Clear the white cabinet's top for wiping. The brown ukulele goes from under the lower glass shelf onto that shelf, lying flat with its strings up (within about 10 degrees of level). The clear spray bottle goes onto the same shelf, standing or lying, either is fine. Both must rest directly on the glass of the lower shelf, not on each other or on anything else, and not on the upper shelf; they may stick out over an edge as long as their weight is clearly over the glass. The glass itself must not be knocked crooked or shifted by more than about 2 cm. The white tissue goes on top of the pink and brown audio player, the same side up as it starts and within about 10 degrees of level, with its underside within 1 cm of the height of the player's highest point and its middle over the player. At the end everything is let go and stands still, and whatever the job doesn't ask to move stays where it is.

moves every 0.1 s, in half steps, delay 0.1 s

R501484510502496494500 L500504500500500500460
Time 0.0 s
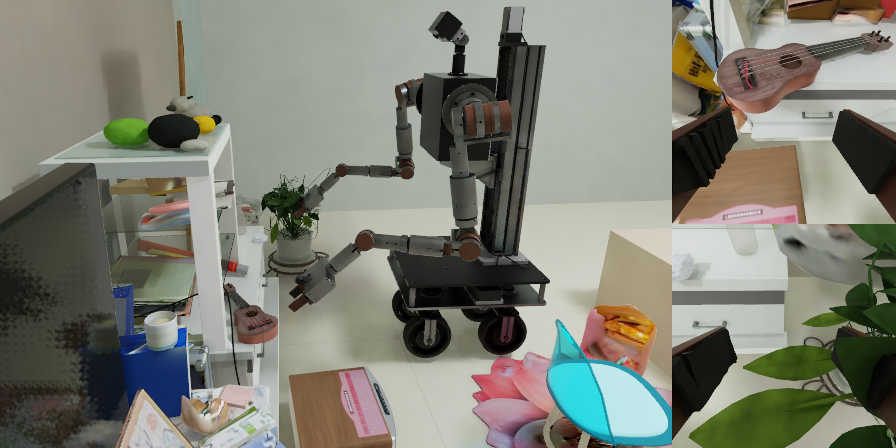C520 R454695819427568493491499600072e583647835 L467691596425566496493498600072e599647598 E500554

R501460518503494490500 L501512492498500500460
R499424538507488482500 L499520490498498500460
R502400552512482473500 L499528488498498498464
R501394566514480471500 L499532488498500498480
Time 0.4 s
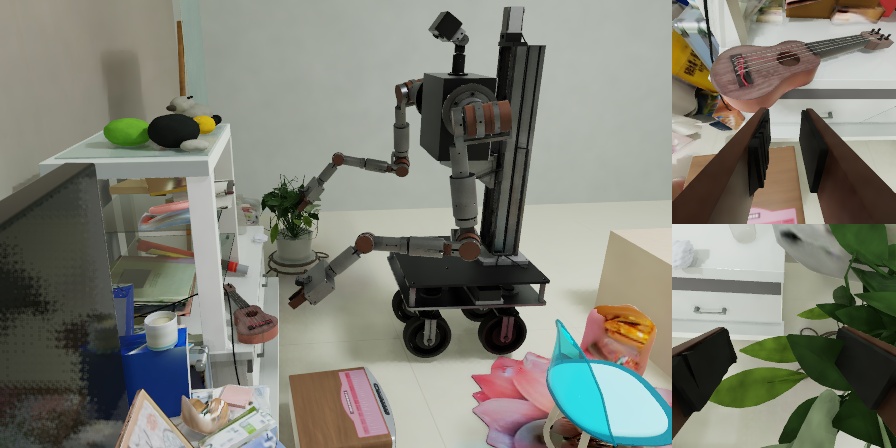C520 R457684826441580492481496598072e574644845 L466695597425566497494498600001e599647598 E500554

R497390574512480473500 L497534488
R497418596512482477500 L499534488
R494442612511484481500 L499532488
R505462621510486477500 L493532485
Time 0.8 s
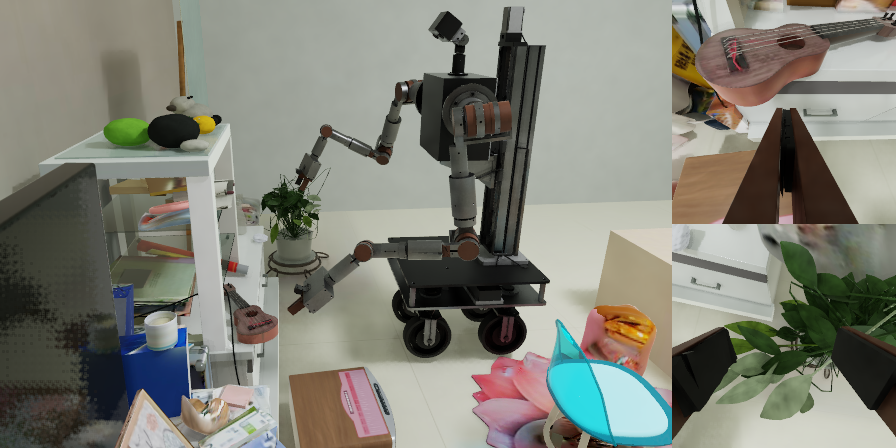C520 R458667849463593493465493593072e556631866 L465702595425566497494497600000e597647598 E500554

R507470625508486478500 L489528483
R505470627509486481500 L480520476
R505470627509486481500 L470514472
R505470623509486481500 L470506472
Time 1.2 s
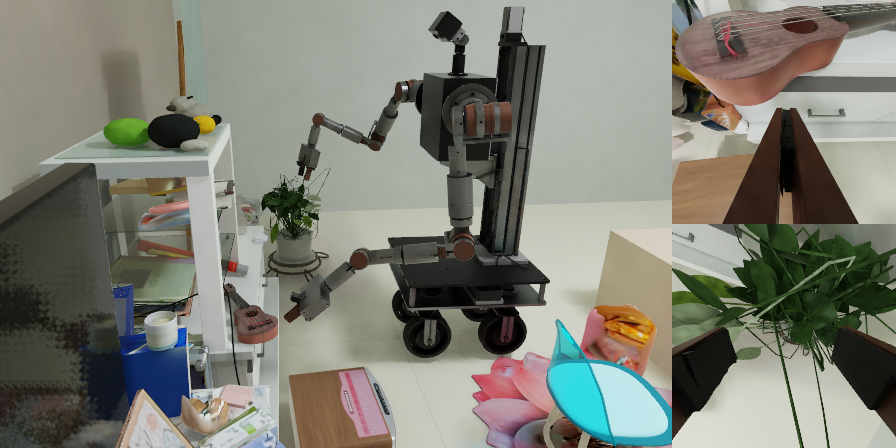C520 R461663873478597495455494589072e549619879 L461706593425566497494498600000e594646597 E500554

R507470627510486479500 L474504470
R503468625510486479500 L480502472
R503470627510488479500 L482500473
R503470621507488480500 L482502473
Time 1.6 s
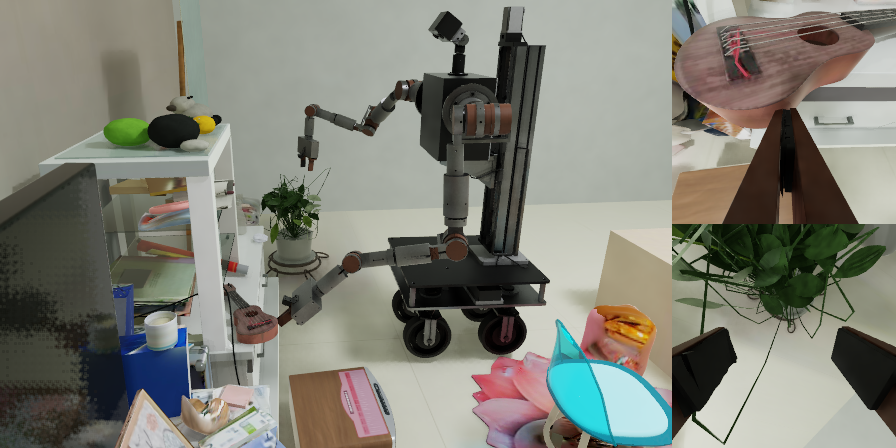C520 R463659901496600501445497583072e541603888 L456706589425566497494497600000e588645594 E500554

R504470613507488482500 L484502475
R500474582505492488500 L487502479
R494478550502494494500 L493500483
R492488522 L511494487
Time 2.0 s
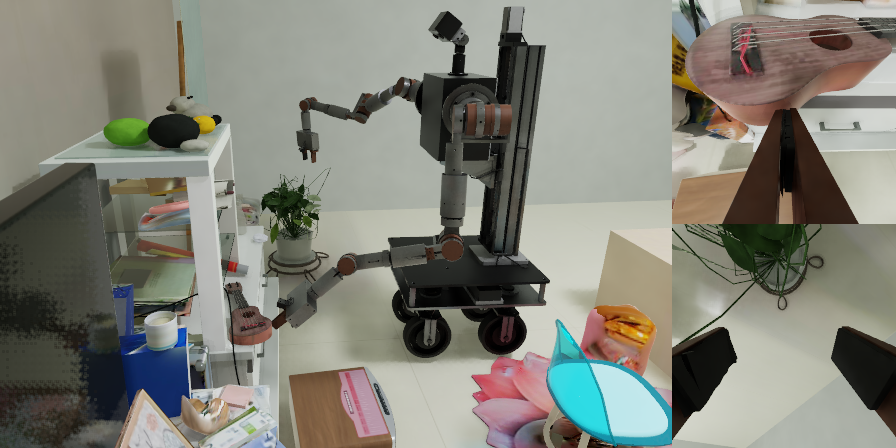C520 R466655920508600505439501579072e533591890 L453706586425566497493497600000e586645591 E500554

R492492503 L525486488
R494496498 L551472486
R494496498 L573458483
R496496500 L579452483
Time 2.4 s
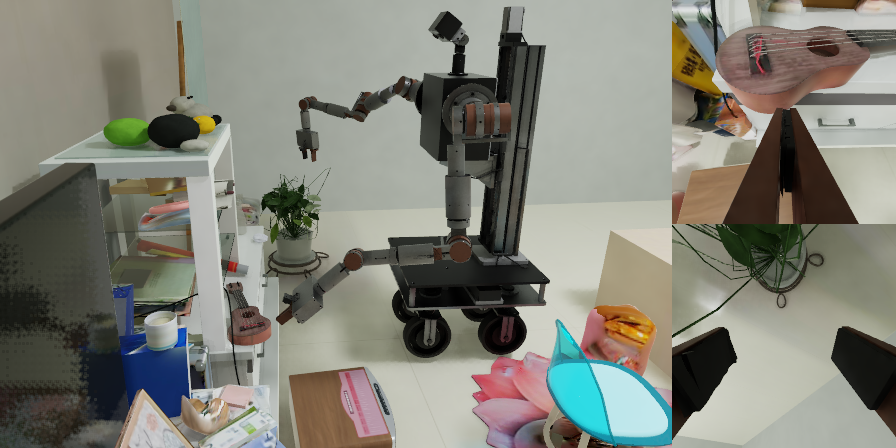C520 R466654921508600505439501579072e532589890 L462699585425566497494497600000e594645589 E500554

R496496500 L583454482
L561468484
L535480486
L519494489
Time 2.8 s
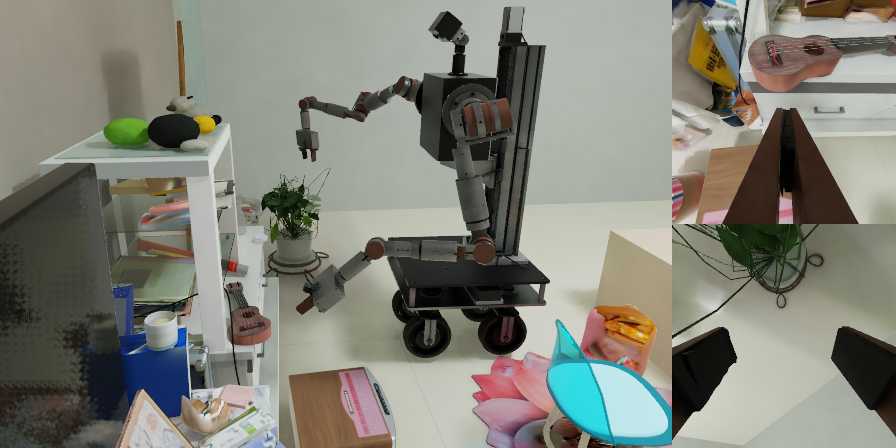C520 R465654920508600505438501579072e531589890 L475691584425566497494497600000e607644586 E500554

L507502490
L503502492
L501502492
L501502492
L500500494
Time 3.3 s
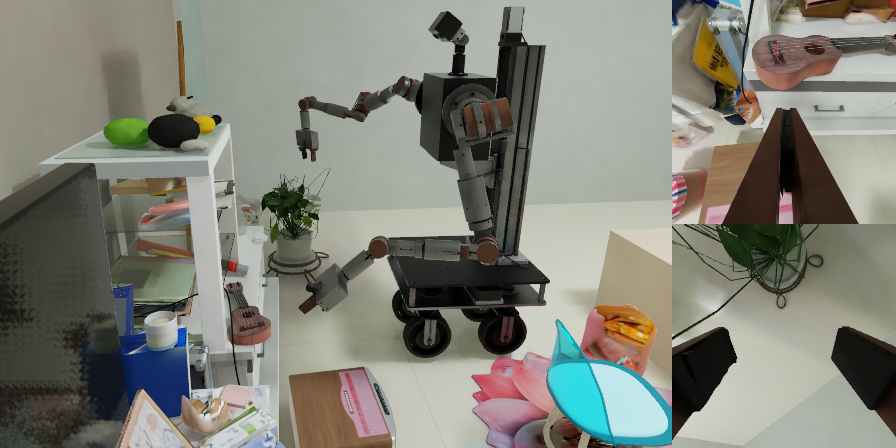C520 R465654920508600505438501579072e531589890 L476691583425566497493497600000e609644585 E500554

hold
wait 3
B502505504
B505509507
B507513509
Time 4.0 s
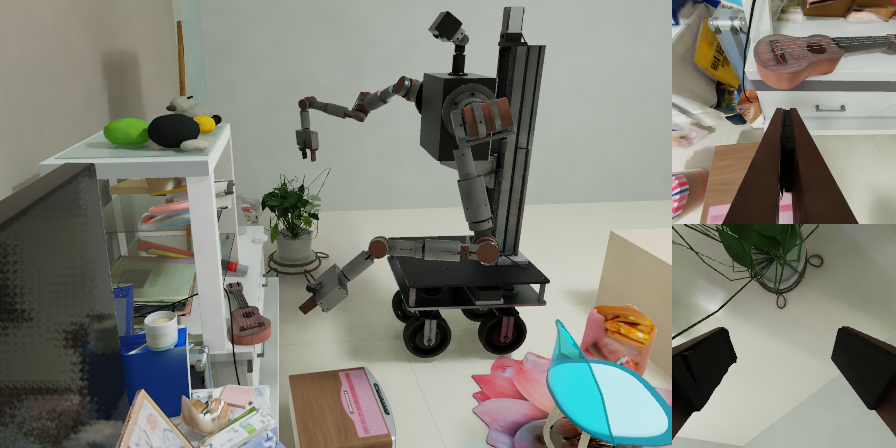C520 R465654920508600505438501579072e530589888 L476691582425566496493498600000e609644584 E500554

B509516510
B509517511
B509518512
B509518512
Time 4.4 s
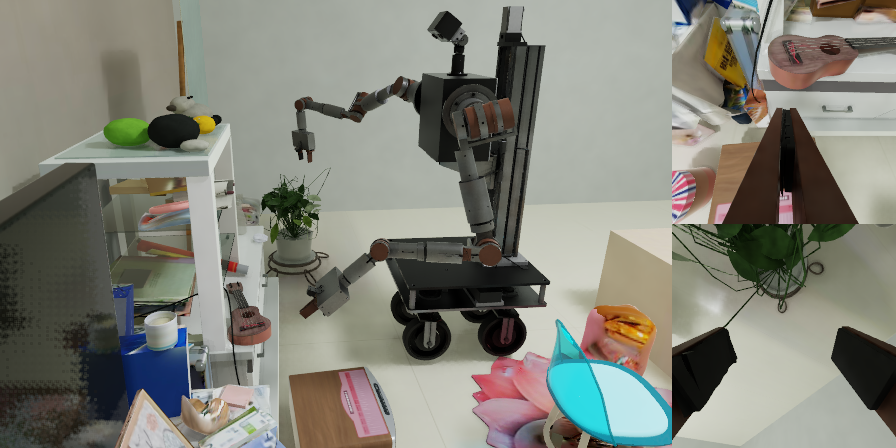C520 R459654912508600505437501577072e526589883 L477691575425566495491498600000e609644580 E500554

B509518512
B509518512
B509517512
B509517512
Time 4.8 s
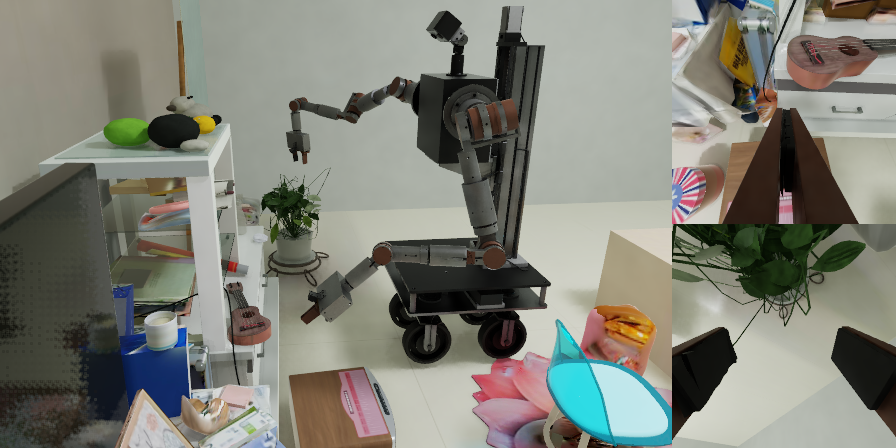C520 R453654904508600506435501576072e520589876 L478691567425566493489498599000e611644575 E500554

B509517512
B509517512
B509518512
B509518512
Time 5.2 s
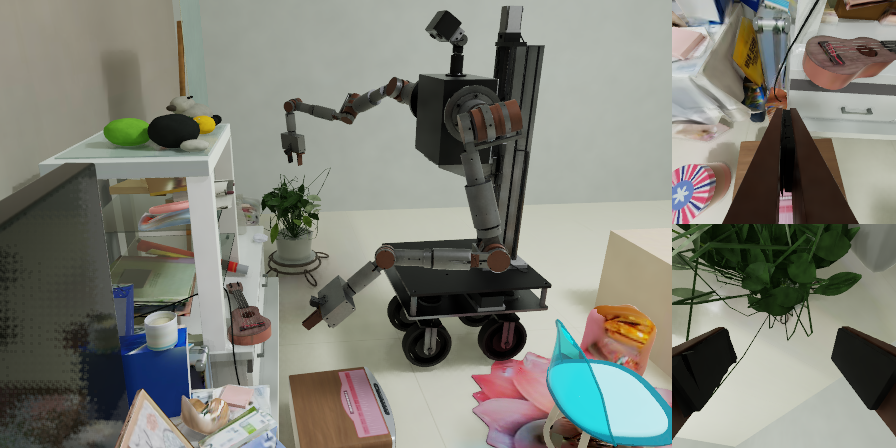C520 R447654895507600506433501575072e515589869 L480691559426566492487498599000e612644570 E500554

B509518512
B509518512
B509517512
B509517513
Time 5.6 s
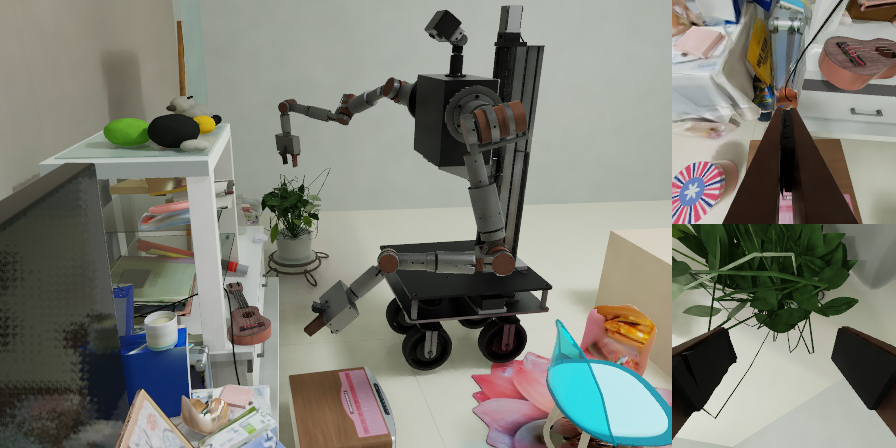C520 R441654886507600506432501573072e510589862 L482691551426566490484498599000e614644565 E500554

B509517513
B509517512
B509518512
B509518512
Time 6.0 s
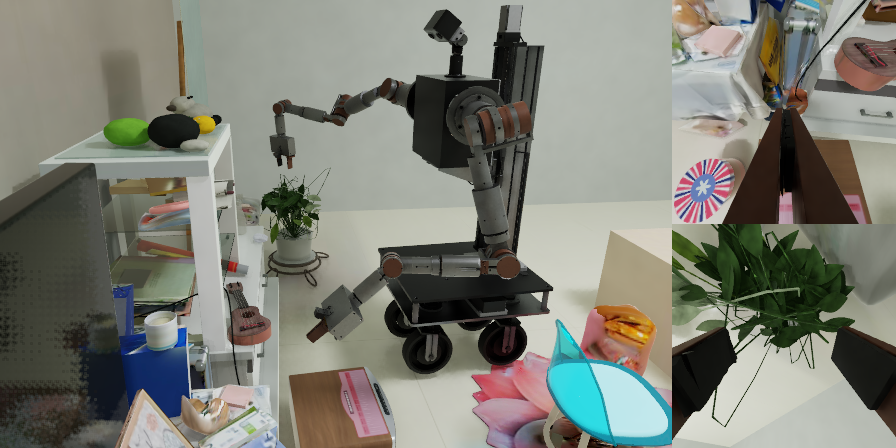C520 R435654877507600506430501571072e504589855 L484691543426566488482498598000e615644561 E500554

B509518512
B509517512
B510517512
B510517512
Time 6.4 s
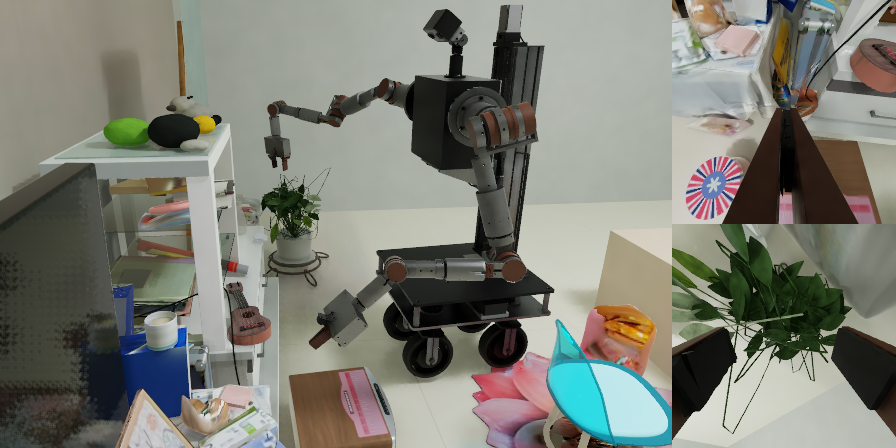C520 R430654868507600506428501570072e500589847 L486691535426566486480498598000e617644556 E500554

B509517512
B509518512
B509518512
B509518512
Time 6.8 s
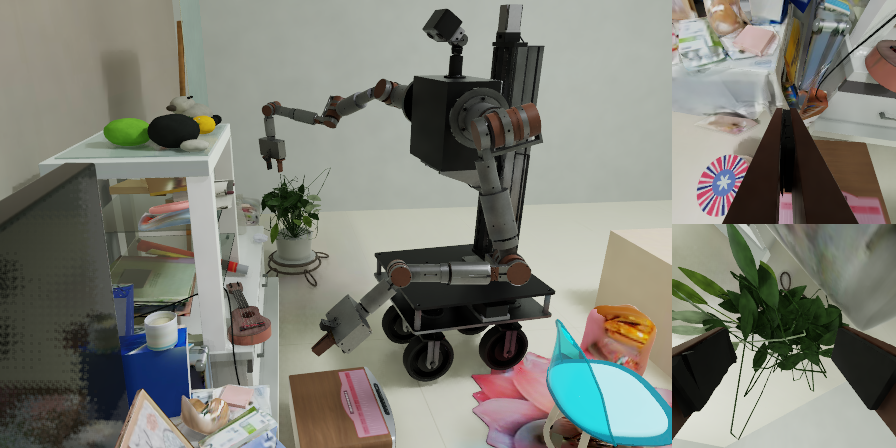C520 R424654859507600506427501568072e495589840 L488691528427566485478498597000e619644551 E500554

B509517512
B509517512
B509517512
B509517512
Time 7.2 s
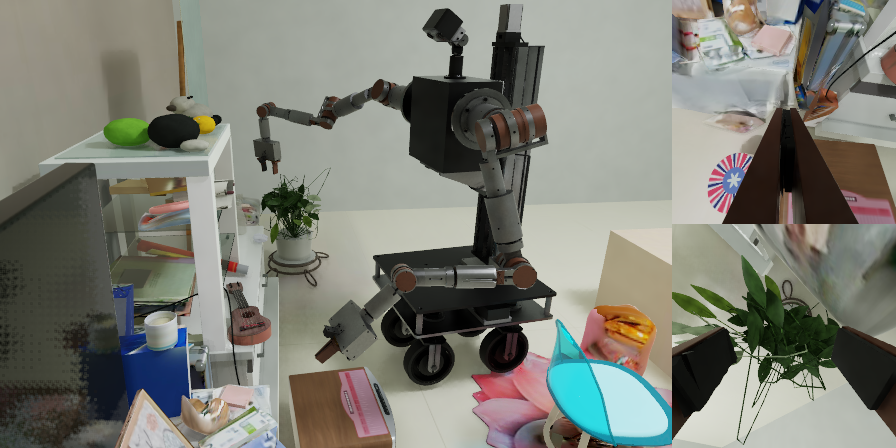C520 R419654850507600507425501566072e490589832 L491691520427566483476498597000e621644546 E500554

B510517512
B510517512
B510517512
B509518513
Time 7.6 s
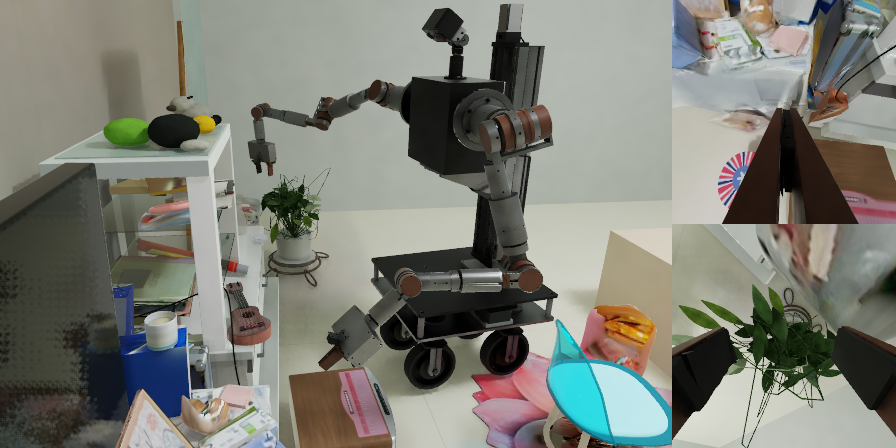C520 R414654841507600507424501565072e486589825 L493691513427566482473498596000e623644542 E500554

B509518513
B509518512
B509517512
B509517512
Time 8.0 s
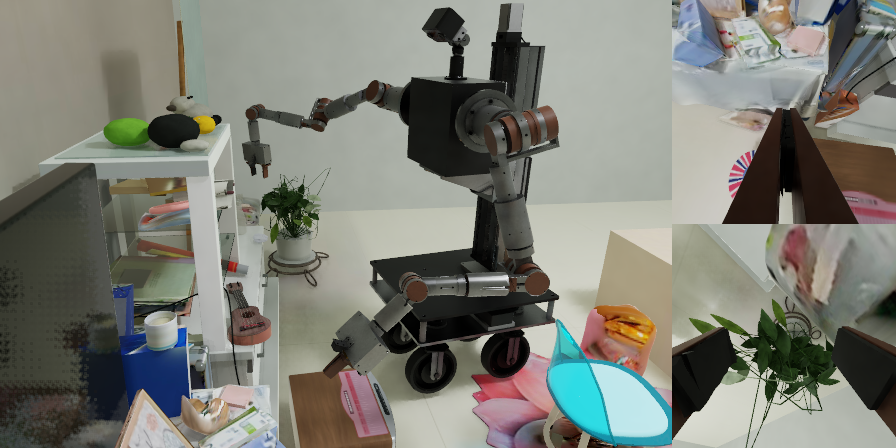C520 R410654831506600507422501563072e481589817 L496691505428566480471498596000e625644537 E500554

B509517512
B509517512
B509517512
B509517512
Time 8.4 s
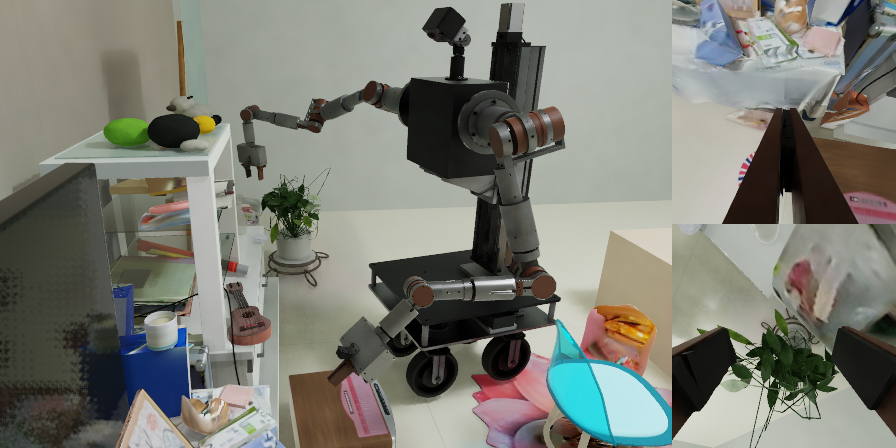C520 R406654822506600507421501561072e477589809 L499691497428566478469498595000e627644533 E500554

B509517512
B510517512
B510517512
B510517512
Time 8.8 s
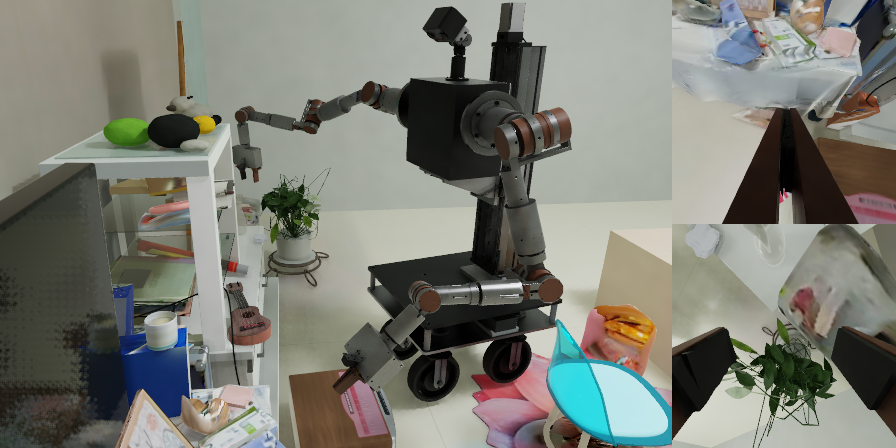C520 R401654812506600507420501559072e473589801 L502691490429566477467498594000e629644528 E500554

B509518512
B509518512
B509518512
B509517513
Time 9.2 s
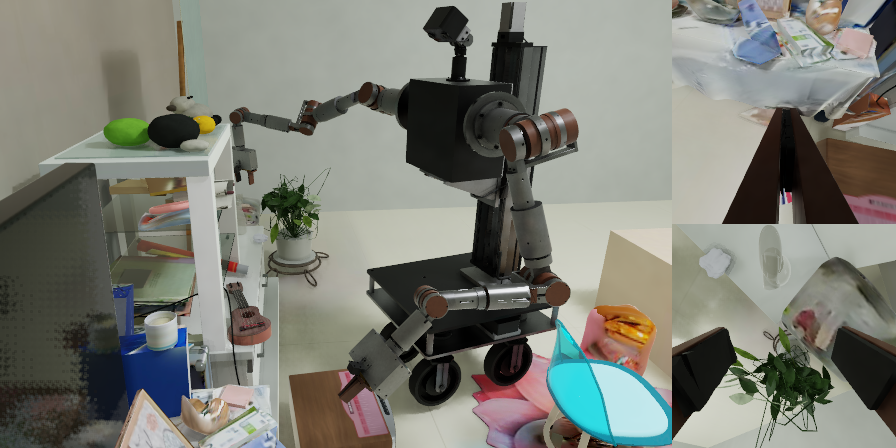C520 R397654803506600507418501558072e470589793 L506691483429566475465498594000e632644524 E500554

B509517513
B509517512
B507513509
B505508506
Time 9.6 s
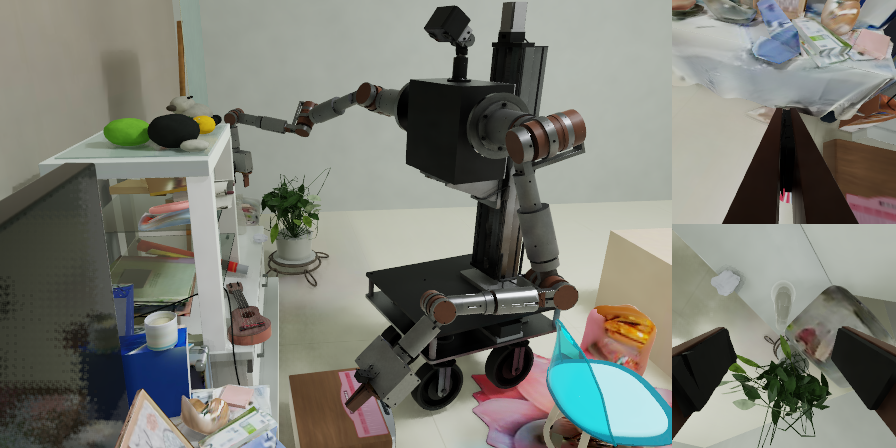C520 R394654793506600507417501556072e467589786 L509691476430566473463498593000e634644520 E500554

B503504503
hold
hold
hold
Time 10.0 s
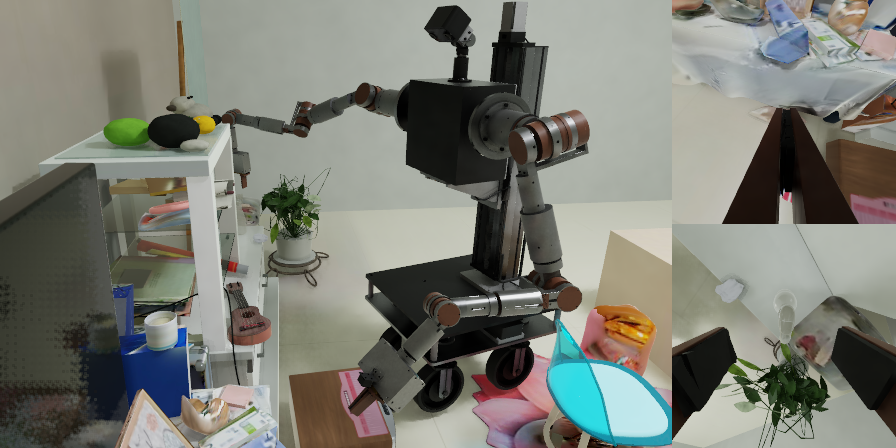C520 R393654791506600507417501555072e465589783 L510691474430566473462498592000e635644519 E500554

hold
R499512502501506498480
R498524504501512498480
R498544504500516500493
R498560506500518500500
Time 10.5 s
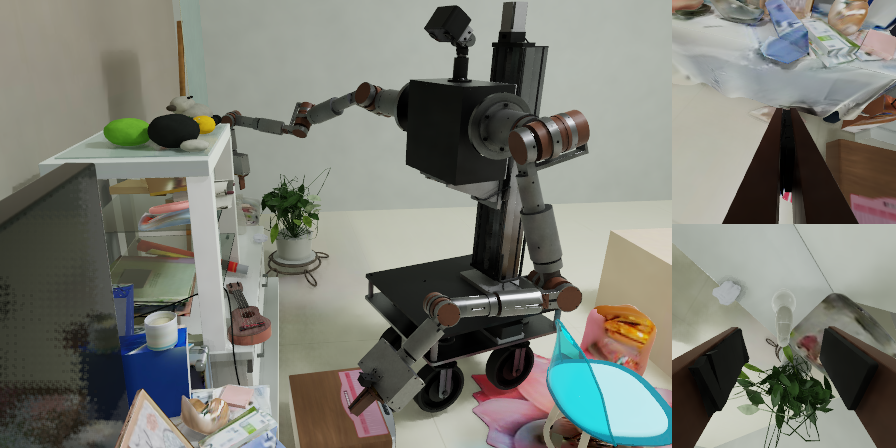C520 R392659792506600507421500561053e464590781 L510691474430566473462498592000e635644519 E500554

R499564502500510500500
R501564498
R503552497
R501538498
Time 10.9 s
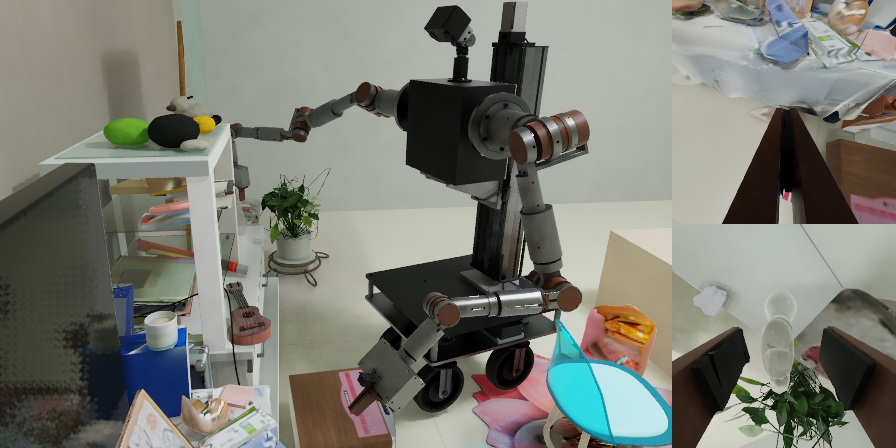C520 R392672792506600507424500565053e464593777 L510691474430566473462498592000e635644519 E500554

R501522498
R501512498
R500506500500502500460
R501502498500500500460
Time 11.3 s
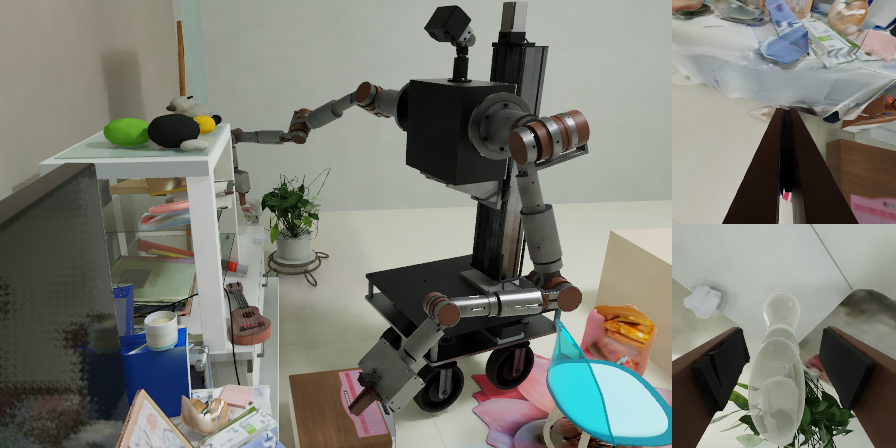C520 R392675792506600507424500565032e463594775 L510691474430566473462498592000e635644519 E500554

R500500500500500500468
R500500500500500500478
R500498500500500500479
R500500500500500500479
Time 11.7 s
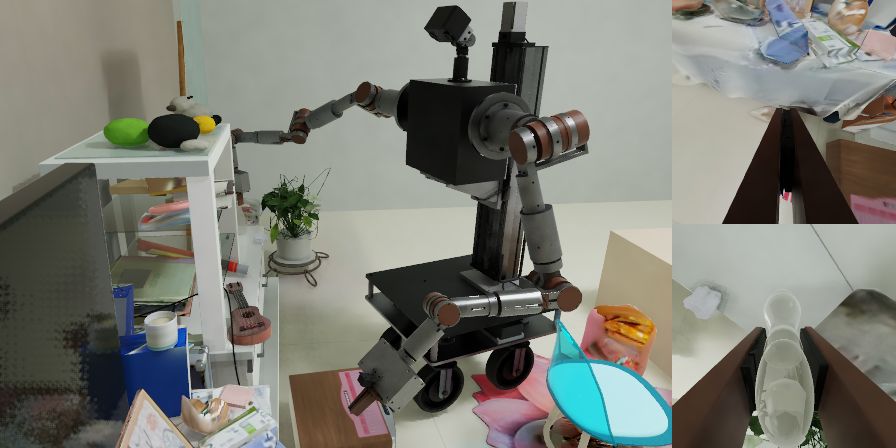C520 R392675792506600507424500565022e464595776 L510691474430566473462498592000e635644519 E500554

hold
R503488499
R507478499
R515466500
R519450501
R516462504
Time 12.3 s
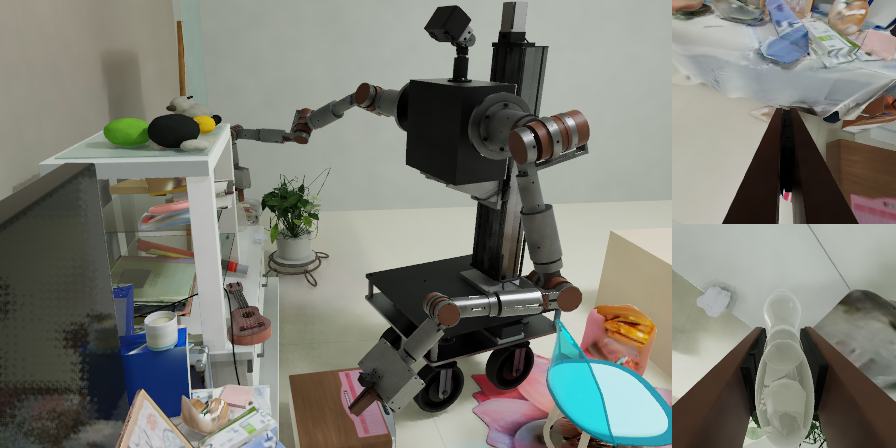C520 R394668791506600507424500565022e466595780 L510691474430566473462498592000e635644519 E500554

R510474502
R506486500
hold
hold
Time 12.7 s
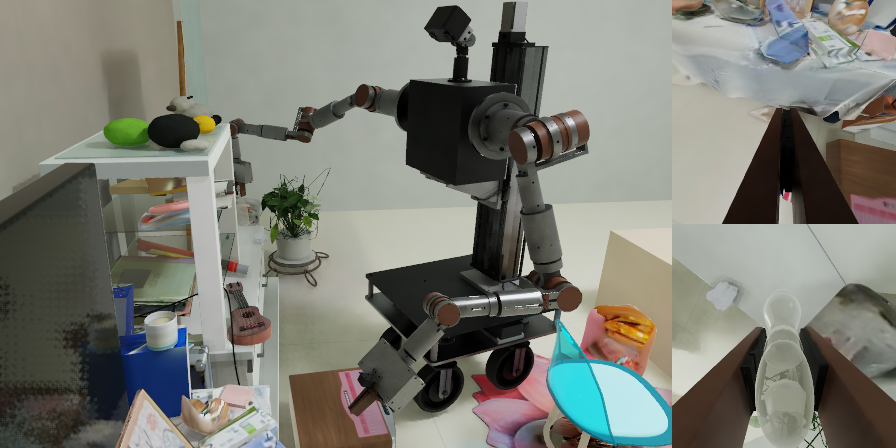C520 R396664791506600507424500565022e470596785 L510691474430566473462498592000e635644519 E500554

hold
R507500499495502507490
R514500497489502511490
R535502499479502519490
R546500493470506531490
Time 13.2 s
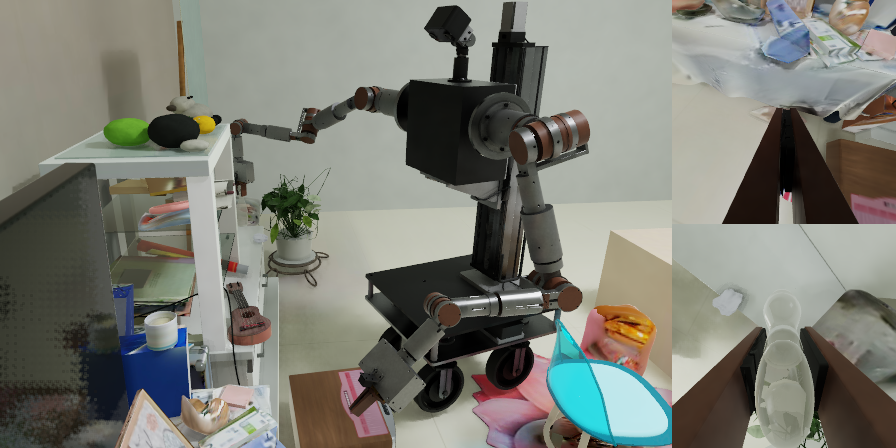C520 R397663788495600496425499566022e479601790 L511691474430566473462498592000e635644519 E500554

R562508502469506533490
R564508498466506534490
R562506496464508535490
R559504494463508537490
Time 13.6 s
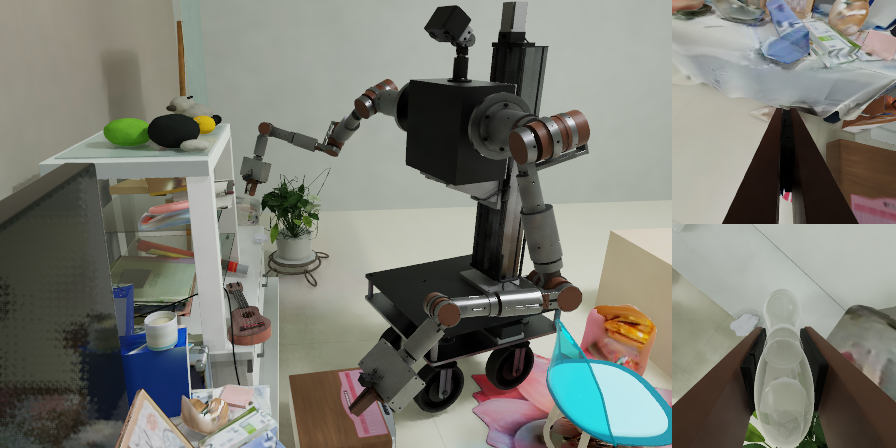C520 R408662787468590472429497570022e505617797 L510691474430566473462498592000e635644518 E500554

R558502485466508536490e632560486
R556500476466508534490e628546484
R559500447472504525490
R556498417476504520490
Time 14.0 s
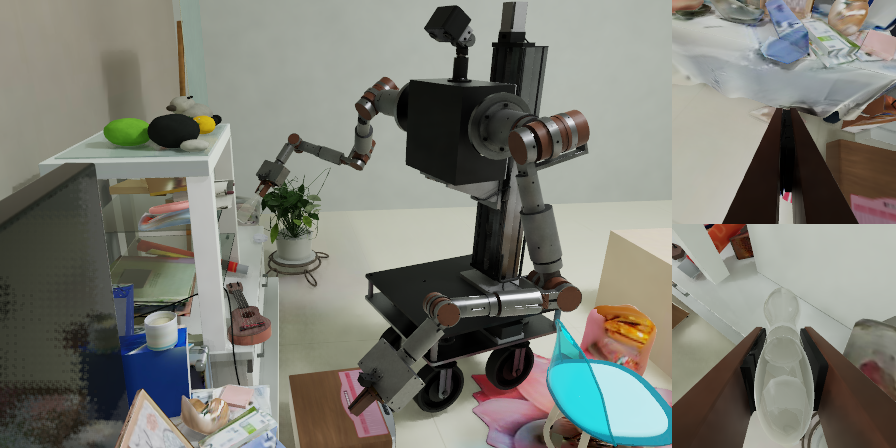C520 R420662780446570454433497574022e531630792 L510691474430566473462498593000e635644518 E500554

R551496398479504519490e601534449
R550492384481504520490e604522452
R555496382482502516490
R553494383482502516490
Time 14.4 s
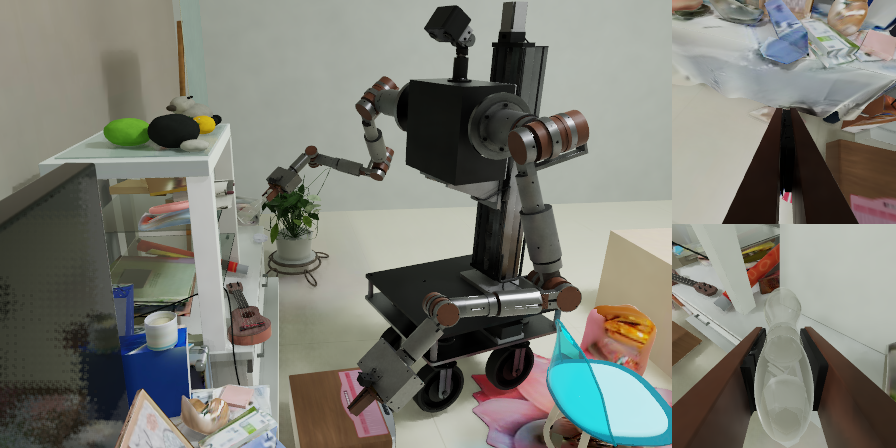C520 R430660756435554447435497576022e551637779 L510691474430566473462498593000e635644518 E500554

R550494384482504518490e590512425
R549492382480504518490e591502427
R555498382481500514490
R551492383482502516490
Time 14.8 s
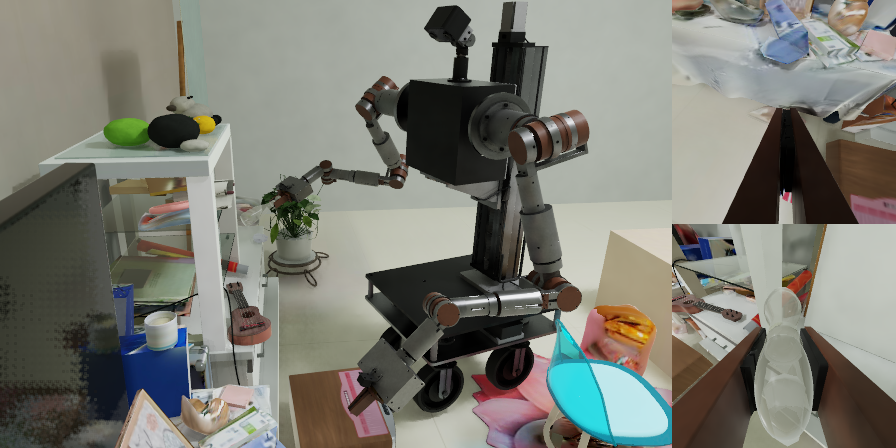C520 R440658731427536442437498577022e569640759 L510691474430566473462498592000e635644518 E500554

R543490381482506516490
R537490379483508515490
R518492380490514509490e550478395
R499492376491518505490e537474405
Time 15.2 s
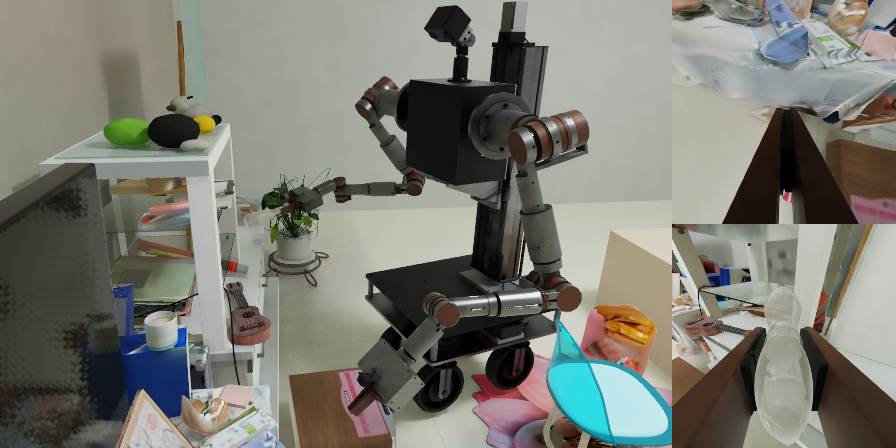C520 R447656705420522445443500582022e581638733 L510691474430566473462498592000e635644518 E500554

R490490379494520504490
R479490379495522502490
R450492397497524503490e479498450
R426496413497526501490e449516466
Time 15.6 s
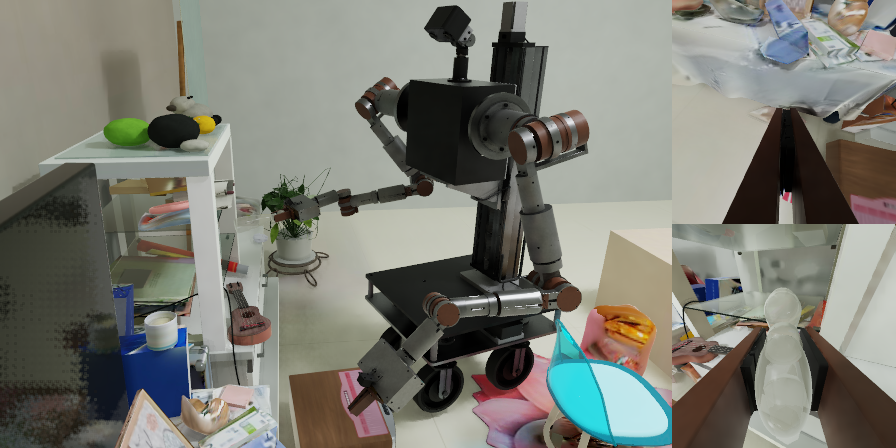C520 R441655682410519460459500591022e581634714 L510691474430566473462498592000e635644518 E500554

R406494424499526502490
R396494433499526502490
R391496444497520501490
R394498454497510501490
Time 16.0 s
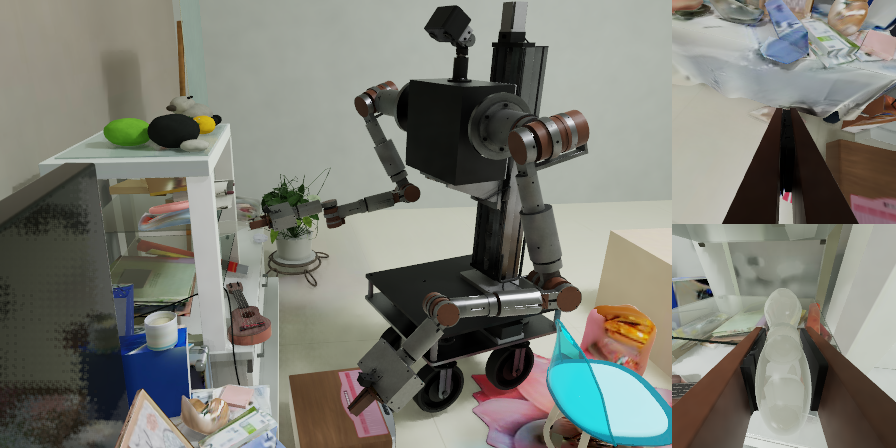C520 R420655667405518477476500597022e564638705 L510691474430566473462498592000e635644518 E500554

R396508468
R398506475
R416512483
R433514489
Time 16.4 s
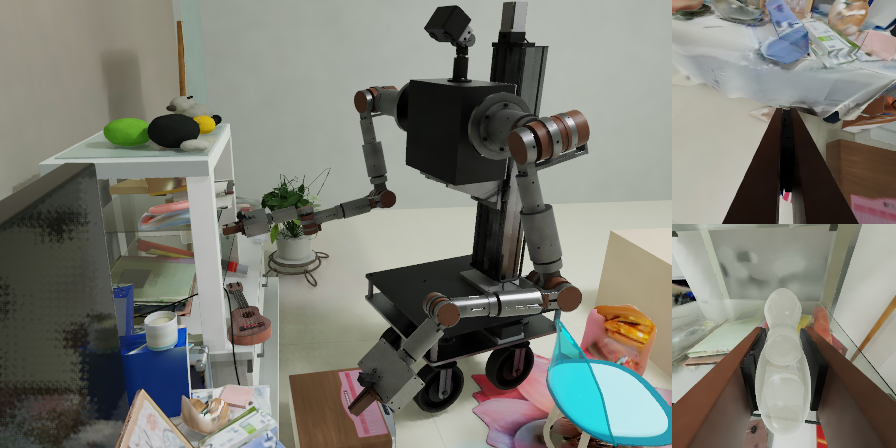C520 R399658662404518479479501598022e544642704 L510691474430566473462498592000e635644518 E500554

R460516492e442512536
R480516496
R491510501
R499506497
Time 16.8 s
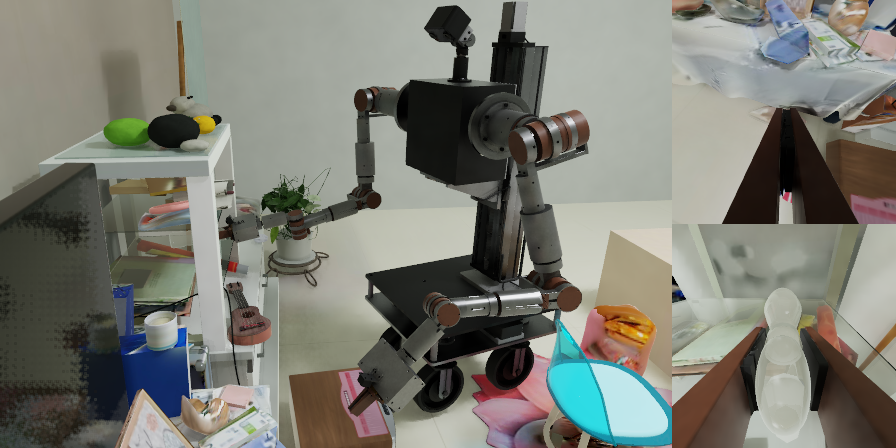C520 R393662662404518479479500598022e534644711 L510691474430566473462498592000e635644518 E500554

R500504500502500501529
R500500500502500501529
R500500500500500500517
hold
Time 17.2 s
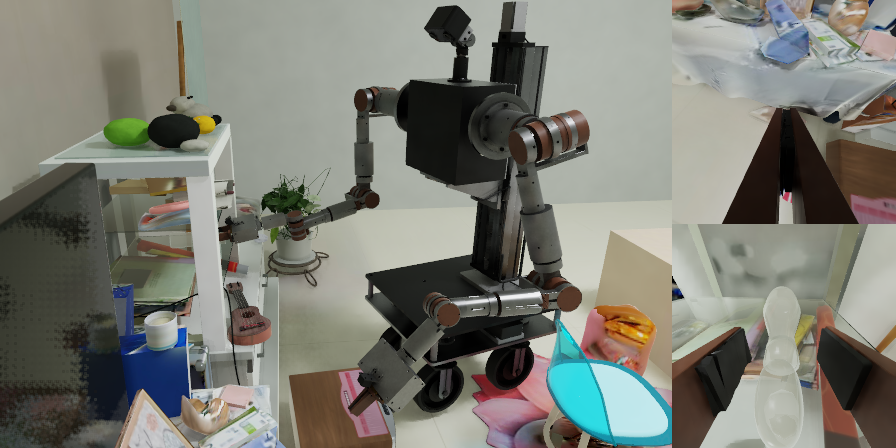C520 R393663662404518479479500598050e533645712 L510691474430566473462498592000e635644518 E500554

hold
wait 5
R510496502
R522494505
R554496501504494502500
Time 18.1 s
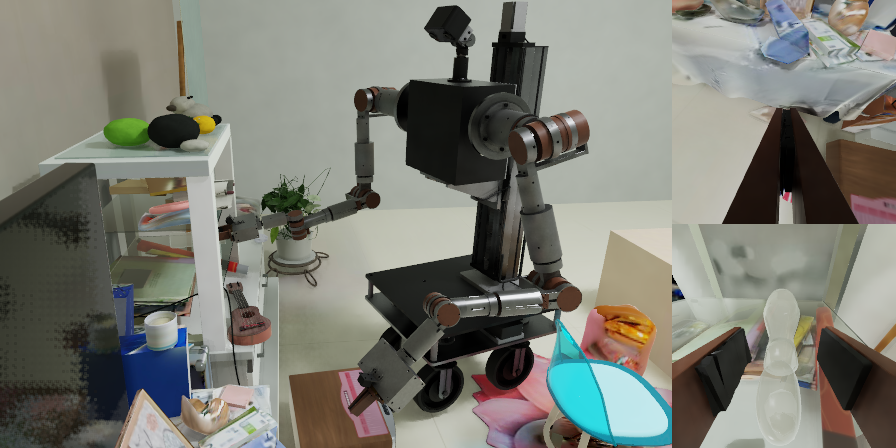C520 R395661662404517479479499598050e537645713 L510691474430566473462498592000e635644518 E500554

R578494500507488503500
R600494488517476505512
R617500475526466506512
R616504472529462508500
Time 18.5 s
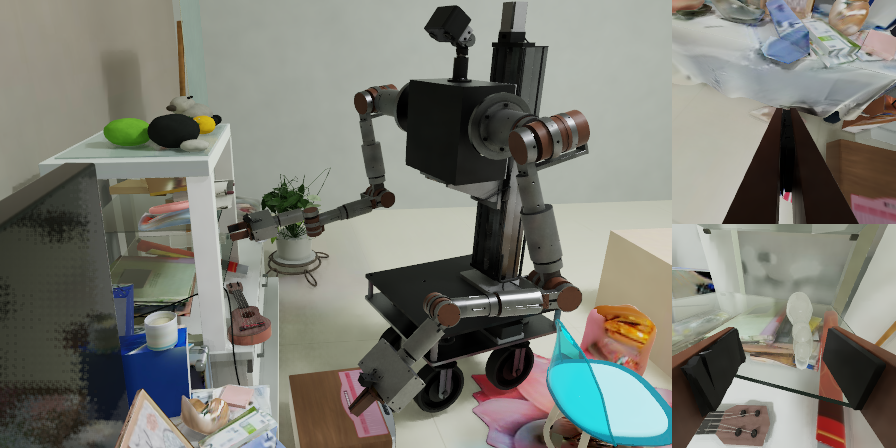C520 R416659658408517464461487591062e551645718 L510691474430566473462498592000e635644518 E500554

R610508470531458509500
R571514465529458508500
R537522463531458509500
R512524460532458511500e434520566
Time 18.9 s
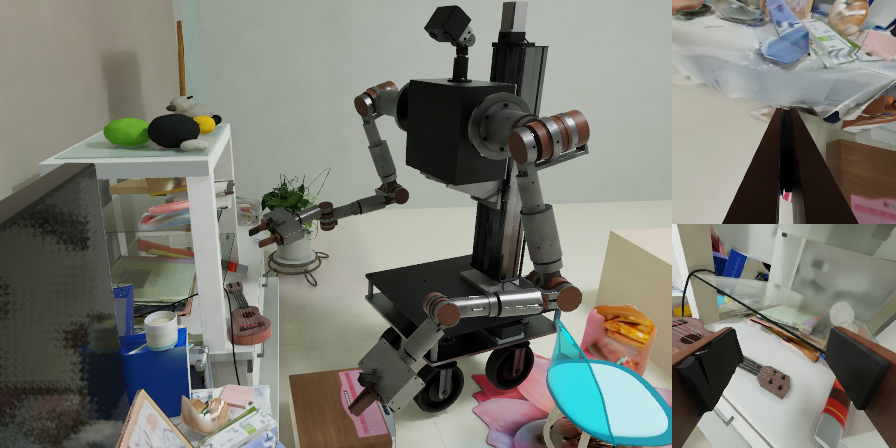C520 R433663650423523440436465568062e558645726 L510691474430566473462498592000e635644518 E500554

R500524459531458513500e410520571
R496524457531456513500
R495524459530456510500
R494524458530456510500
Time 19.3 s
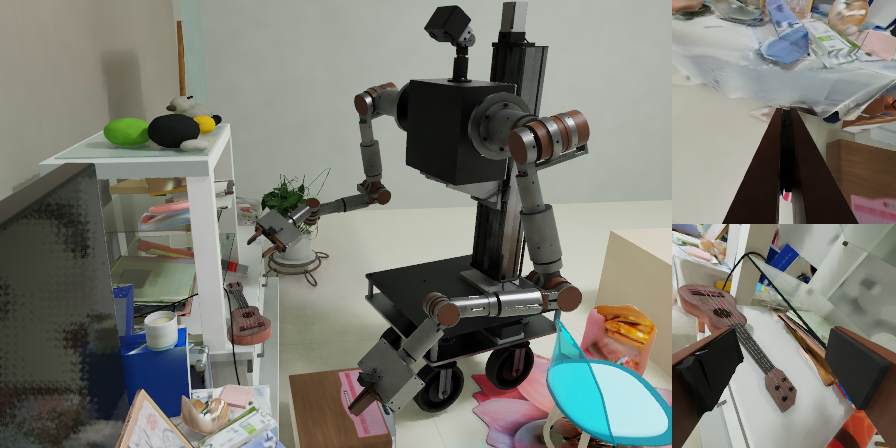C520 R434669641444533424422447534062e540647737 L510691474430566473462498592000e635644518 E500554

R494522458530458512500
R494520456530458512500
R494518458528458512500
R493512471520470508500
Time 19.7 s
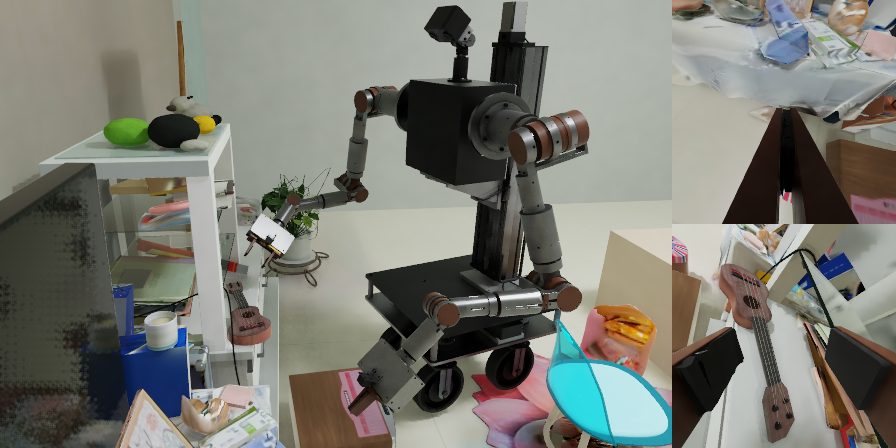C520 R434675631468548418422437494062e520646740 L510691474430566473462498592000e635644518 E500554

R492506482513482505500
R497500492505492504500
R499496497
hold
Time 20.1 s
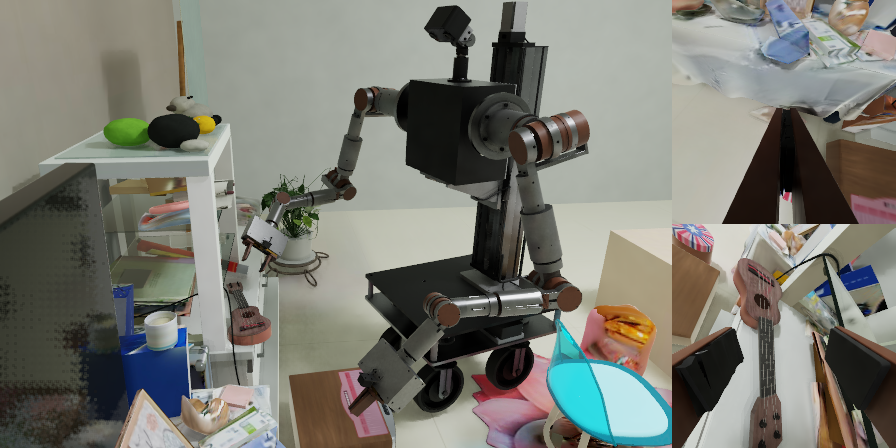C520 R433675629473551419425436484062e511644739 L510691474430566473462498592000e635645518 E500554

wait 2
R500514500e501514498 L500514500e499514502
R500528500e501528498 L500528500e499528502
R500536500e498536499 L502536501e500536500
R500536500e498536499 L500536500e500536500
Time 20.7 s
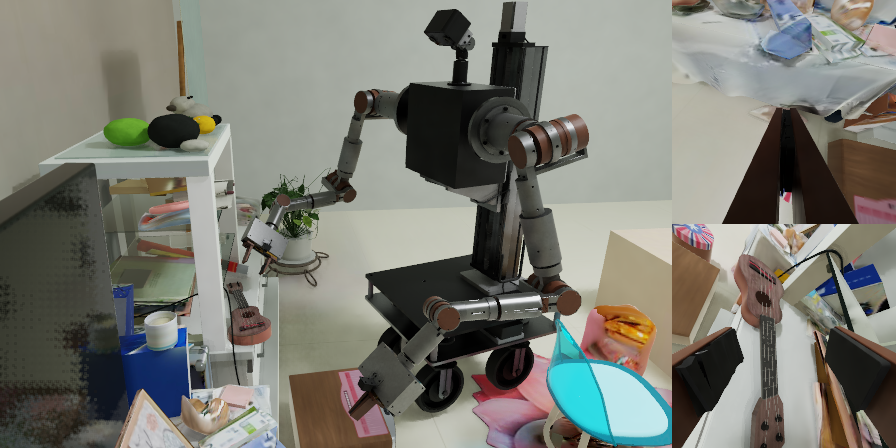C520 R433679629473551419425436484062e511648739 L510695474430566473462498592000e635648518 E500554

R500536500e500536500 L500536500e500536500
R500536500e500536500 L500536500e500536500
R500524500e500524500 L500524500e500524500
R500512500e500512500 L500512500e500512500
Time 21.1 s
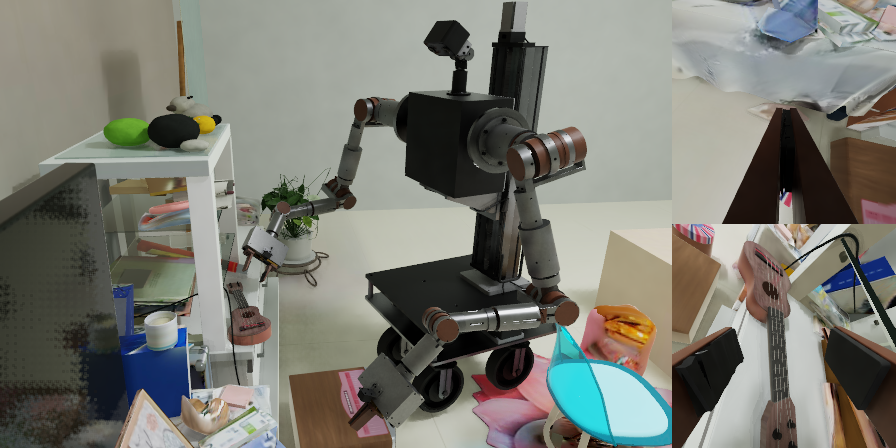C520 R433685629473551419425436484062e511653739 L510702473430566473462498592000e635654518 E500554

R500506500e498506499 L500506500e500508500
R500506500e498508499 L500506500e500508500
R500506500e498510499 L502506501e501510498
R500506500e498512499 L500506500e501512498
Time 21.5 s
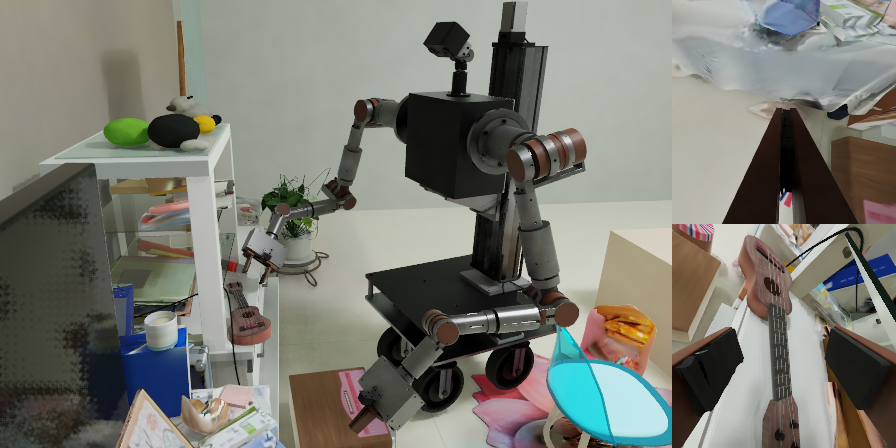C520 R433687629473551419425435484062e511654739 L511703474431567473462498592000e635655519 E500554

R500506500e498510499 L500506500e500510500
R500506500e498508499 L500506500e500508500
R500506500e498510499 L500506500e501510498
R500506500e497512501 L500506500e501512498
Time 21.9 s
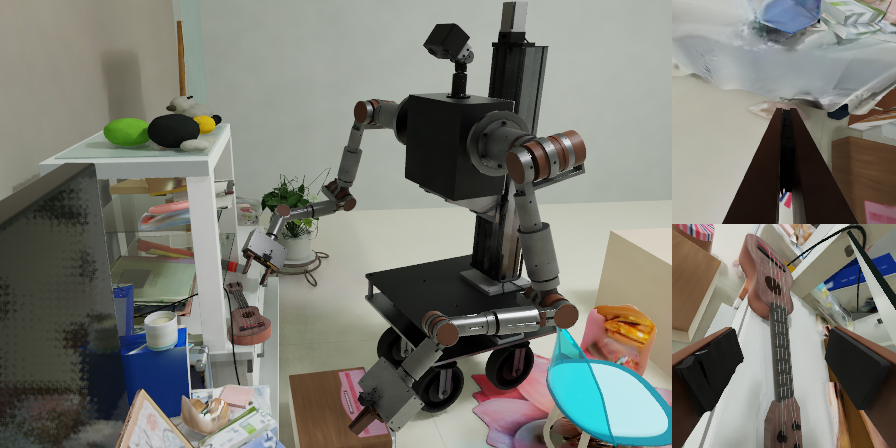C520 R433687629473551419425435484062e511655739 L511704474431567473462498592000e635656519 E500554

R498508499e498508499 L500508500e500508500
R500506500e500506500 L500506500e500506500
R500506500e500508500 L500506500e500508500
R500506500e500510500 L500506500e500510500
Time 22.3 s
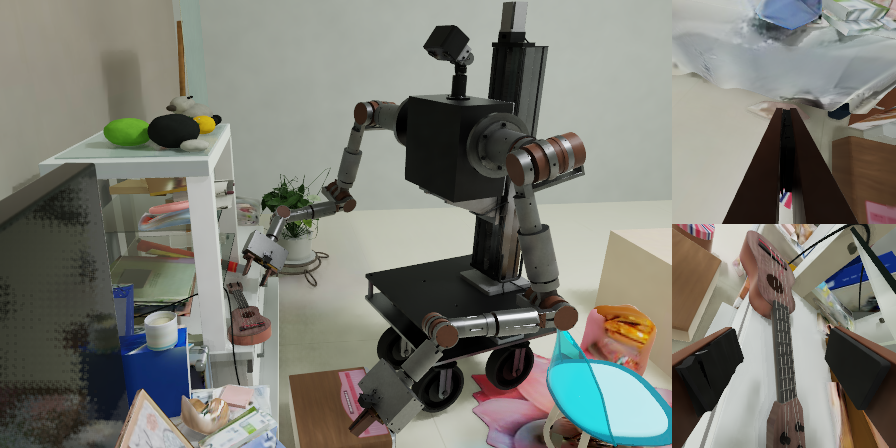C520 R433689629473552419425435484062e511657739 L511705474431567473462498592000e635657519 E500554

R500504500e499512502 L500506500e501512498
R500506500e499510502 L500508500e501510498
R500506500e500508500 L500506500e500508500
R500506500e500510500 L500506500e500510500
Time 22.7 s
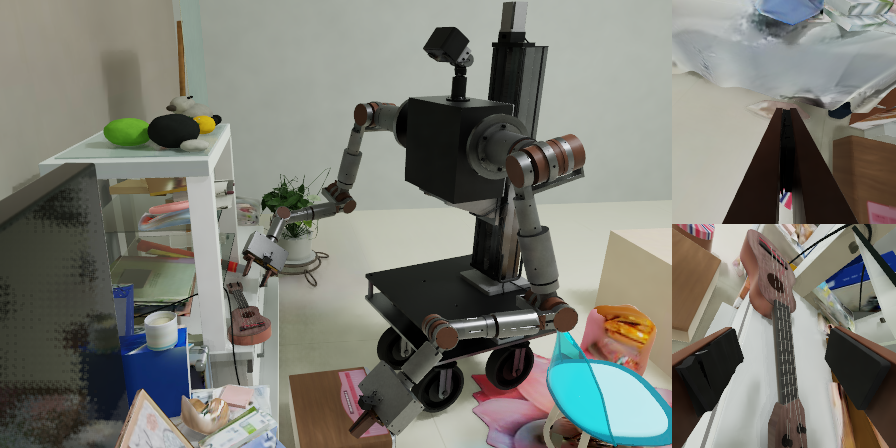C520 R433690629473551419425436484062e511658739 L511706474430566473462498592000e635658519 E500554

R500504500e497510501 L500504500e501510498
Re500504500 L502504501e500504500
Re500500500 Le500500500
Re500500500 Le500500500
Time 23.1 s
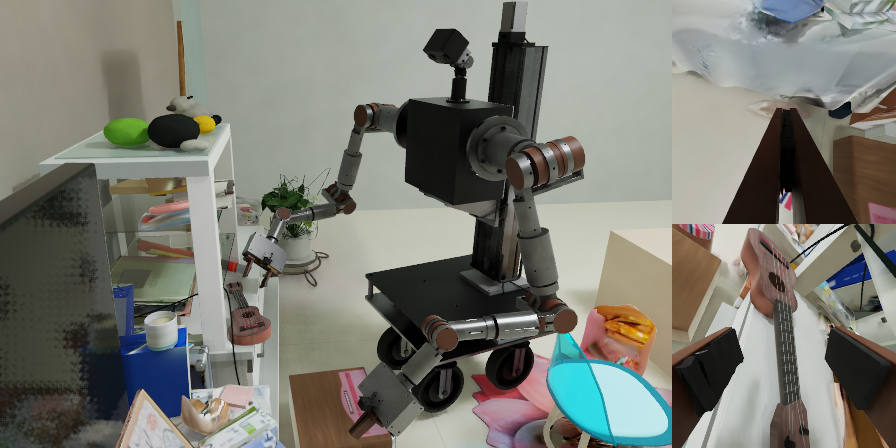C520 R433690629473551419425436484062e511659738 L510706474430566473462498592000e635659519 E500554

Re500500500 Le500500500
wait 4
R497506492501500498494
R494512484500500500494
R485522468
R482532454
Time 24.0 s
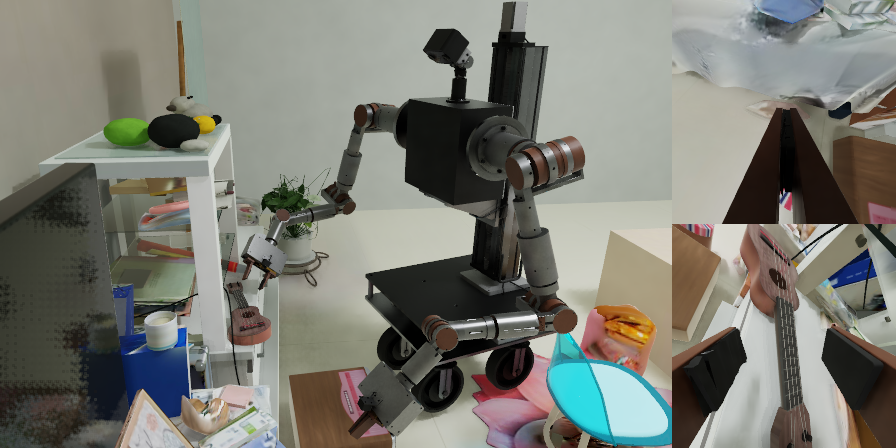C520 R431694626473552419425436484057e510658735 L510706474430566473462498592000e635659519 E500554

R482532454501498498491
R482526456501498498491
R481524462
R485522468
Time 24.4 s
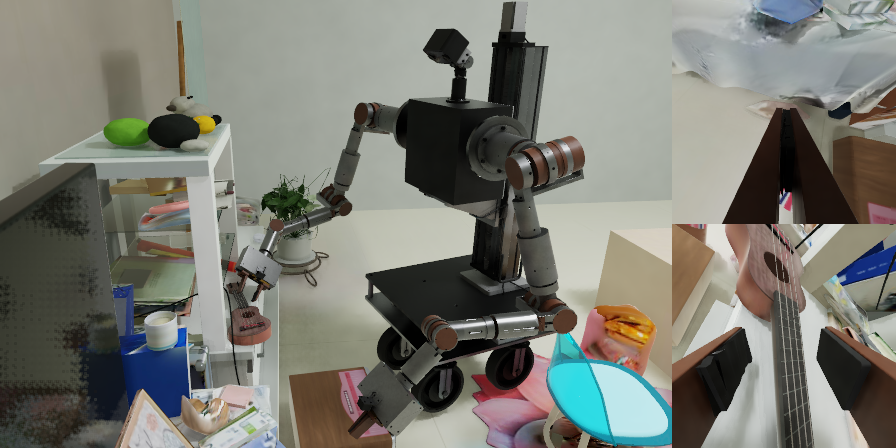C520 R427700617474553419425436483049e506656726 L510706474430566473462498592000e635659519 E500554

R490518478
R491512485
R493508495
R496502498
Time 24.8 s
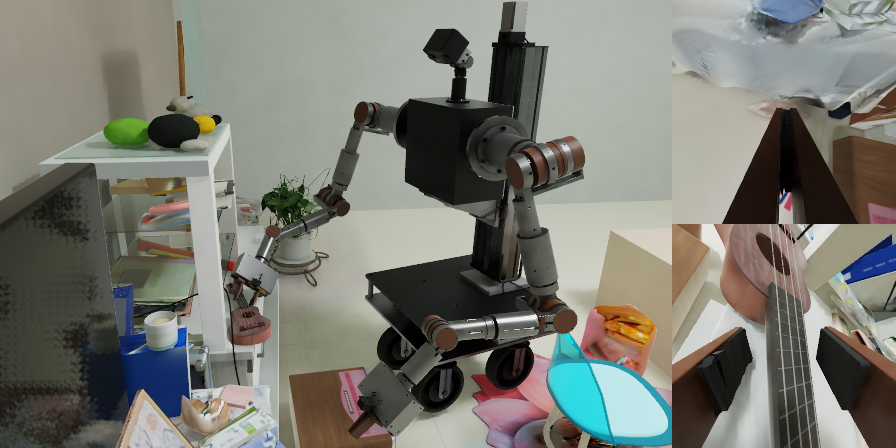C520 R425703614474552419425436483049e504655721 L510706474430566473462498592000e635659519 E500554

R498502499500500500460
R498502499500500500460
R500502500500500500468
R500502500500500500468
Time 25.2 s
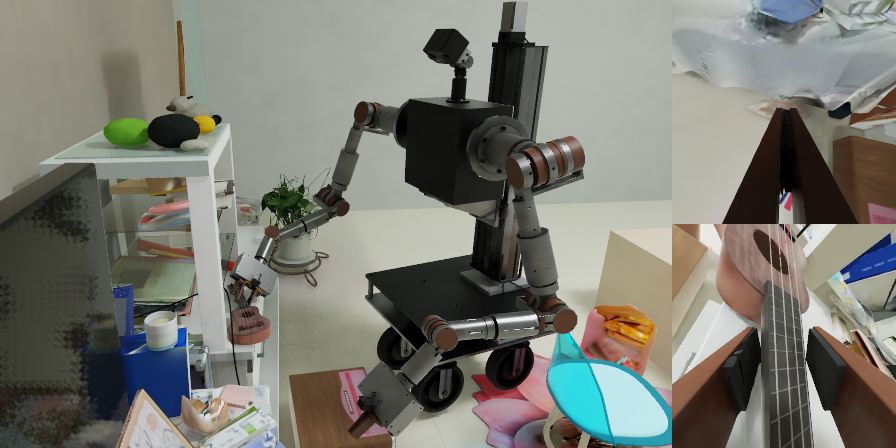C520 R425703614474552419425436484033e504655721 L510706474430566473462498592000e635659519 E500554

R500502500500500500468
R504494500
R511488500
R523470507500514500490
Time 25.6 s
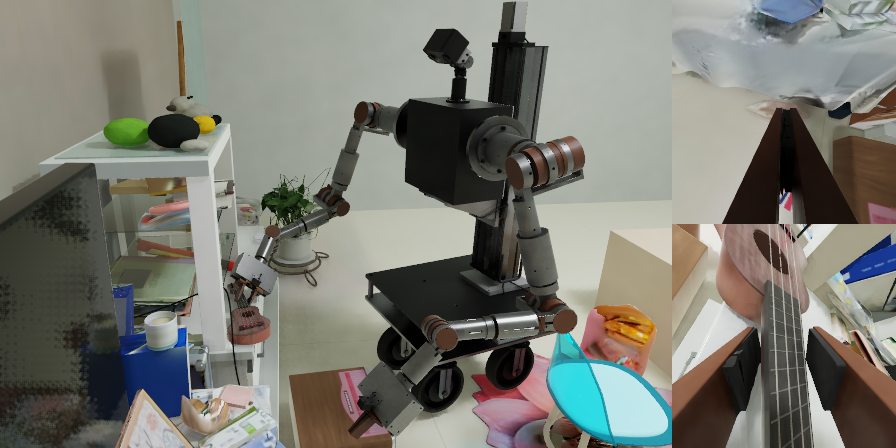C520 R426700613472552420424436485033e508656722 L510706474430566473462498592000e635659519 E500554

R534456512500524500490
R535466510499520502490
R525476508500518500490
R514488504498510499490
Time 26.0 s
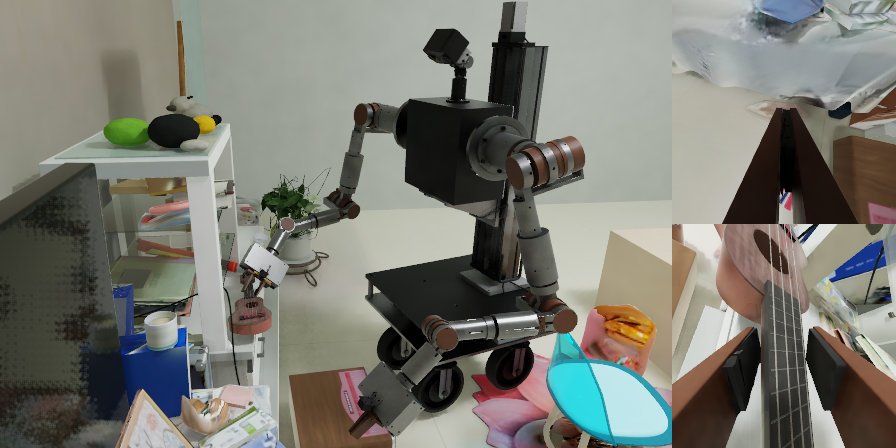C520 R432693615461552424423436495033e516659723 L510706474430566473462498592000e635659519 E500554

hold
hold
hold
hold
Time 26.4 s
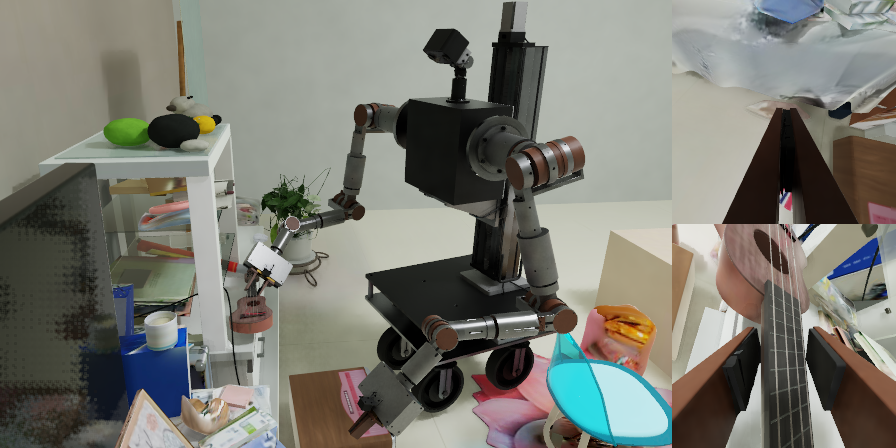C520 R433694615460552424423436496033e520660724 L510706474430566473462498592000e635659519 E500554

R504490512
R508478527
R516454550
R522434568503500499490
R519416553
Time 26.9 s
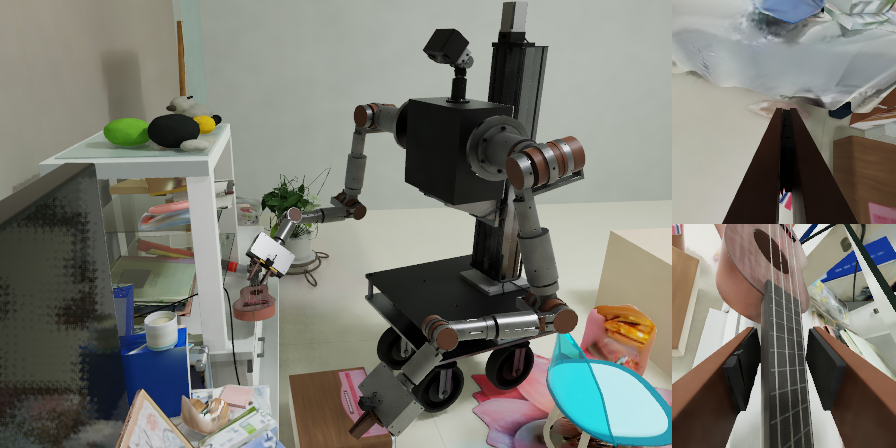C520 R436683624461552424423437496033e521661728 L511706473430566473462498592000e635659519 E500554

R511396535
R504388517499504502490
R499388502499506502490
R486424496499520502490
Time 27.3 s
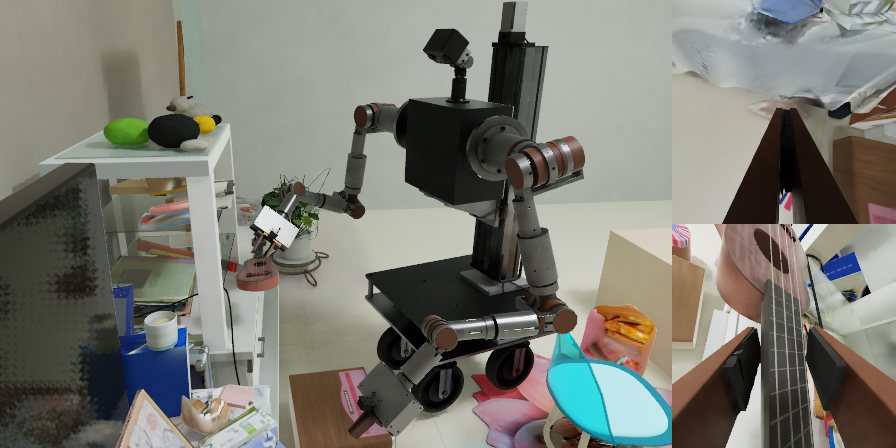C520 R438661630459554426422437497033e521660727 L510706474430566473462498592000e635659519 E500554

R476456496499534502490e523498440
R473482497500544500490e551496424
R468500498499550502490
R470506494500550500490
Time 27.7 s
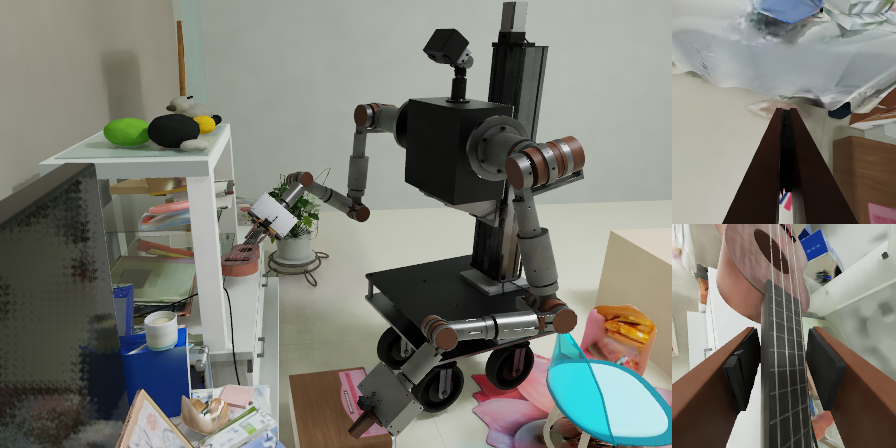C520 R430654630436552444427435523033e527658712 L510706474430566473462498592000e635659519 E500554

R473504491499550497490
R470504494498550499490e533468421
R468504489498548499490e509466432
R452504486502534501490
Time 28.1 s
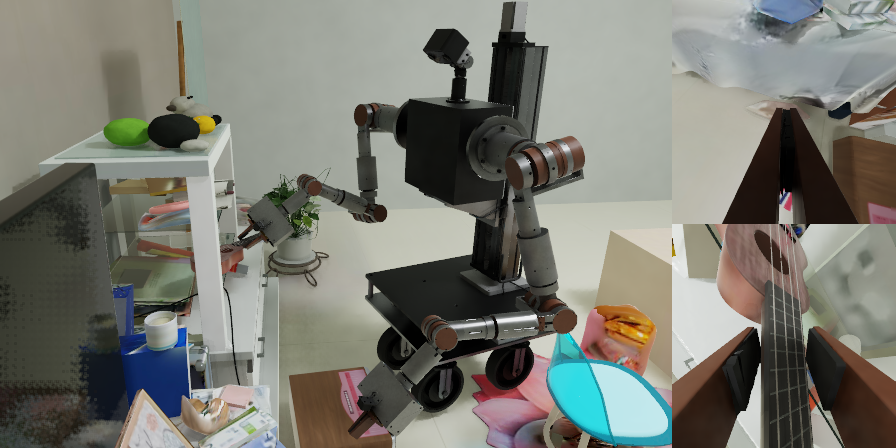C520 R423657630419553473442436549033e536651693 L510706474430566473462498592000e635659519 E500554

R440502482500526500490
R429506483500520500490e429478473
R423508481500514500490e405486493
R424504486501510503490
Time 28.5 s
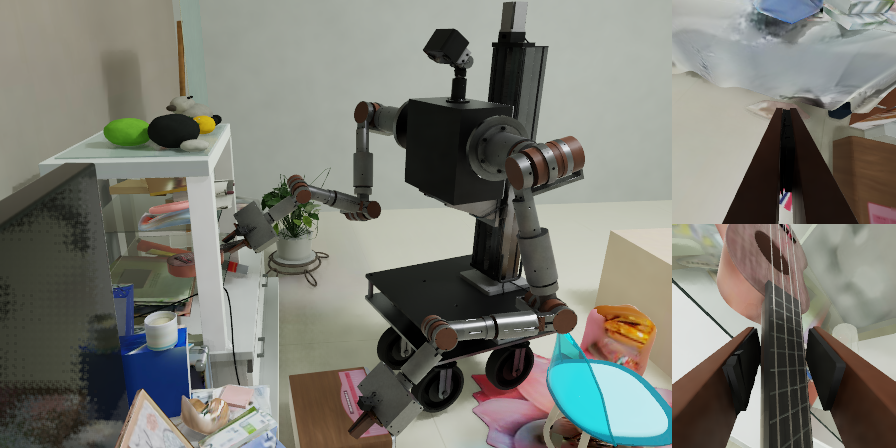C520 R408658626416553486450436558033e528645683 L510706474430566473462498592000e635659519 E500554

R433508489500510500490
R456510492500506500490e438490509
R474514494e445504529
R485510500
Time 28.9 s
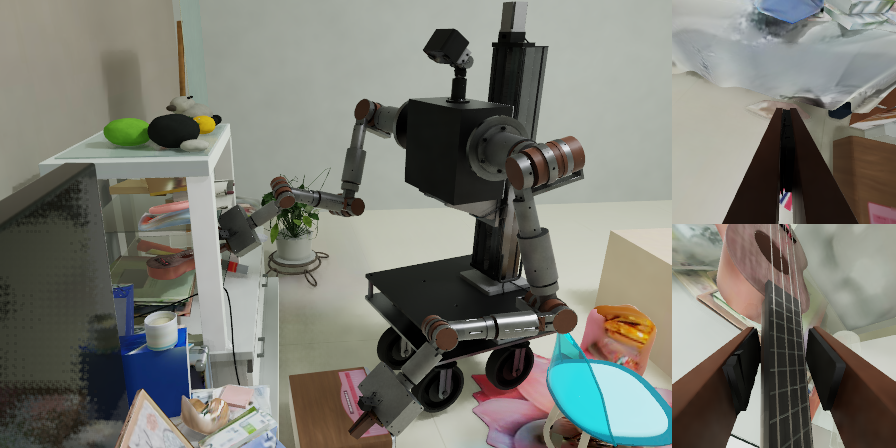C520 R398661625415553490453436560033e515643683 L510706474430566473462498592000e635659519 E500554

R496506500
R500504500500502500514e483504515
R500502500500502500514e483504515
R498498499502498501508
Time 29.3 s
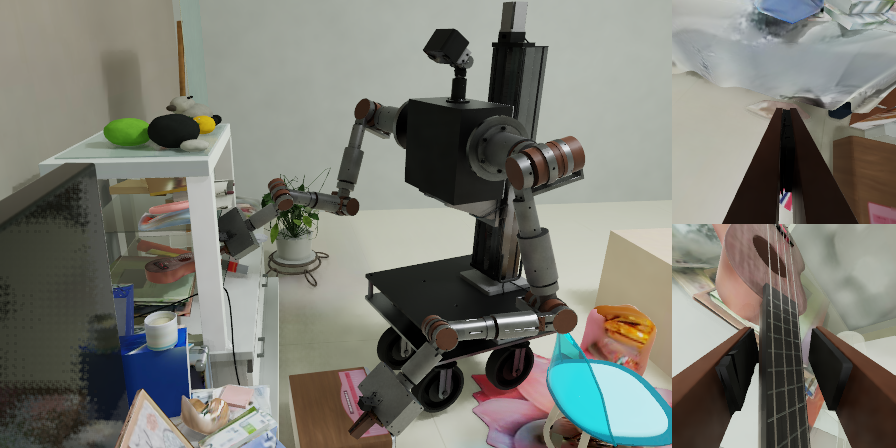C520 R398661624415552491454436561048e512643686 L510706474430566473462498592000e635659519 E500554

hold
hold
hold
hold
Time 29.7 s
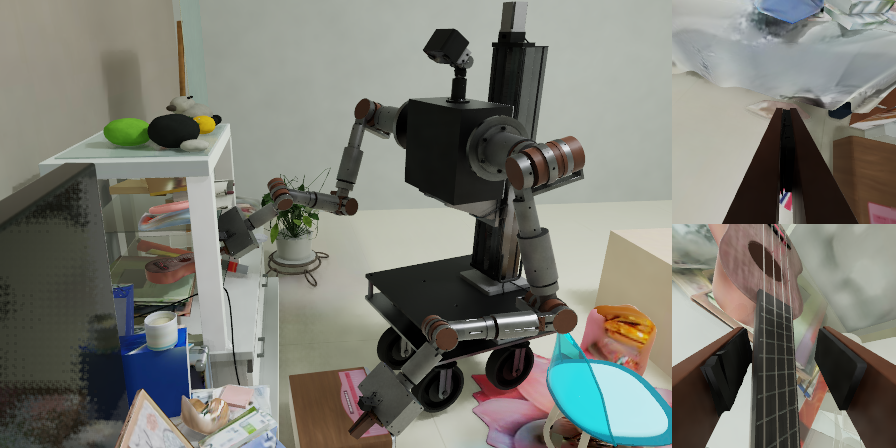C520 R398661624415552490453435560047e511643686 L510706474430566473462498592000e635659519 E500554

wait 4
R508496501
R514492502
R531480504
R547474507e501516524
R566470514500500494526e498518530
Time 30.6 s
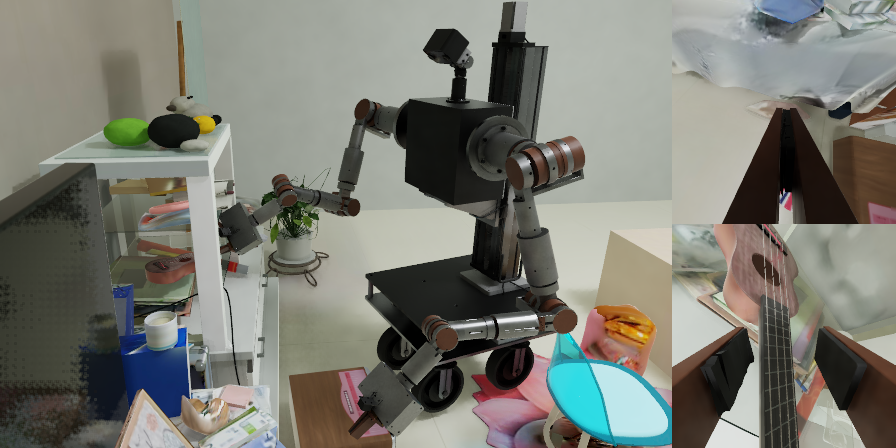C520 R405656625415552490453436561047e514645687 L510706474430566473462498592000e635659519 E500554

R578462522502500490526
R588460534501502483507
R593464541500500478500e505508509
R576480562496508472500e484506517
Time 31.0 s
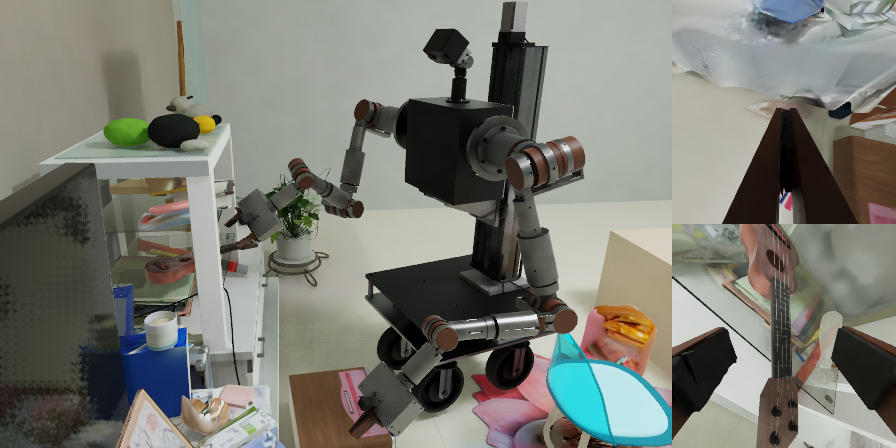C520 R424649633423563492446442561072e516647690 L511706473430566473462498592000e635659519 E500554

R554494583495514470500
R539510599493520465500
R527520607491524464500e465504522
R525524612491524464500e451506534
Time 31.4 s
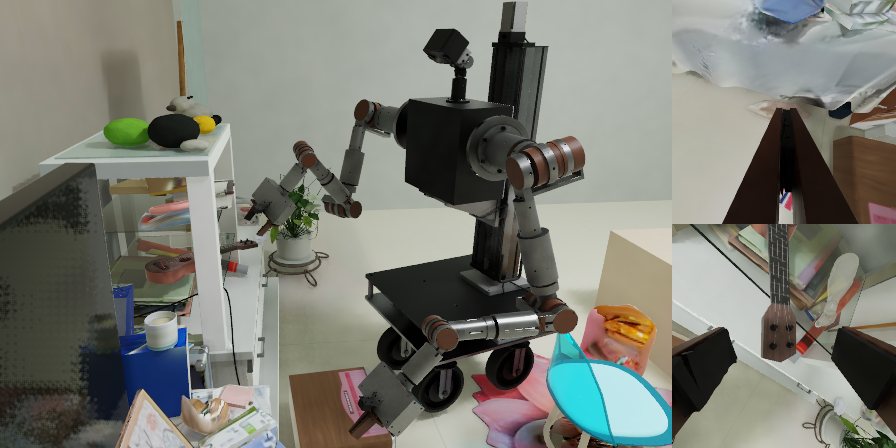C520 R435652657445584499442463573072e511648693 L511706473430566473462498592000e635659519 E500554

R519522616493524465500
R518524618491526464500
R517524615491526466500
R506528615493526480500
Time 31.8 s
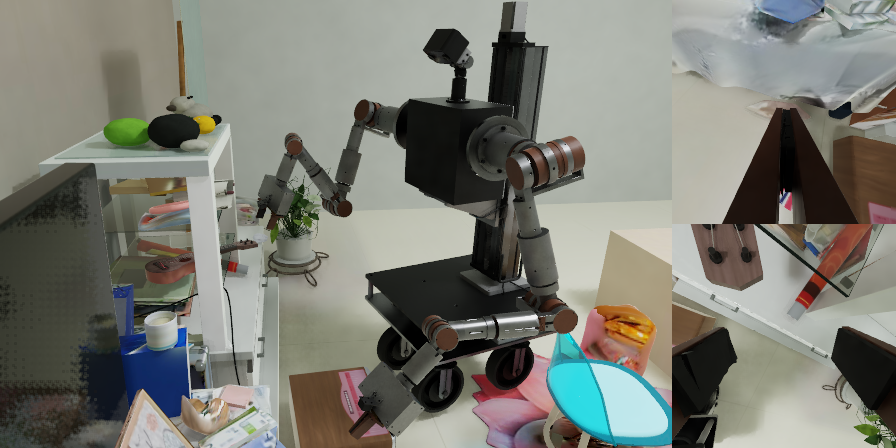C520 R439656678467595500448482583072e503649704 L511706473430566473462498592000e635659519 E500554

R498532614493524491500
R491536620495522496500
R483538629500522500500
R484538626499522502500
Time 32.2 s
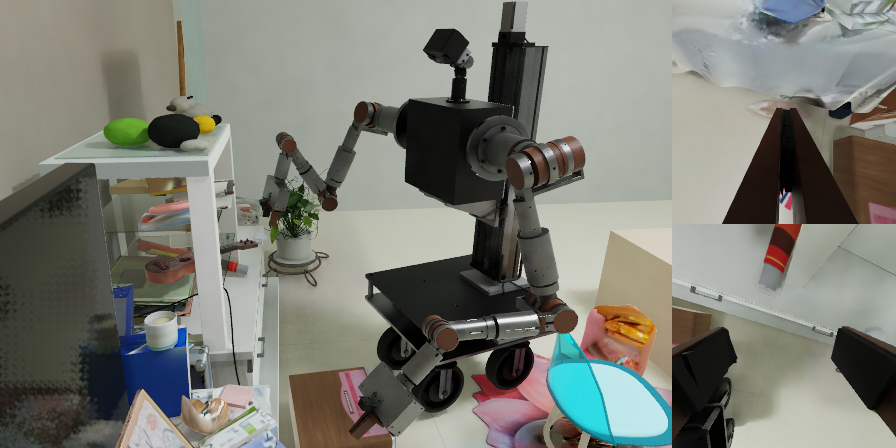C520 R437664705471596500466489593072e495651739 L511706473430566473462498592000e635659519 E500554

R489538624497522501500e523494646
R489538624500520500500
R492540618498522499500
R488542616495522502500
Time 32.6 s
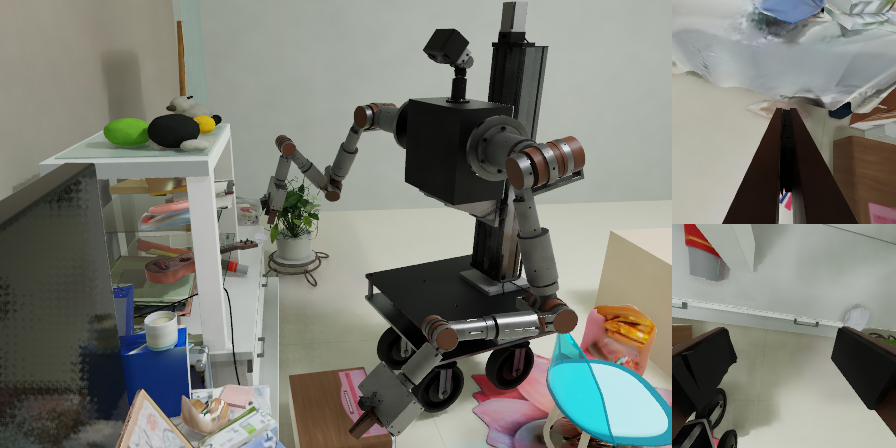C520 R434670728471596502480491598072e501652762 L511706473430566473462498592000e635659519 E500554

R486544616494522504500
R484546615495520507500e569504559
R477548612494518510500e570502551
R479548606494518508500
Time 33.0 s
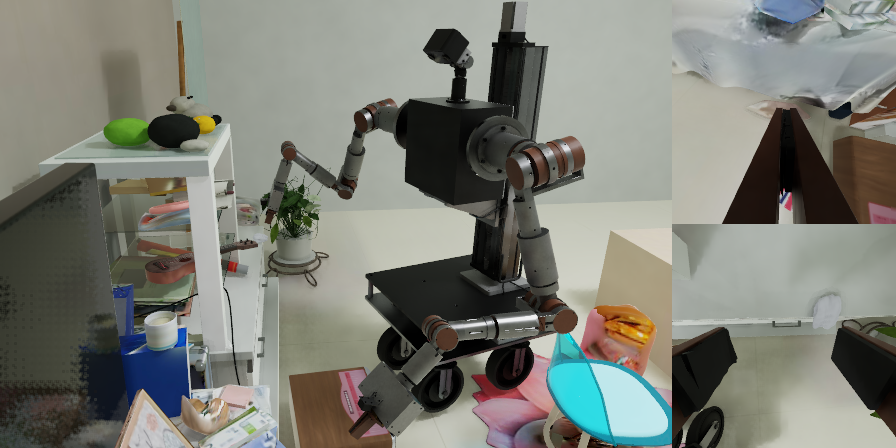C520 R428680755464593502496496600072e516653773 L510706473430566473462498592000e635659519 E500554

R481546598494518508500
R486532570495512507500
R495520543497506503500e522492526
R498510521e512492522
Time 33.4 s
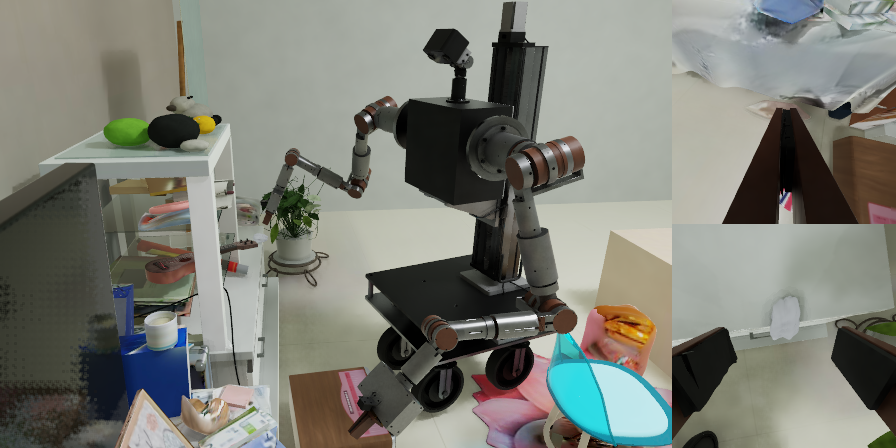C520 R426686768460592502504500600072e523653777 L510706474430566473462498592000e635659519 E500554

R501504507
hold
hold
R496512498500504500500
R491522496
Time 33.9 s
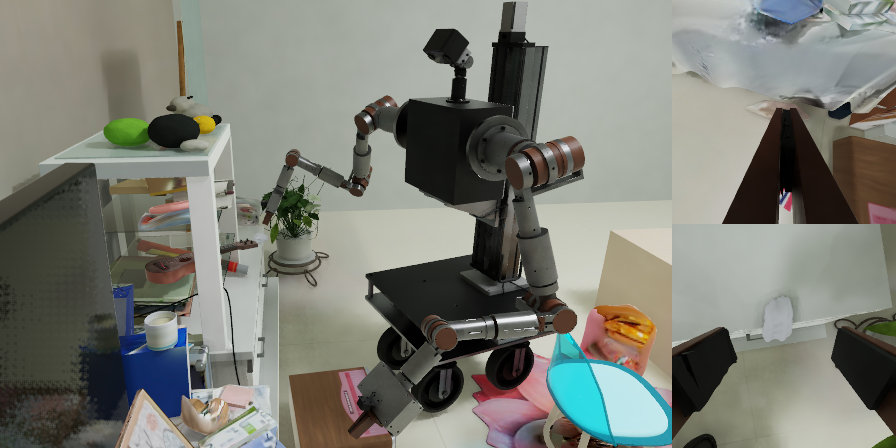C520 R425687769460591503506499600072e524653778 L510706474430566473462498592000e635659518 E500554

R482540492500508500500
R473558493500514500500
R475560492500510500500e492508482
R476556494500506500500e492504488
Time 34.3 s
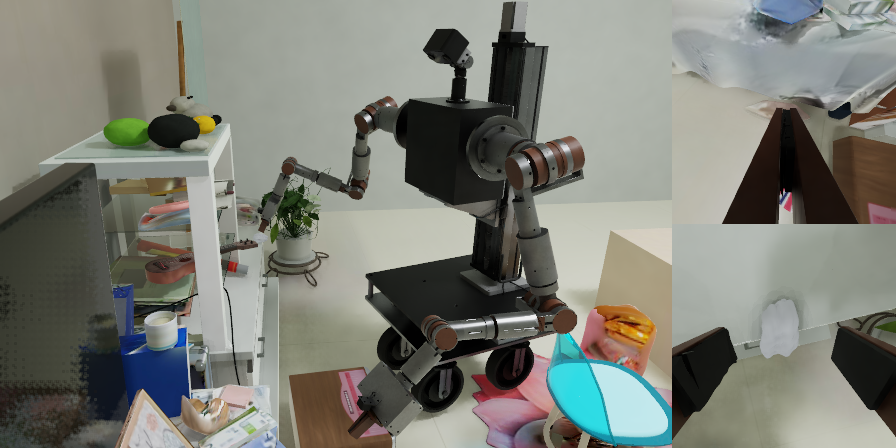C520 R421698768460591506513500599072e523654774 L510706474430566473462498592000e635659518 E500554

R483546499500502500488
R487534499498500499488
R494522500
R496510498
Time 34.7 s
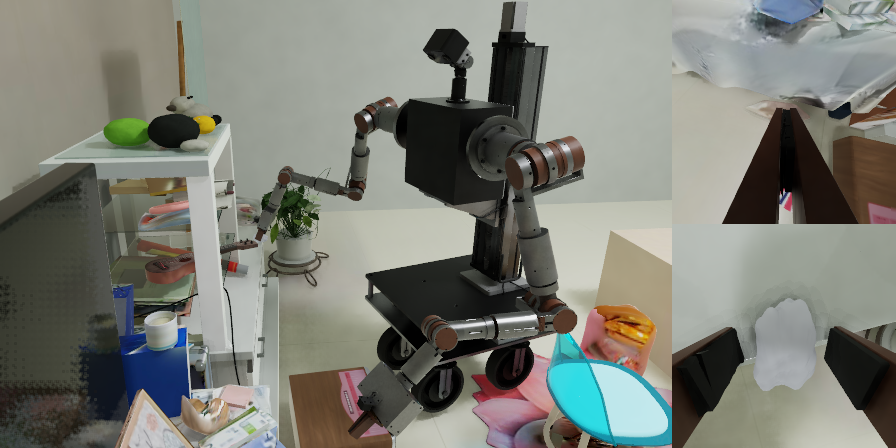C520 R418706768460592506514500599061e522655772 L510706474430566473462498592000e635659519 E500554

R498504499500500500468
R498502499500500500468
R500502500500500500488
R500500500500500500493
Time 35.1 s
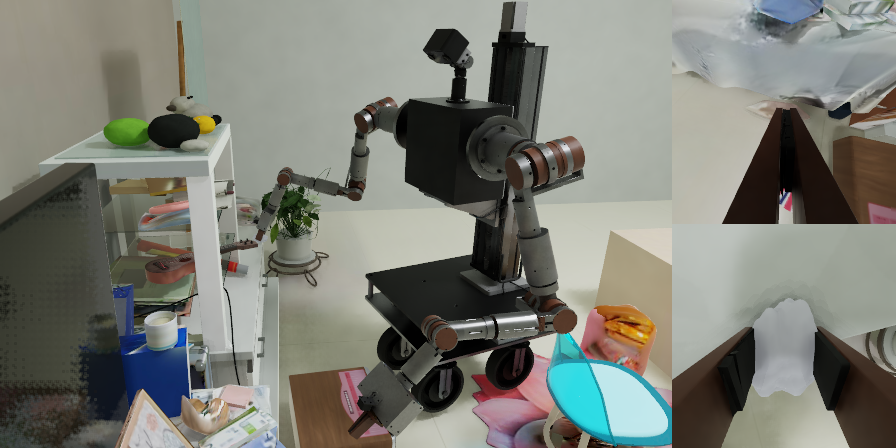C520 R417706768460592506514500599036e522655772 L510706474430566473462498592000e635659519 E500554

R499500502500500500494
R500502500500500500494
R505492498500500500504
R512480496
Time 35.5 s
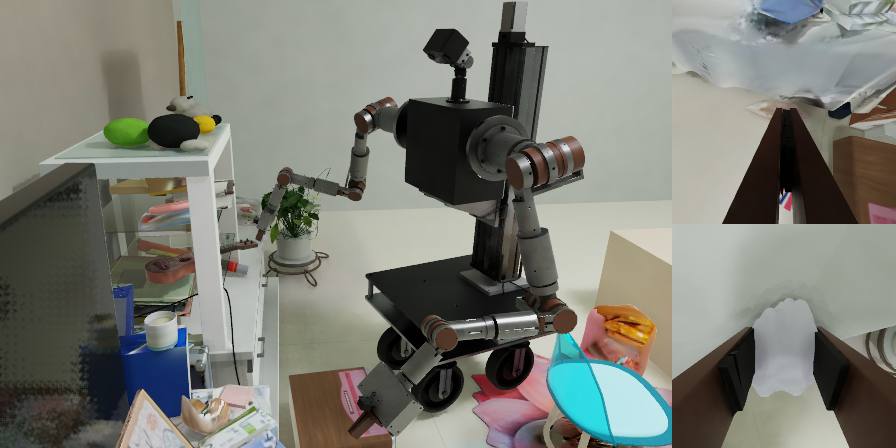C520 R417705767460591506514500599036e522655772 L510706474430566473462498592000e635659519 E500554

R522462494
R530450491502500501490
R523458492502500501504
R513474495
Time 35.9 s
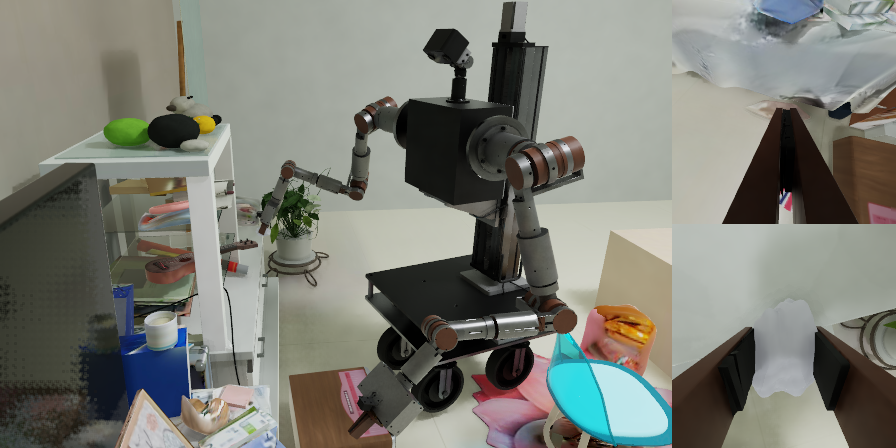C520 R422696765460591507514499599036e524655773 L510706474430566473462498592000e635659519 E500554

R507488499
hold
hold
hold
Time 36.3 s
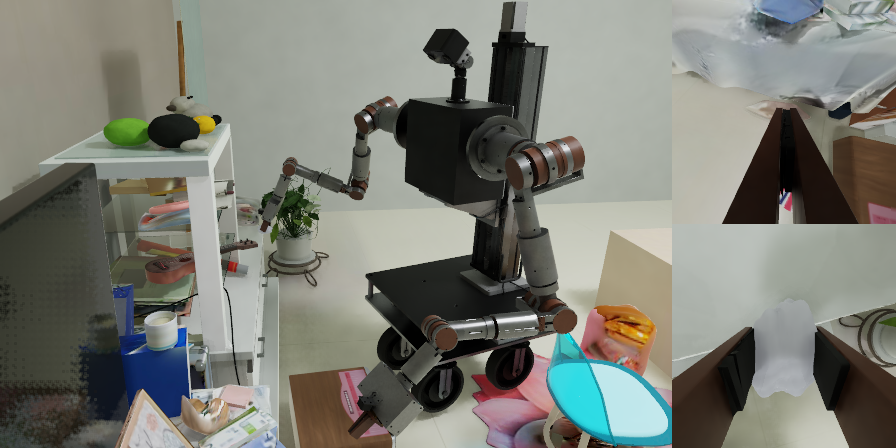C520 R423695765460591507514499599036e525655774 L510706474430566473462498592000e635659519 E500554

R512502486500494500500
R522504472500488500500
R544508447500476500500
R565510421500464500500
R576514410501460498500
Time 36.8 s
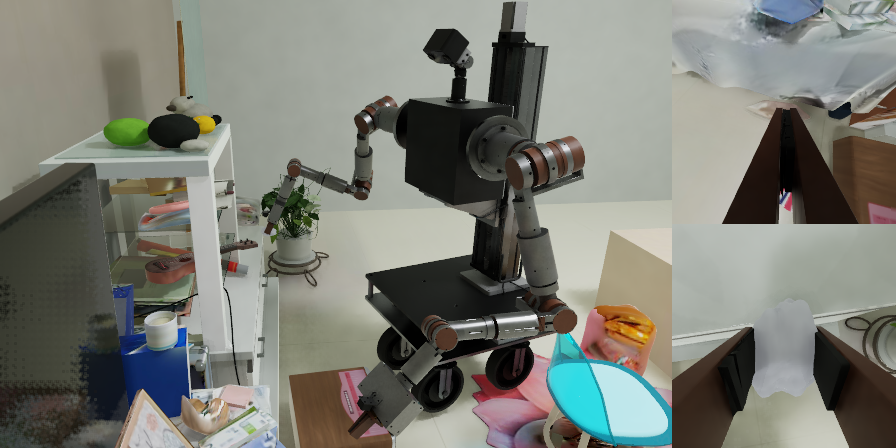C520 R432696754459591499496499600036e531655775 L510706474430566473462498592000e635659519 E500554

R576514410501460498500
R570520406500464500500
R566528400498468499500
R560534397499472497500
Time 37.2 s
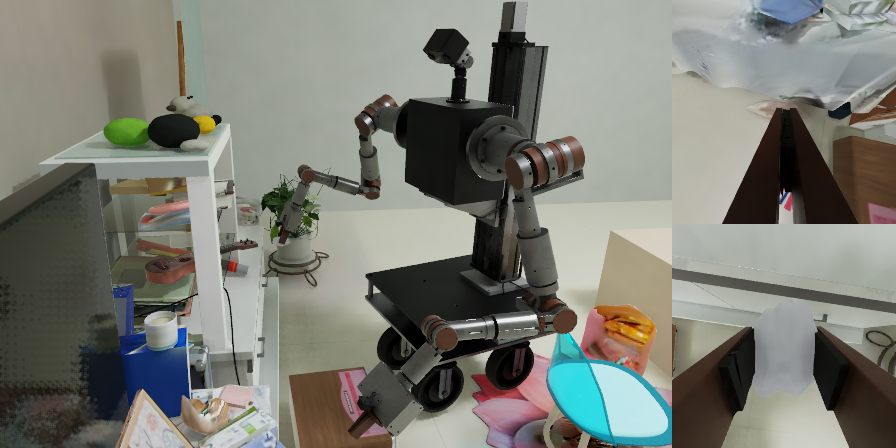C520 R447700733461591487469500595036e541655774 L510706474430566473462498592000e635659519 E500554

R554536397501474498500
R553538394500474500500
R552536396500476500500
R552536396500476500500
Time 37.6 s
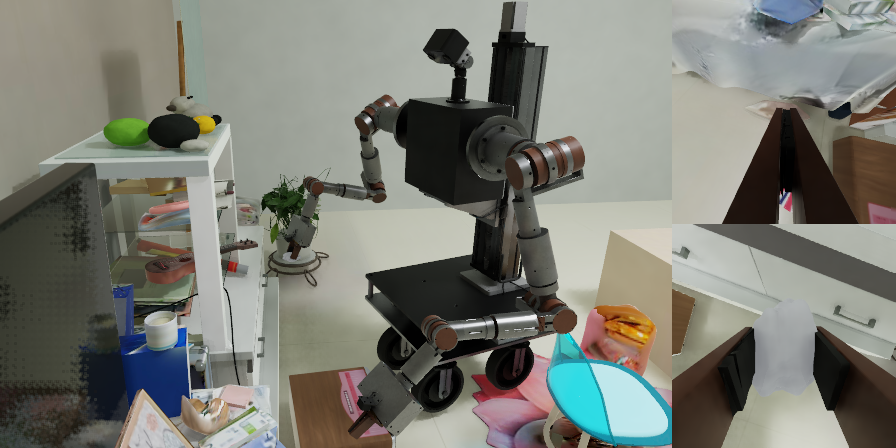C520 R459708711465592481451499587036e547657768 L510706474430566473462498592000e635659519 E500554

R552536391498476499500
R553536394498476499500
R553534394500476500500
R553536392500476500500
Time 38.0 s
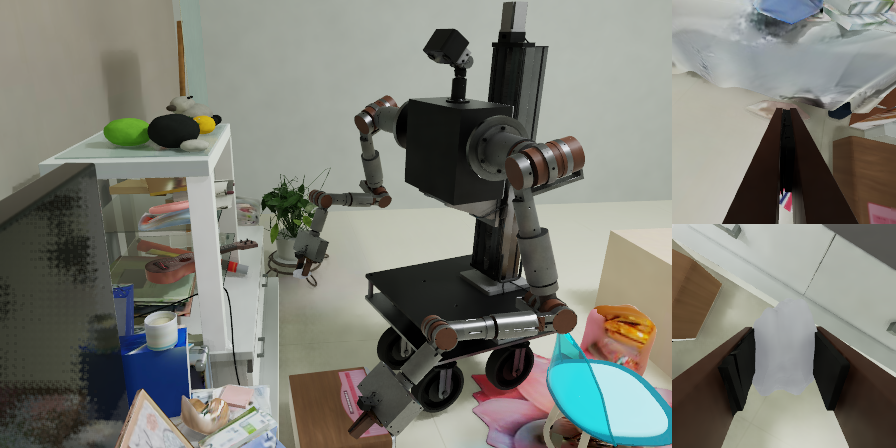C520 R470716688469592475436499577036e550659758 L510706474430566473462498592000e635659518 E500554

R552534391498476499500
R553536392498476499500
R553536392500474500500
R553534394500476500500
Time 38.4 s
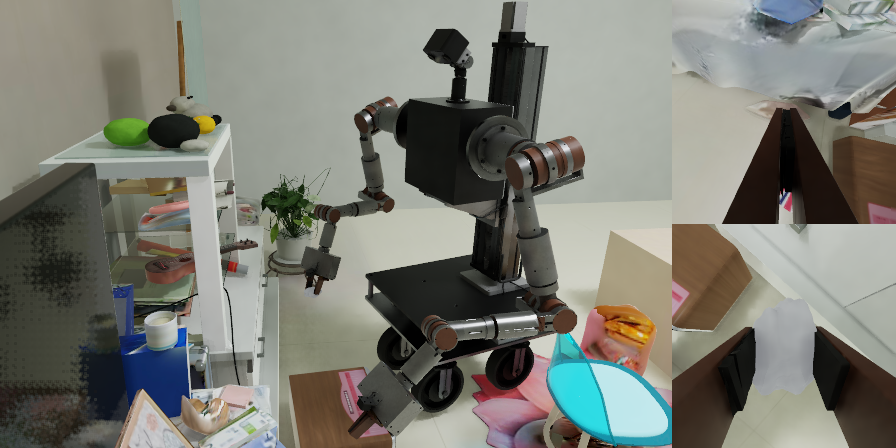C520 R482724665475592470422499563036e551661746 L510706474430566473462498592000e635659518 E500554

R552534391498476499500
R551534393498476499500
R552536396500476500500
R552536396501476498500
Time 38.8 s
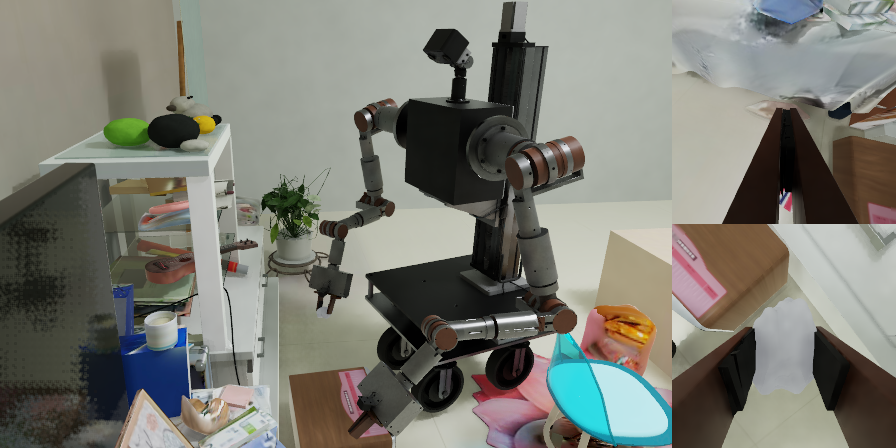C520 R493732643481592465412500548036e550661733 L510706474430566473462498592000e635659518 E500554

R549534393500476500500
R539540395500480500500
R535550400500484500500
R518560404498492499500e453486420
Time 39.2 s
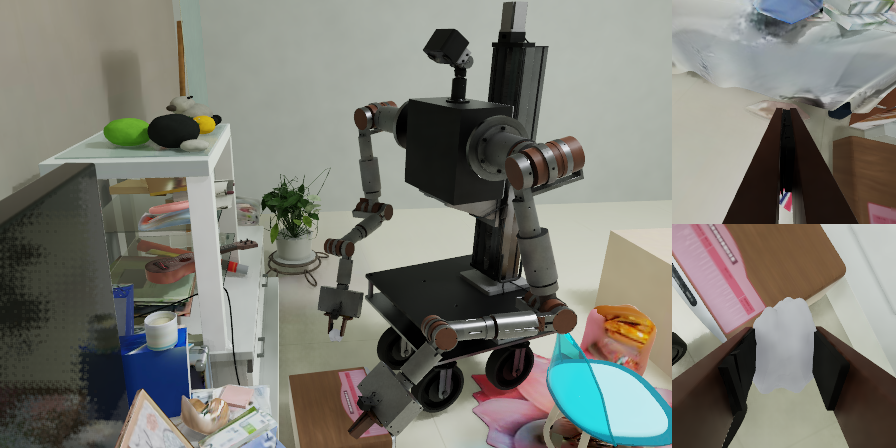C520 R502742621486592463406500534036e545659716 L510706474430566473462498592000e635659518 E500554

R512574410e442478411
R499566424
R499558439
R501540461
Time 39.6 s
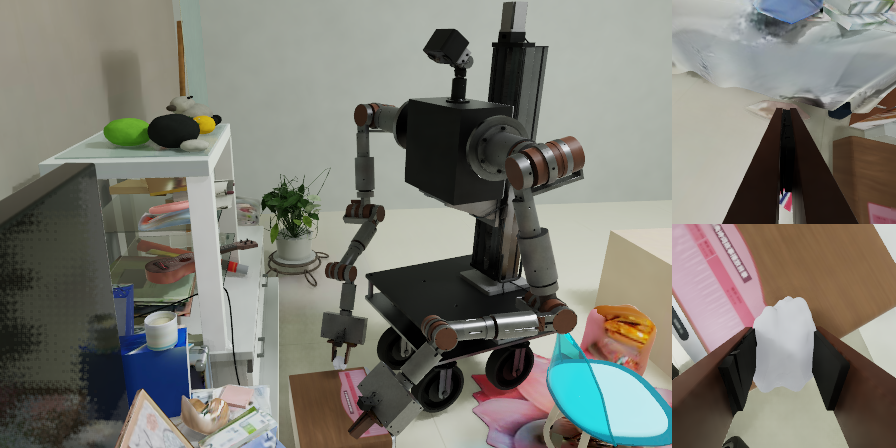C520 R504757605487592462406500533036e536654700 L510706474430566473462498592000e635659518 E500554

R499526482
R499516493e470490483
R499508497e476496496
R495504502
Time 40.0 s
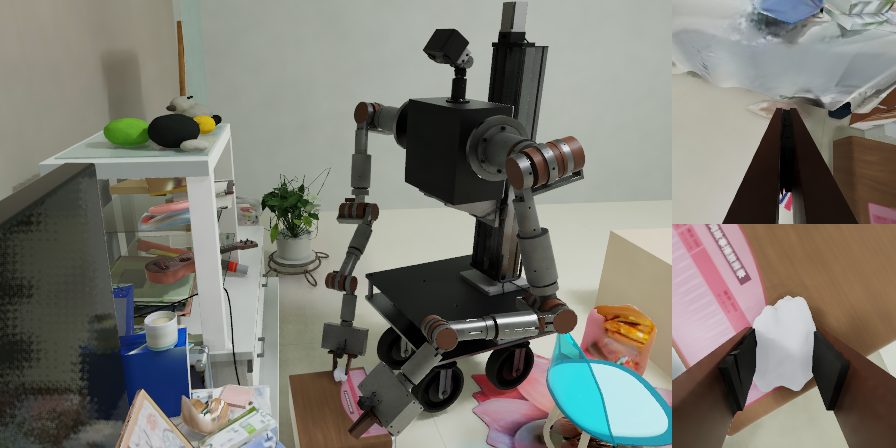C520 R504761602487592462405501533036e531651693 L510706474430566473462498592000e635659519 E500554

hold
hold
hold
hold
R500502500502500501525
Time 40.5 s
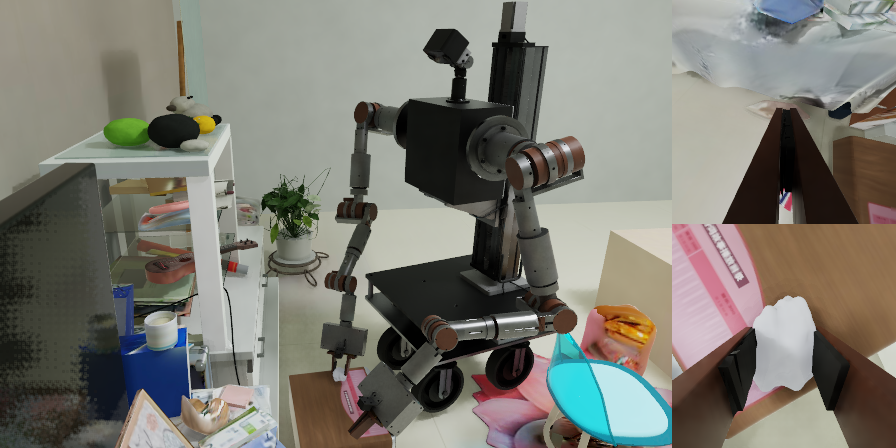C520 R504761602487592462405500532036e530651693 L510706474430566473462498592000e635659519 E500554

R500502500500500500525
R501500498499498502509
hold
hold
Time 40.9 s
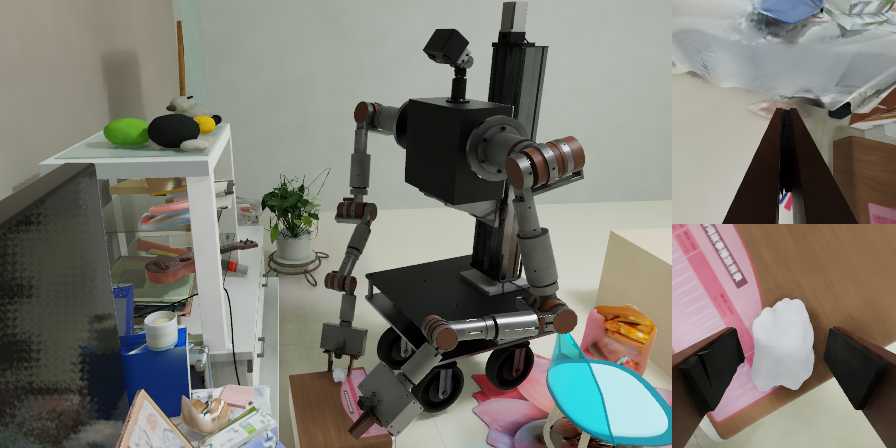C520 R504761602487592462405500532060e530651693 L510706474430566473462498592000e635659519 E500554

hold
R500492504
R501484507
R508462516
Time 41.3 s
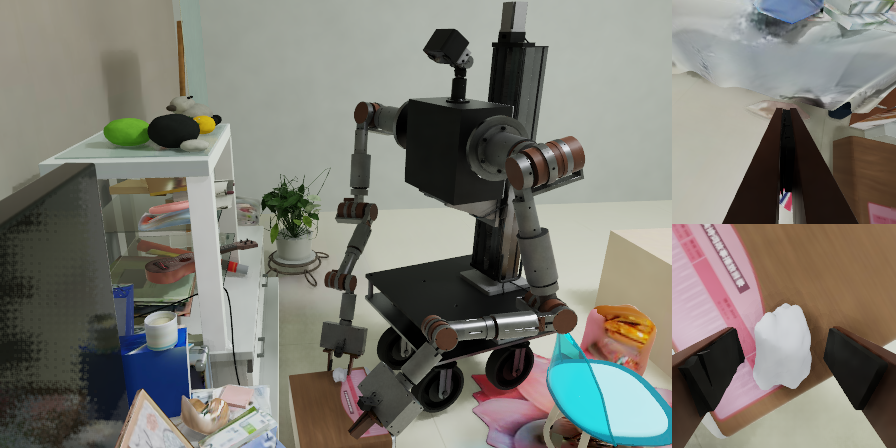C520 R504758602486591462405499532060e531652696 L510706474430566473462498592000e635659519 E500554

R510440528
R515424537e517532579
R516416539e508526575
R510432528
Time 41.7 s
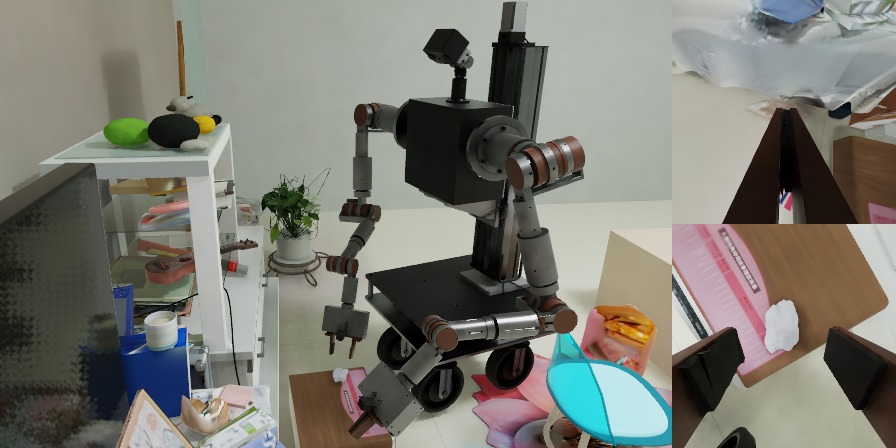C520 R506740609486591462405499532060e535658709 L510706474430566473462498592000e635659519 E500554

R508456518
R502482510
hold
hold
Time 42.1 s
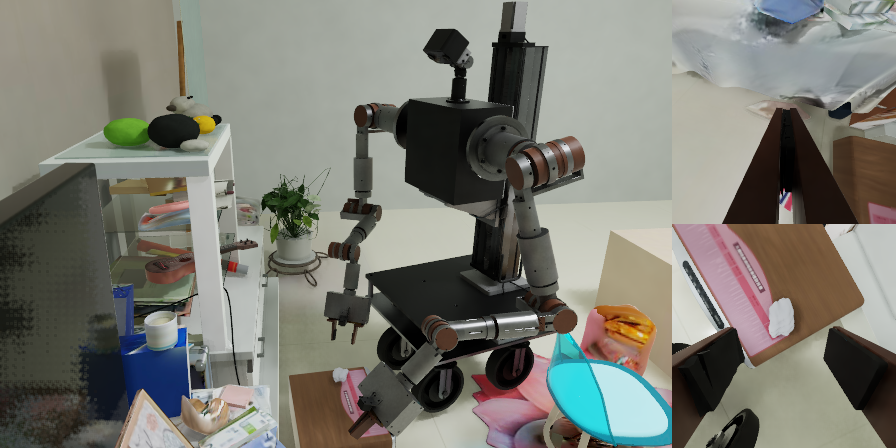C520 R507736611486591462405499532060e536659714 L510706474430566473462498592000e635659519 E500554

hold
hold
hold
hold
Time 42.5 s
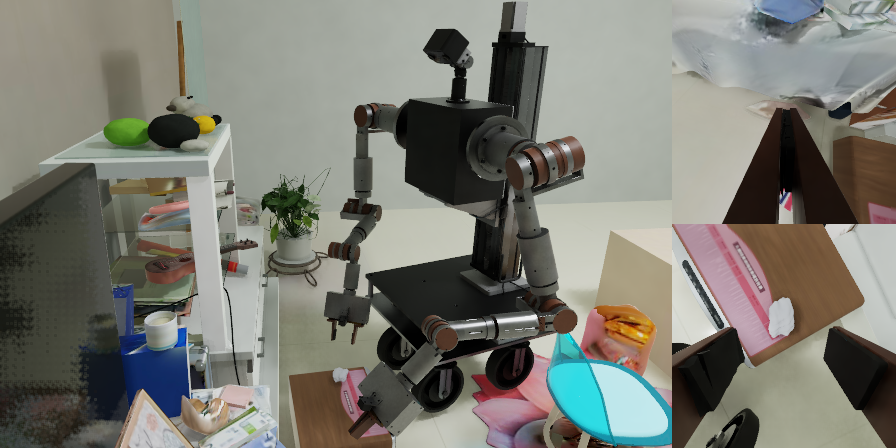C520 R507736611486591462405499532060e536659714 L510706474430566473462498592000e635659519 E500554

hold
hold
hold
hold
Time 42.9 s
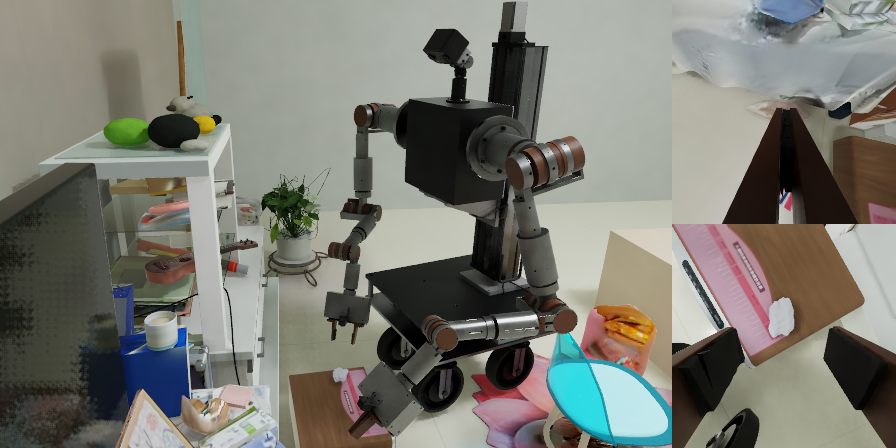C520 R507736611486591462405499532060e536659714 L510706474430566473462498592000e635659519 E500554

hold
hold
hold
hold
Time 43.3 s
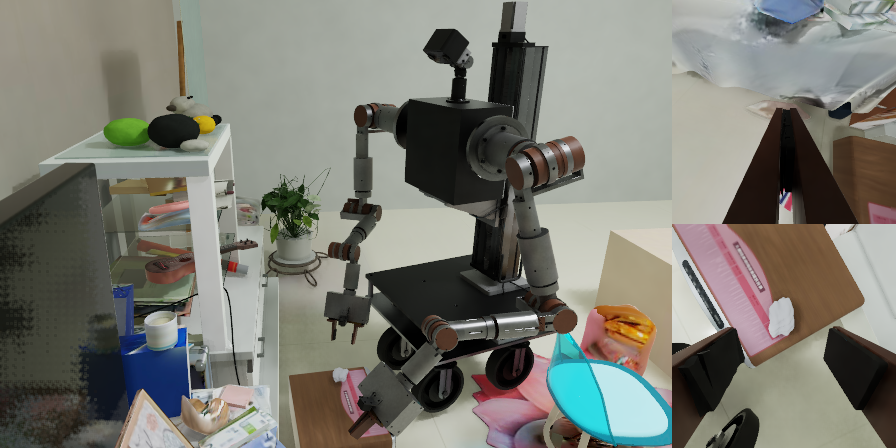C520 R507736611486591462405499532060e536659714 L510706474430566473462498592000e635659519 E500554

done
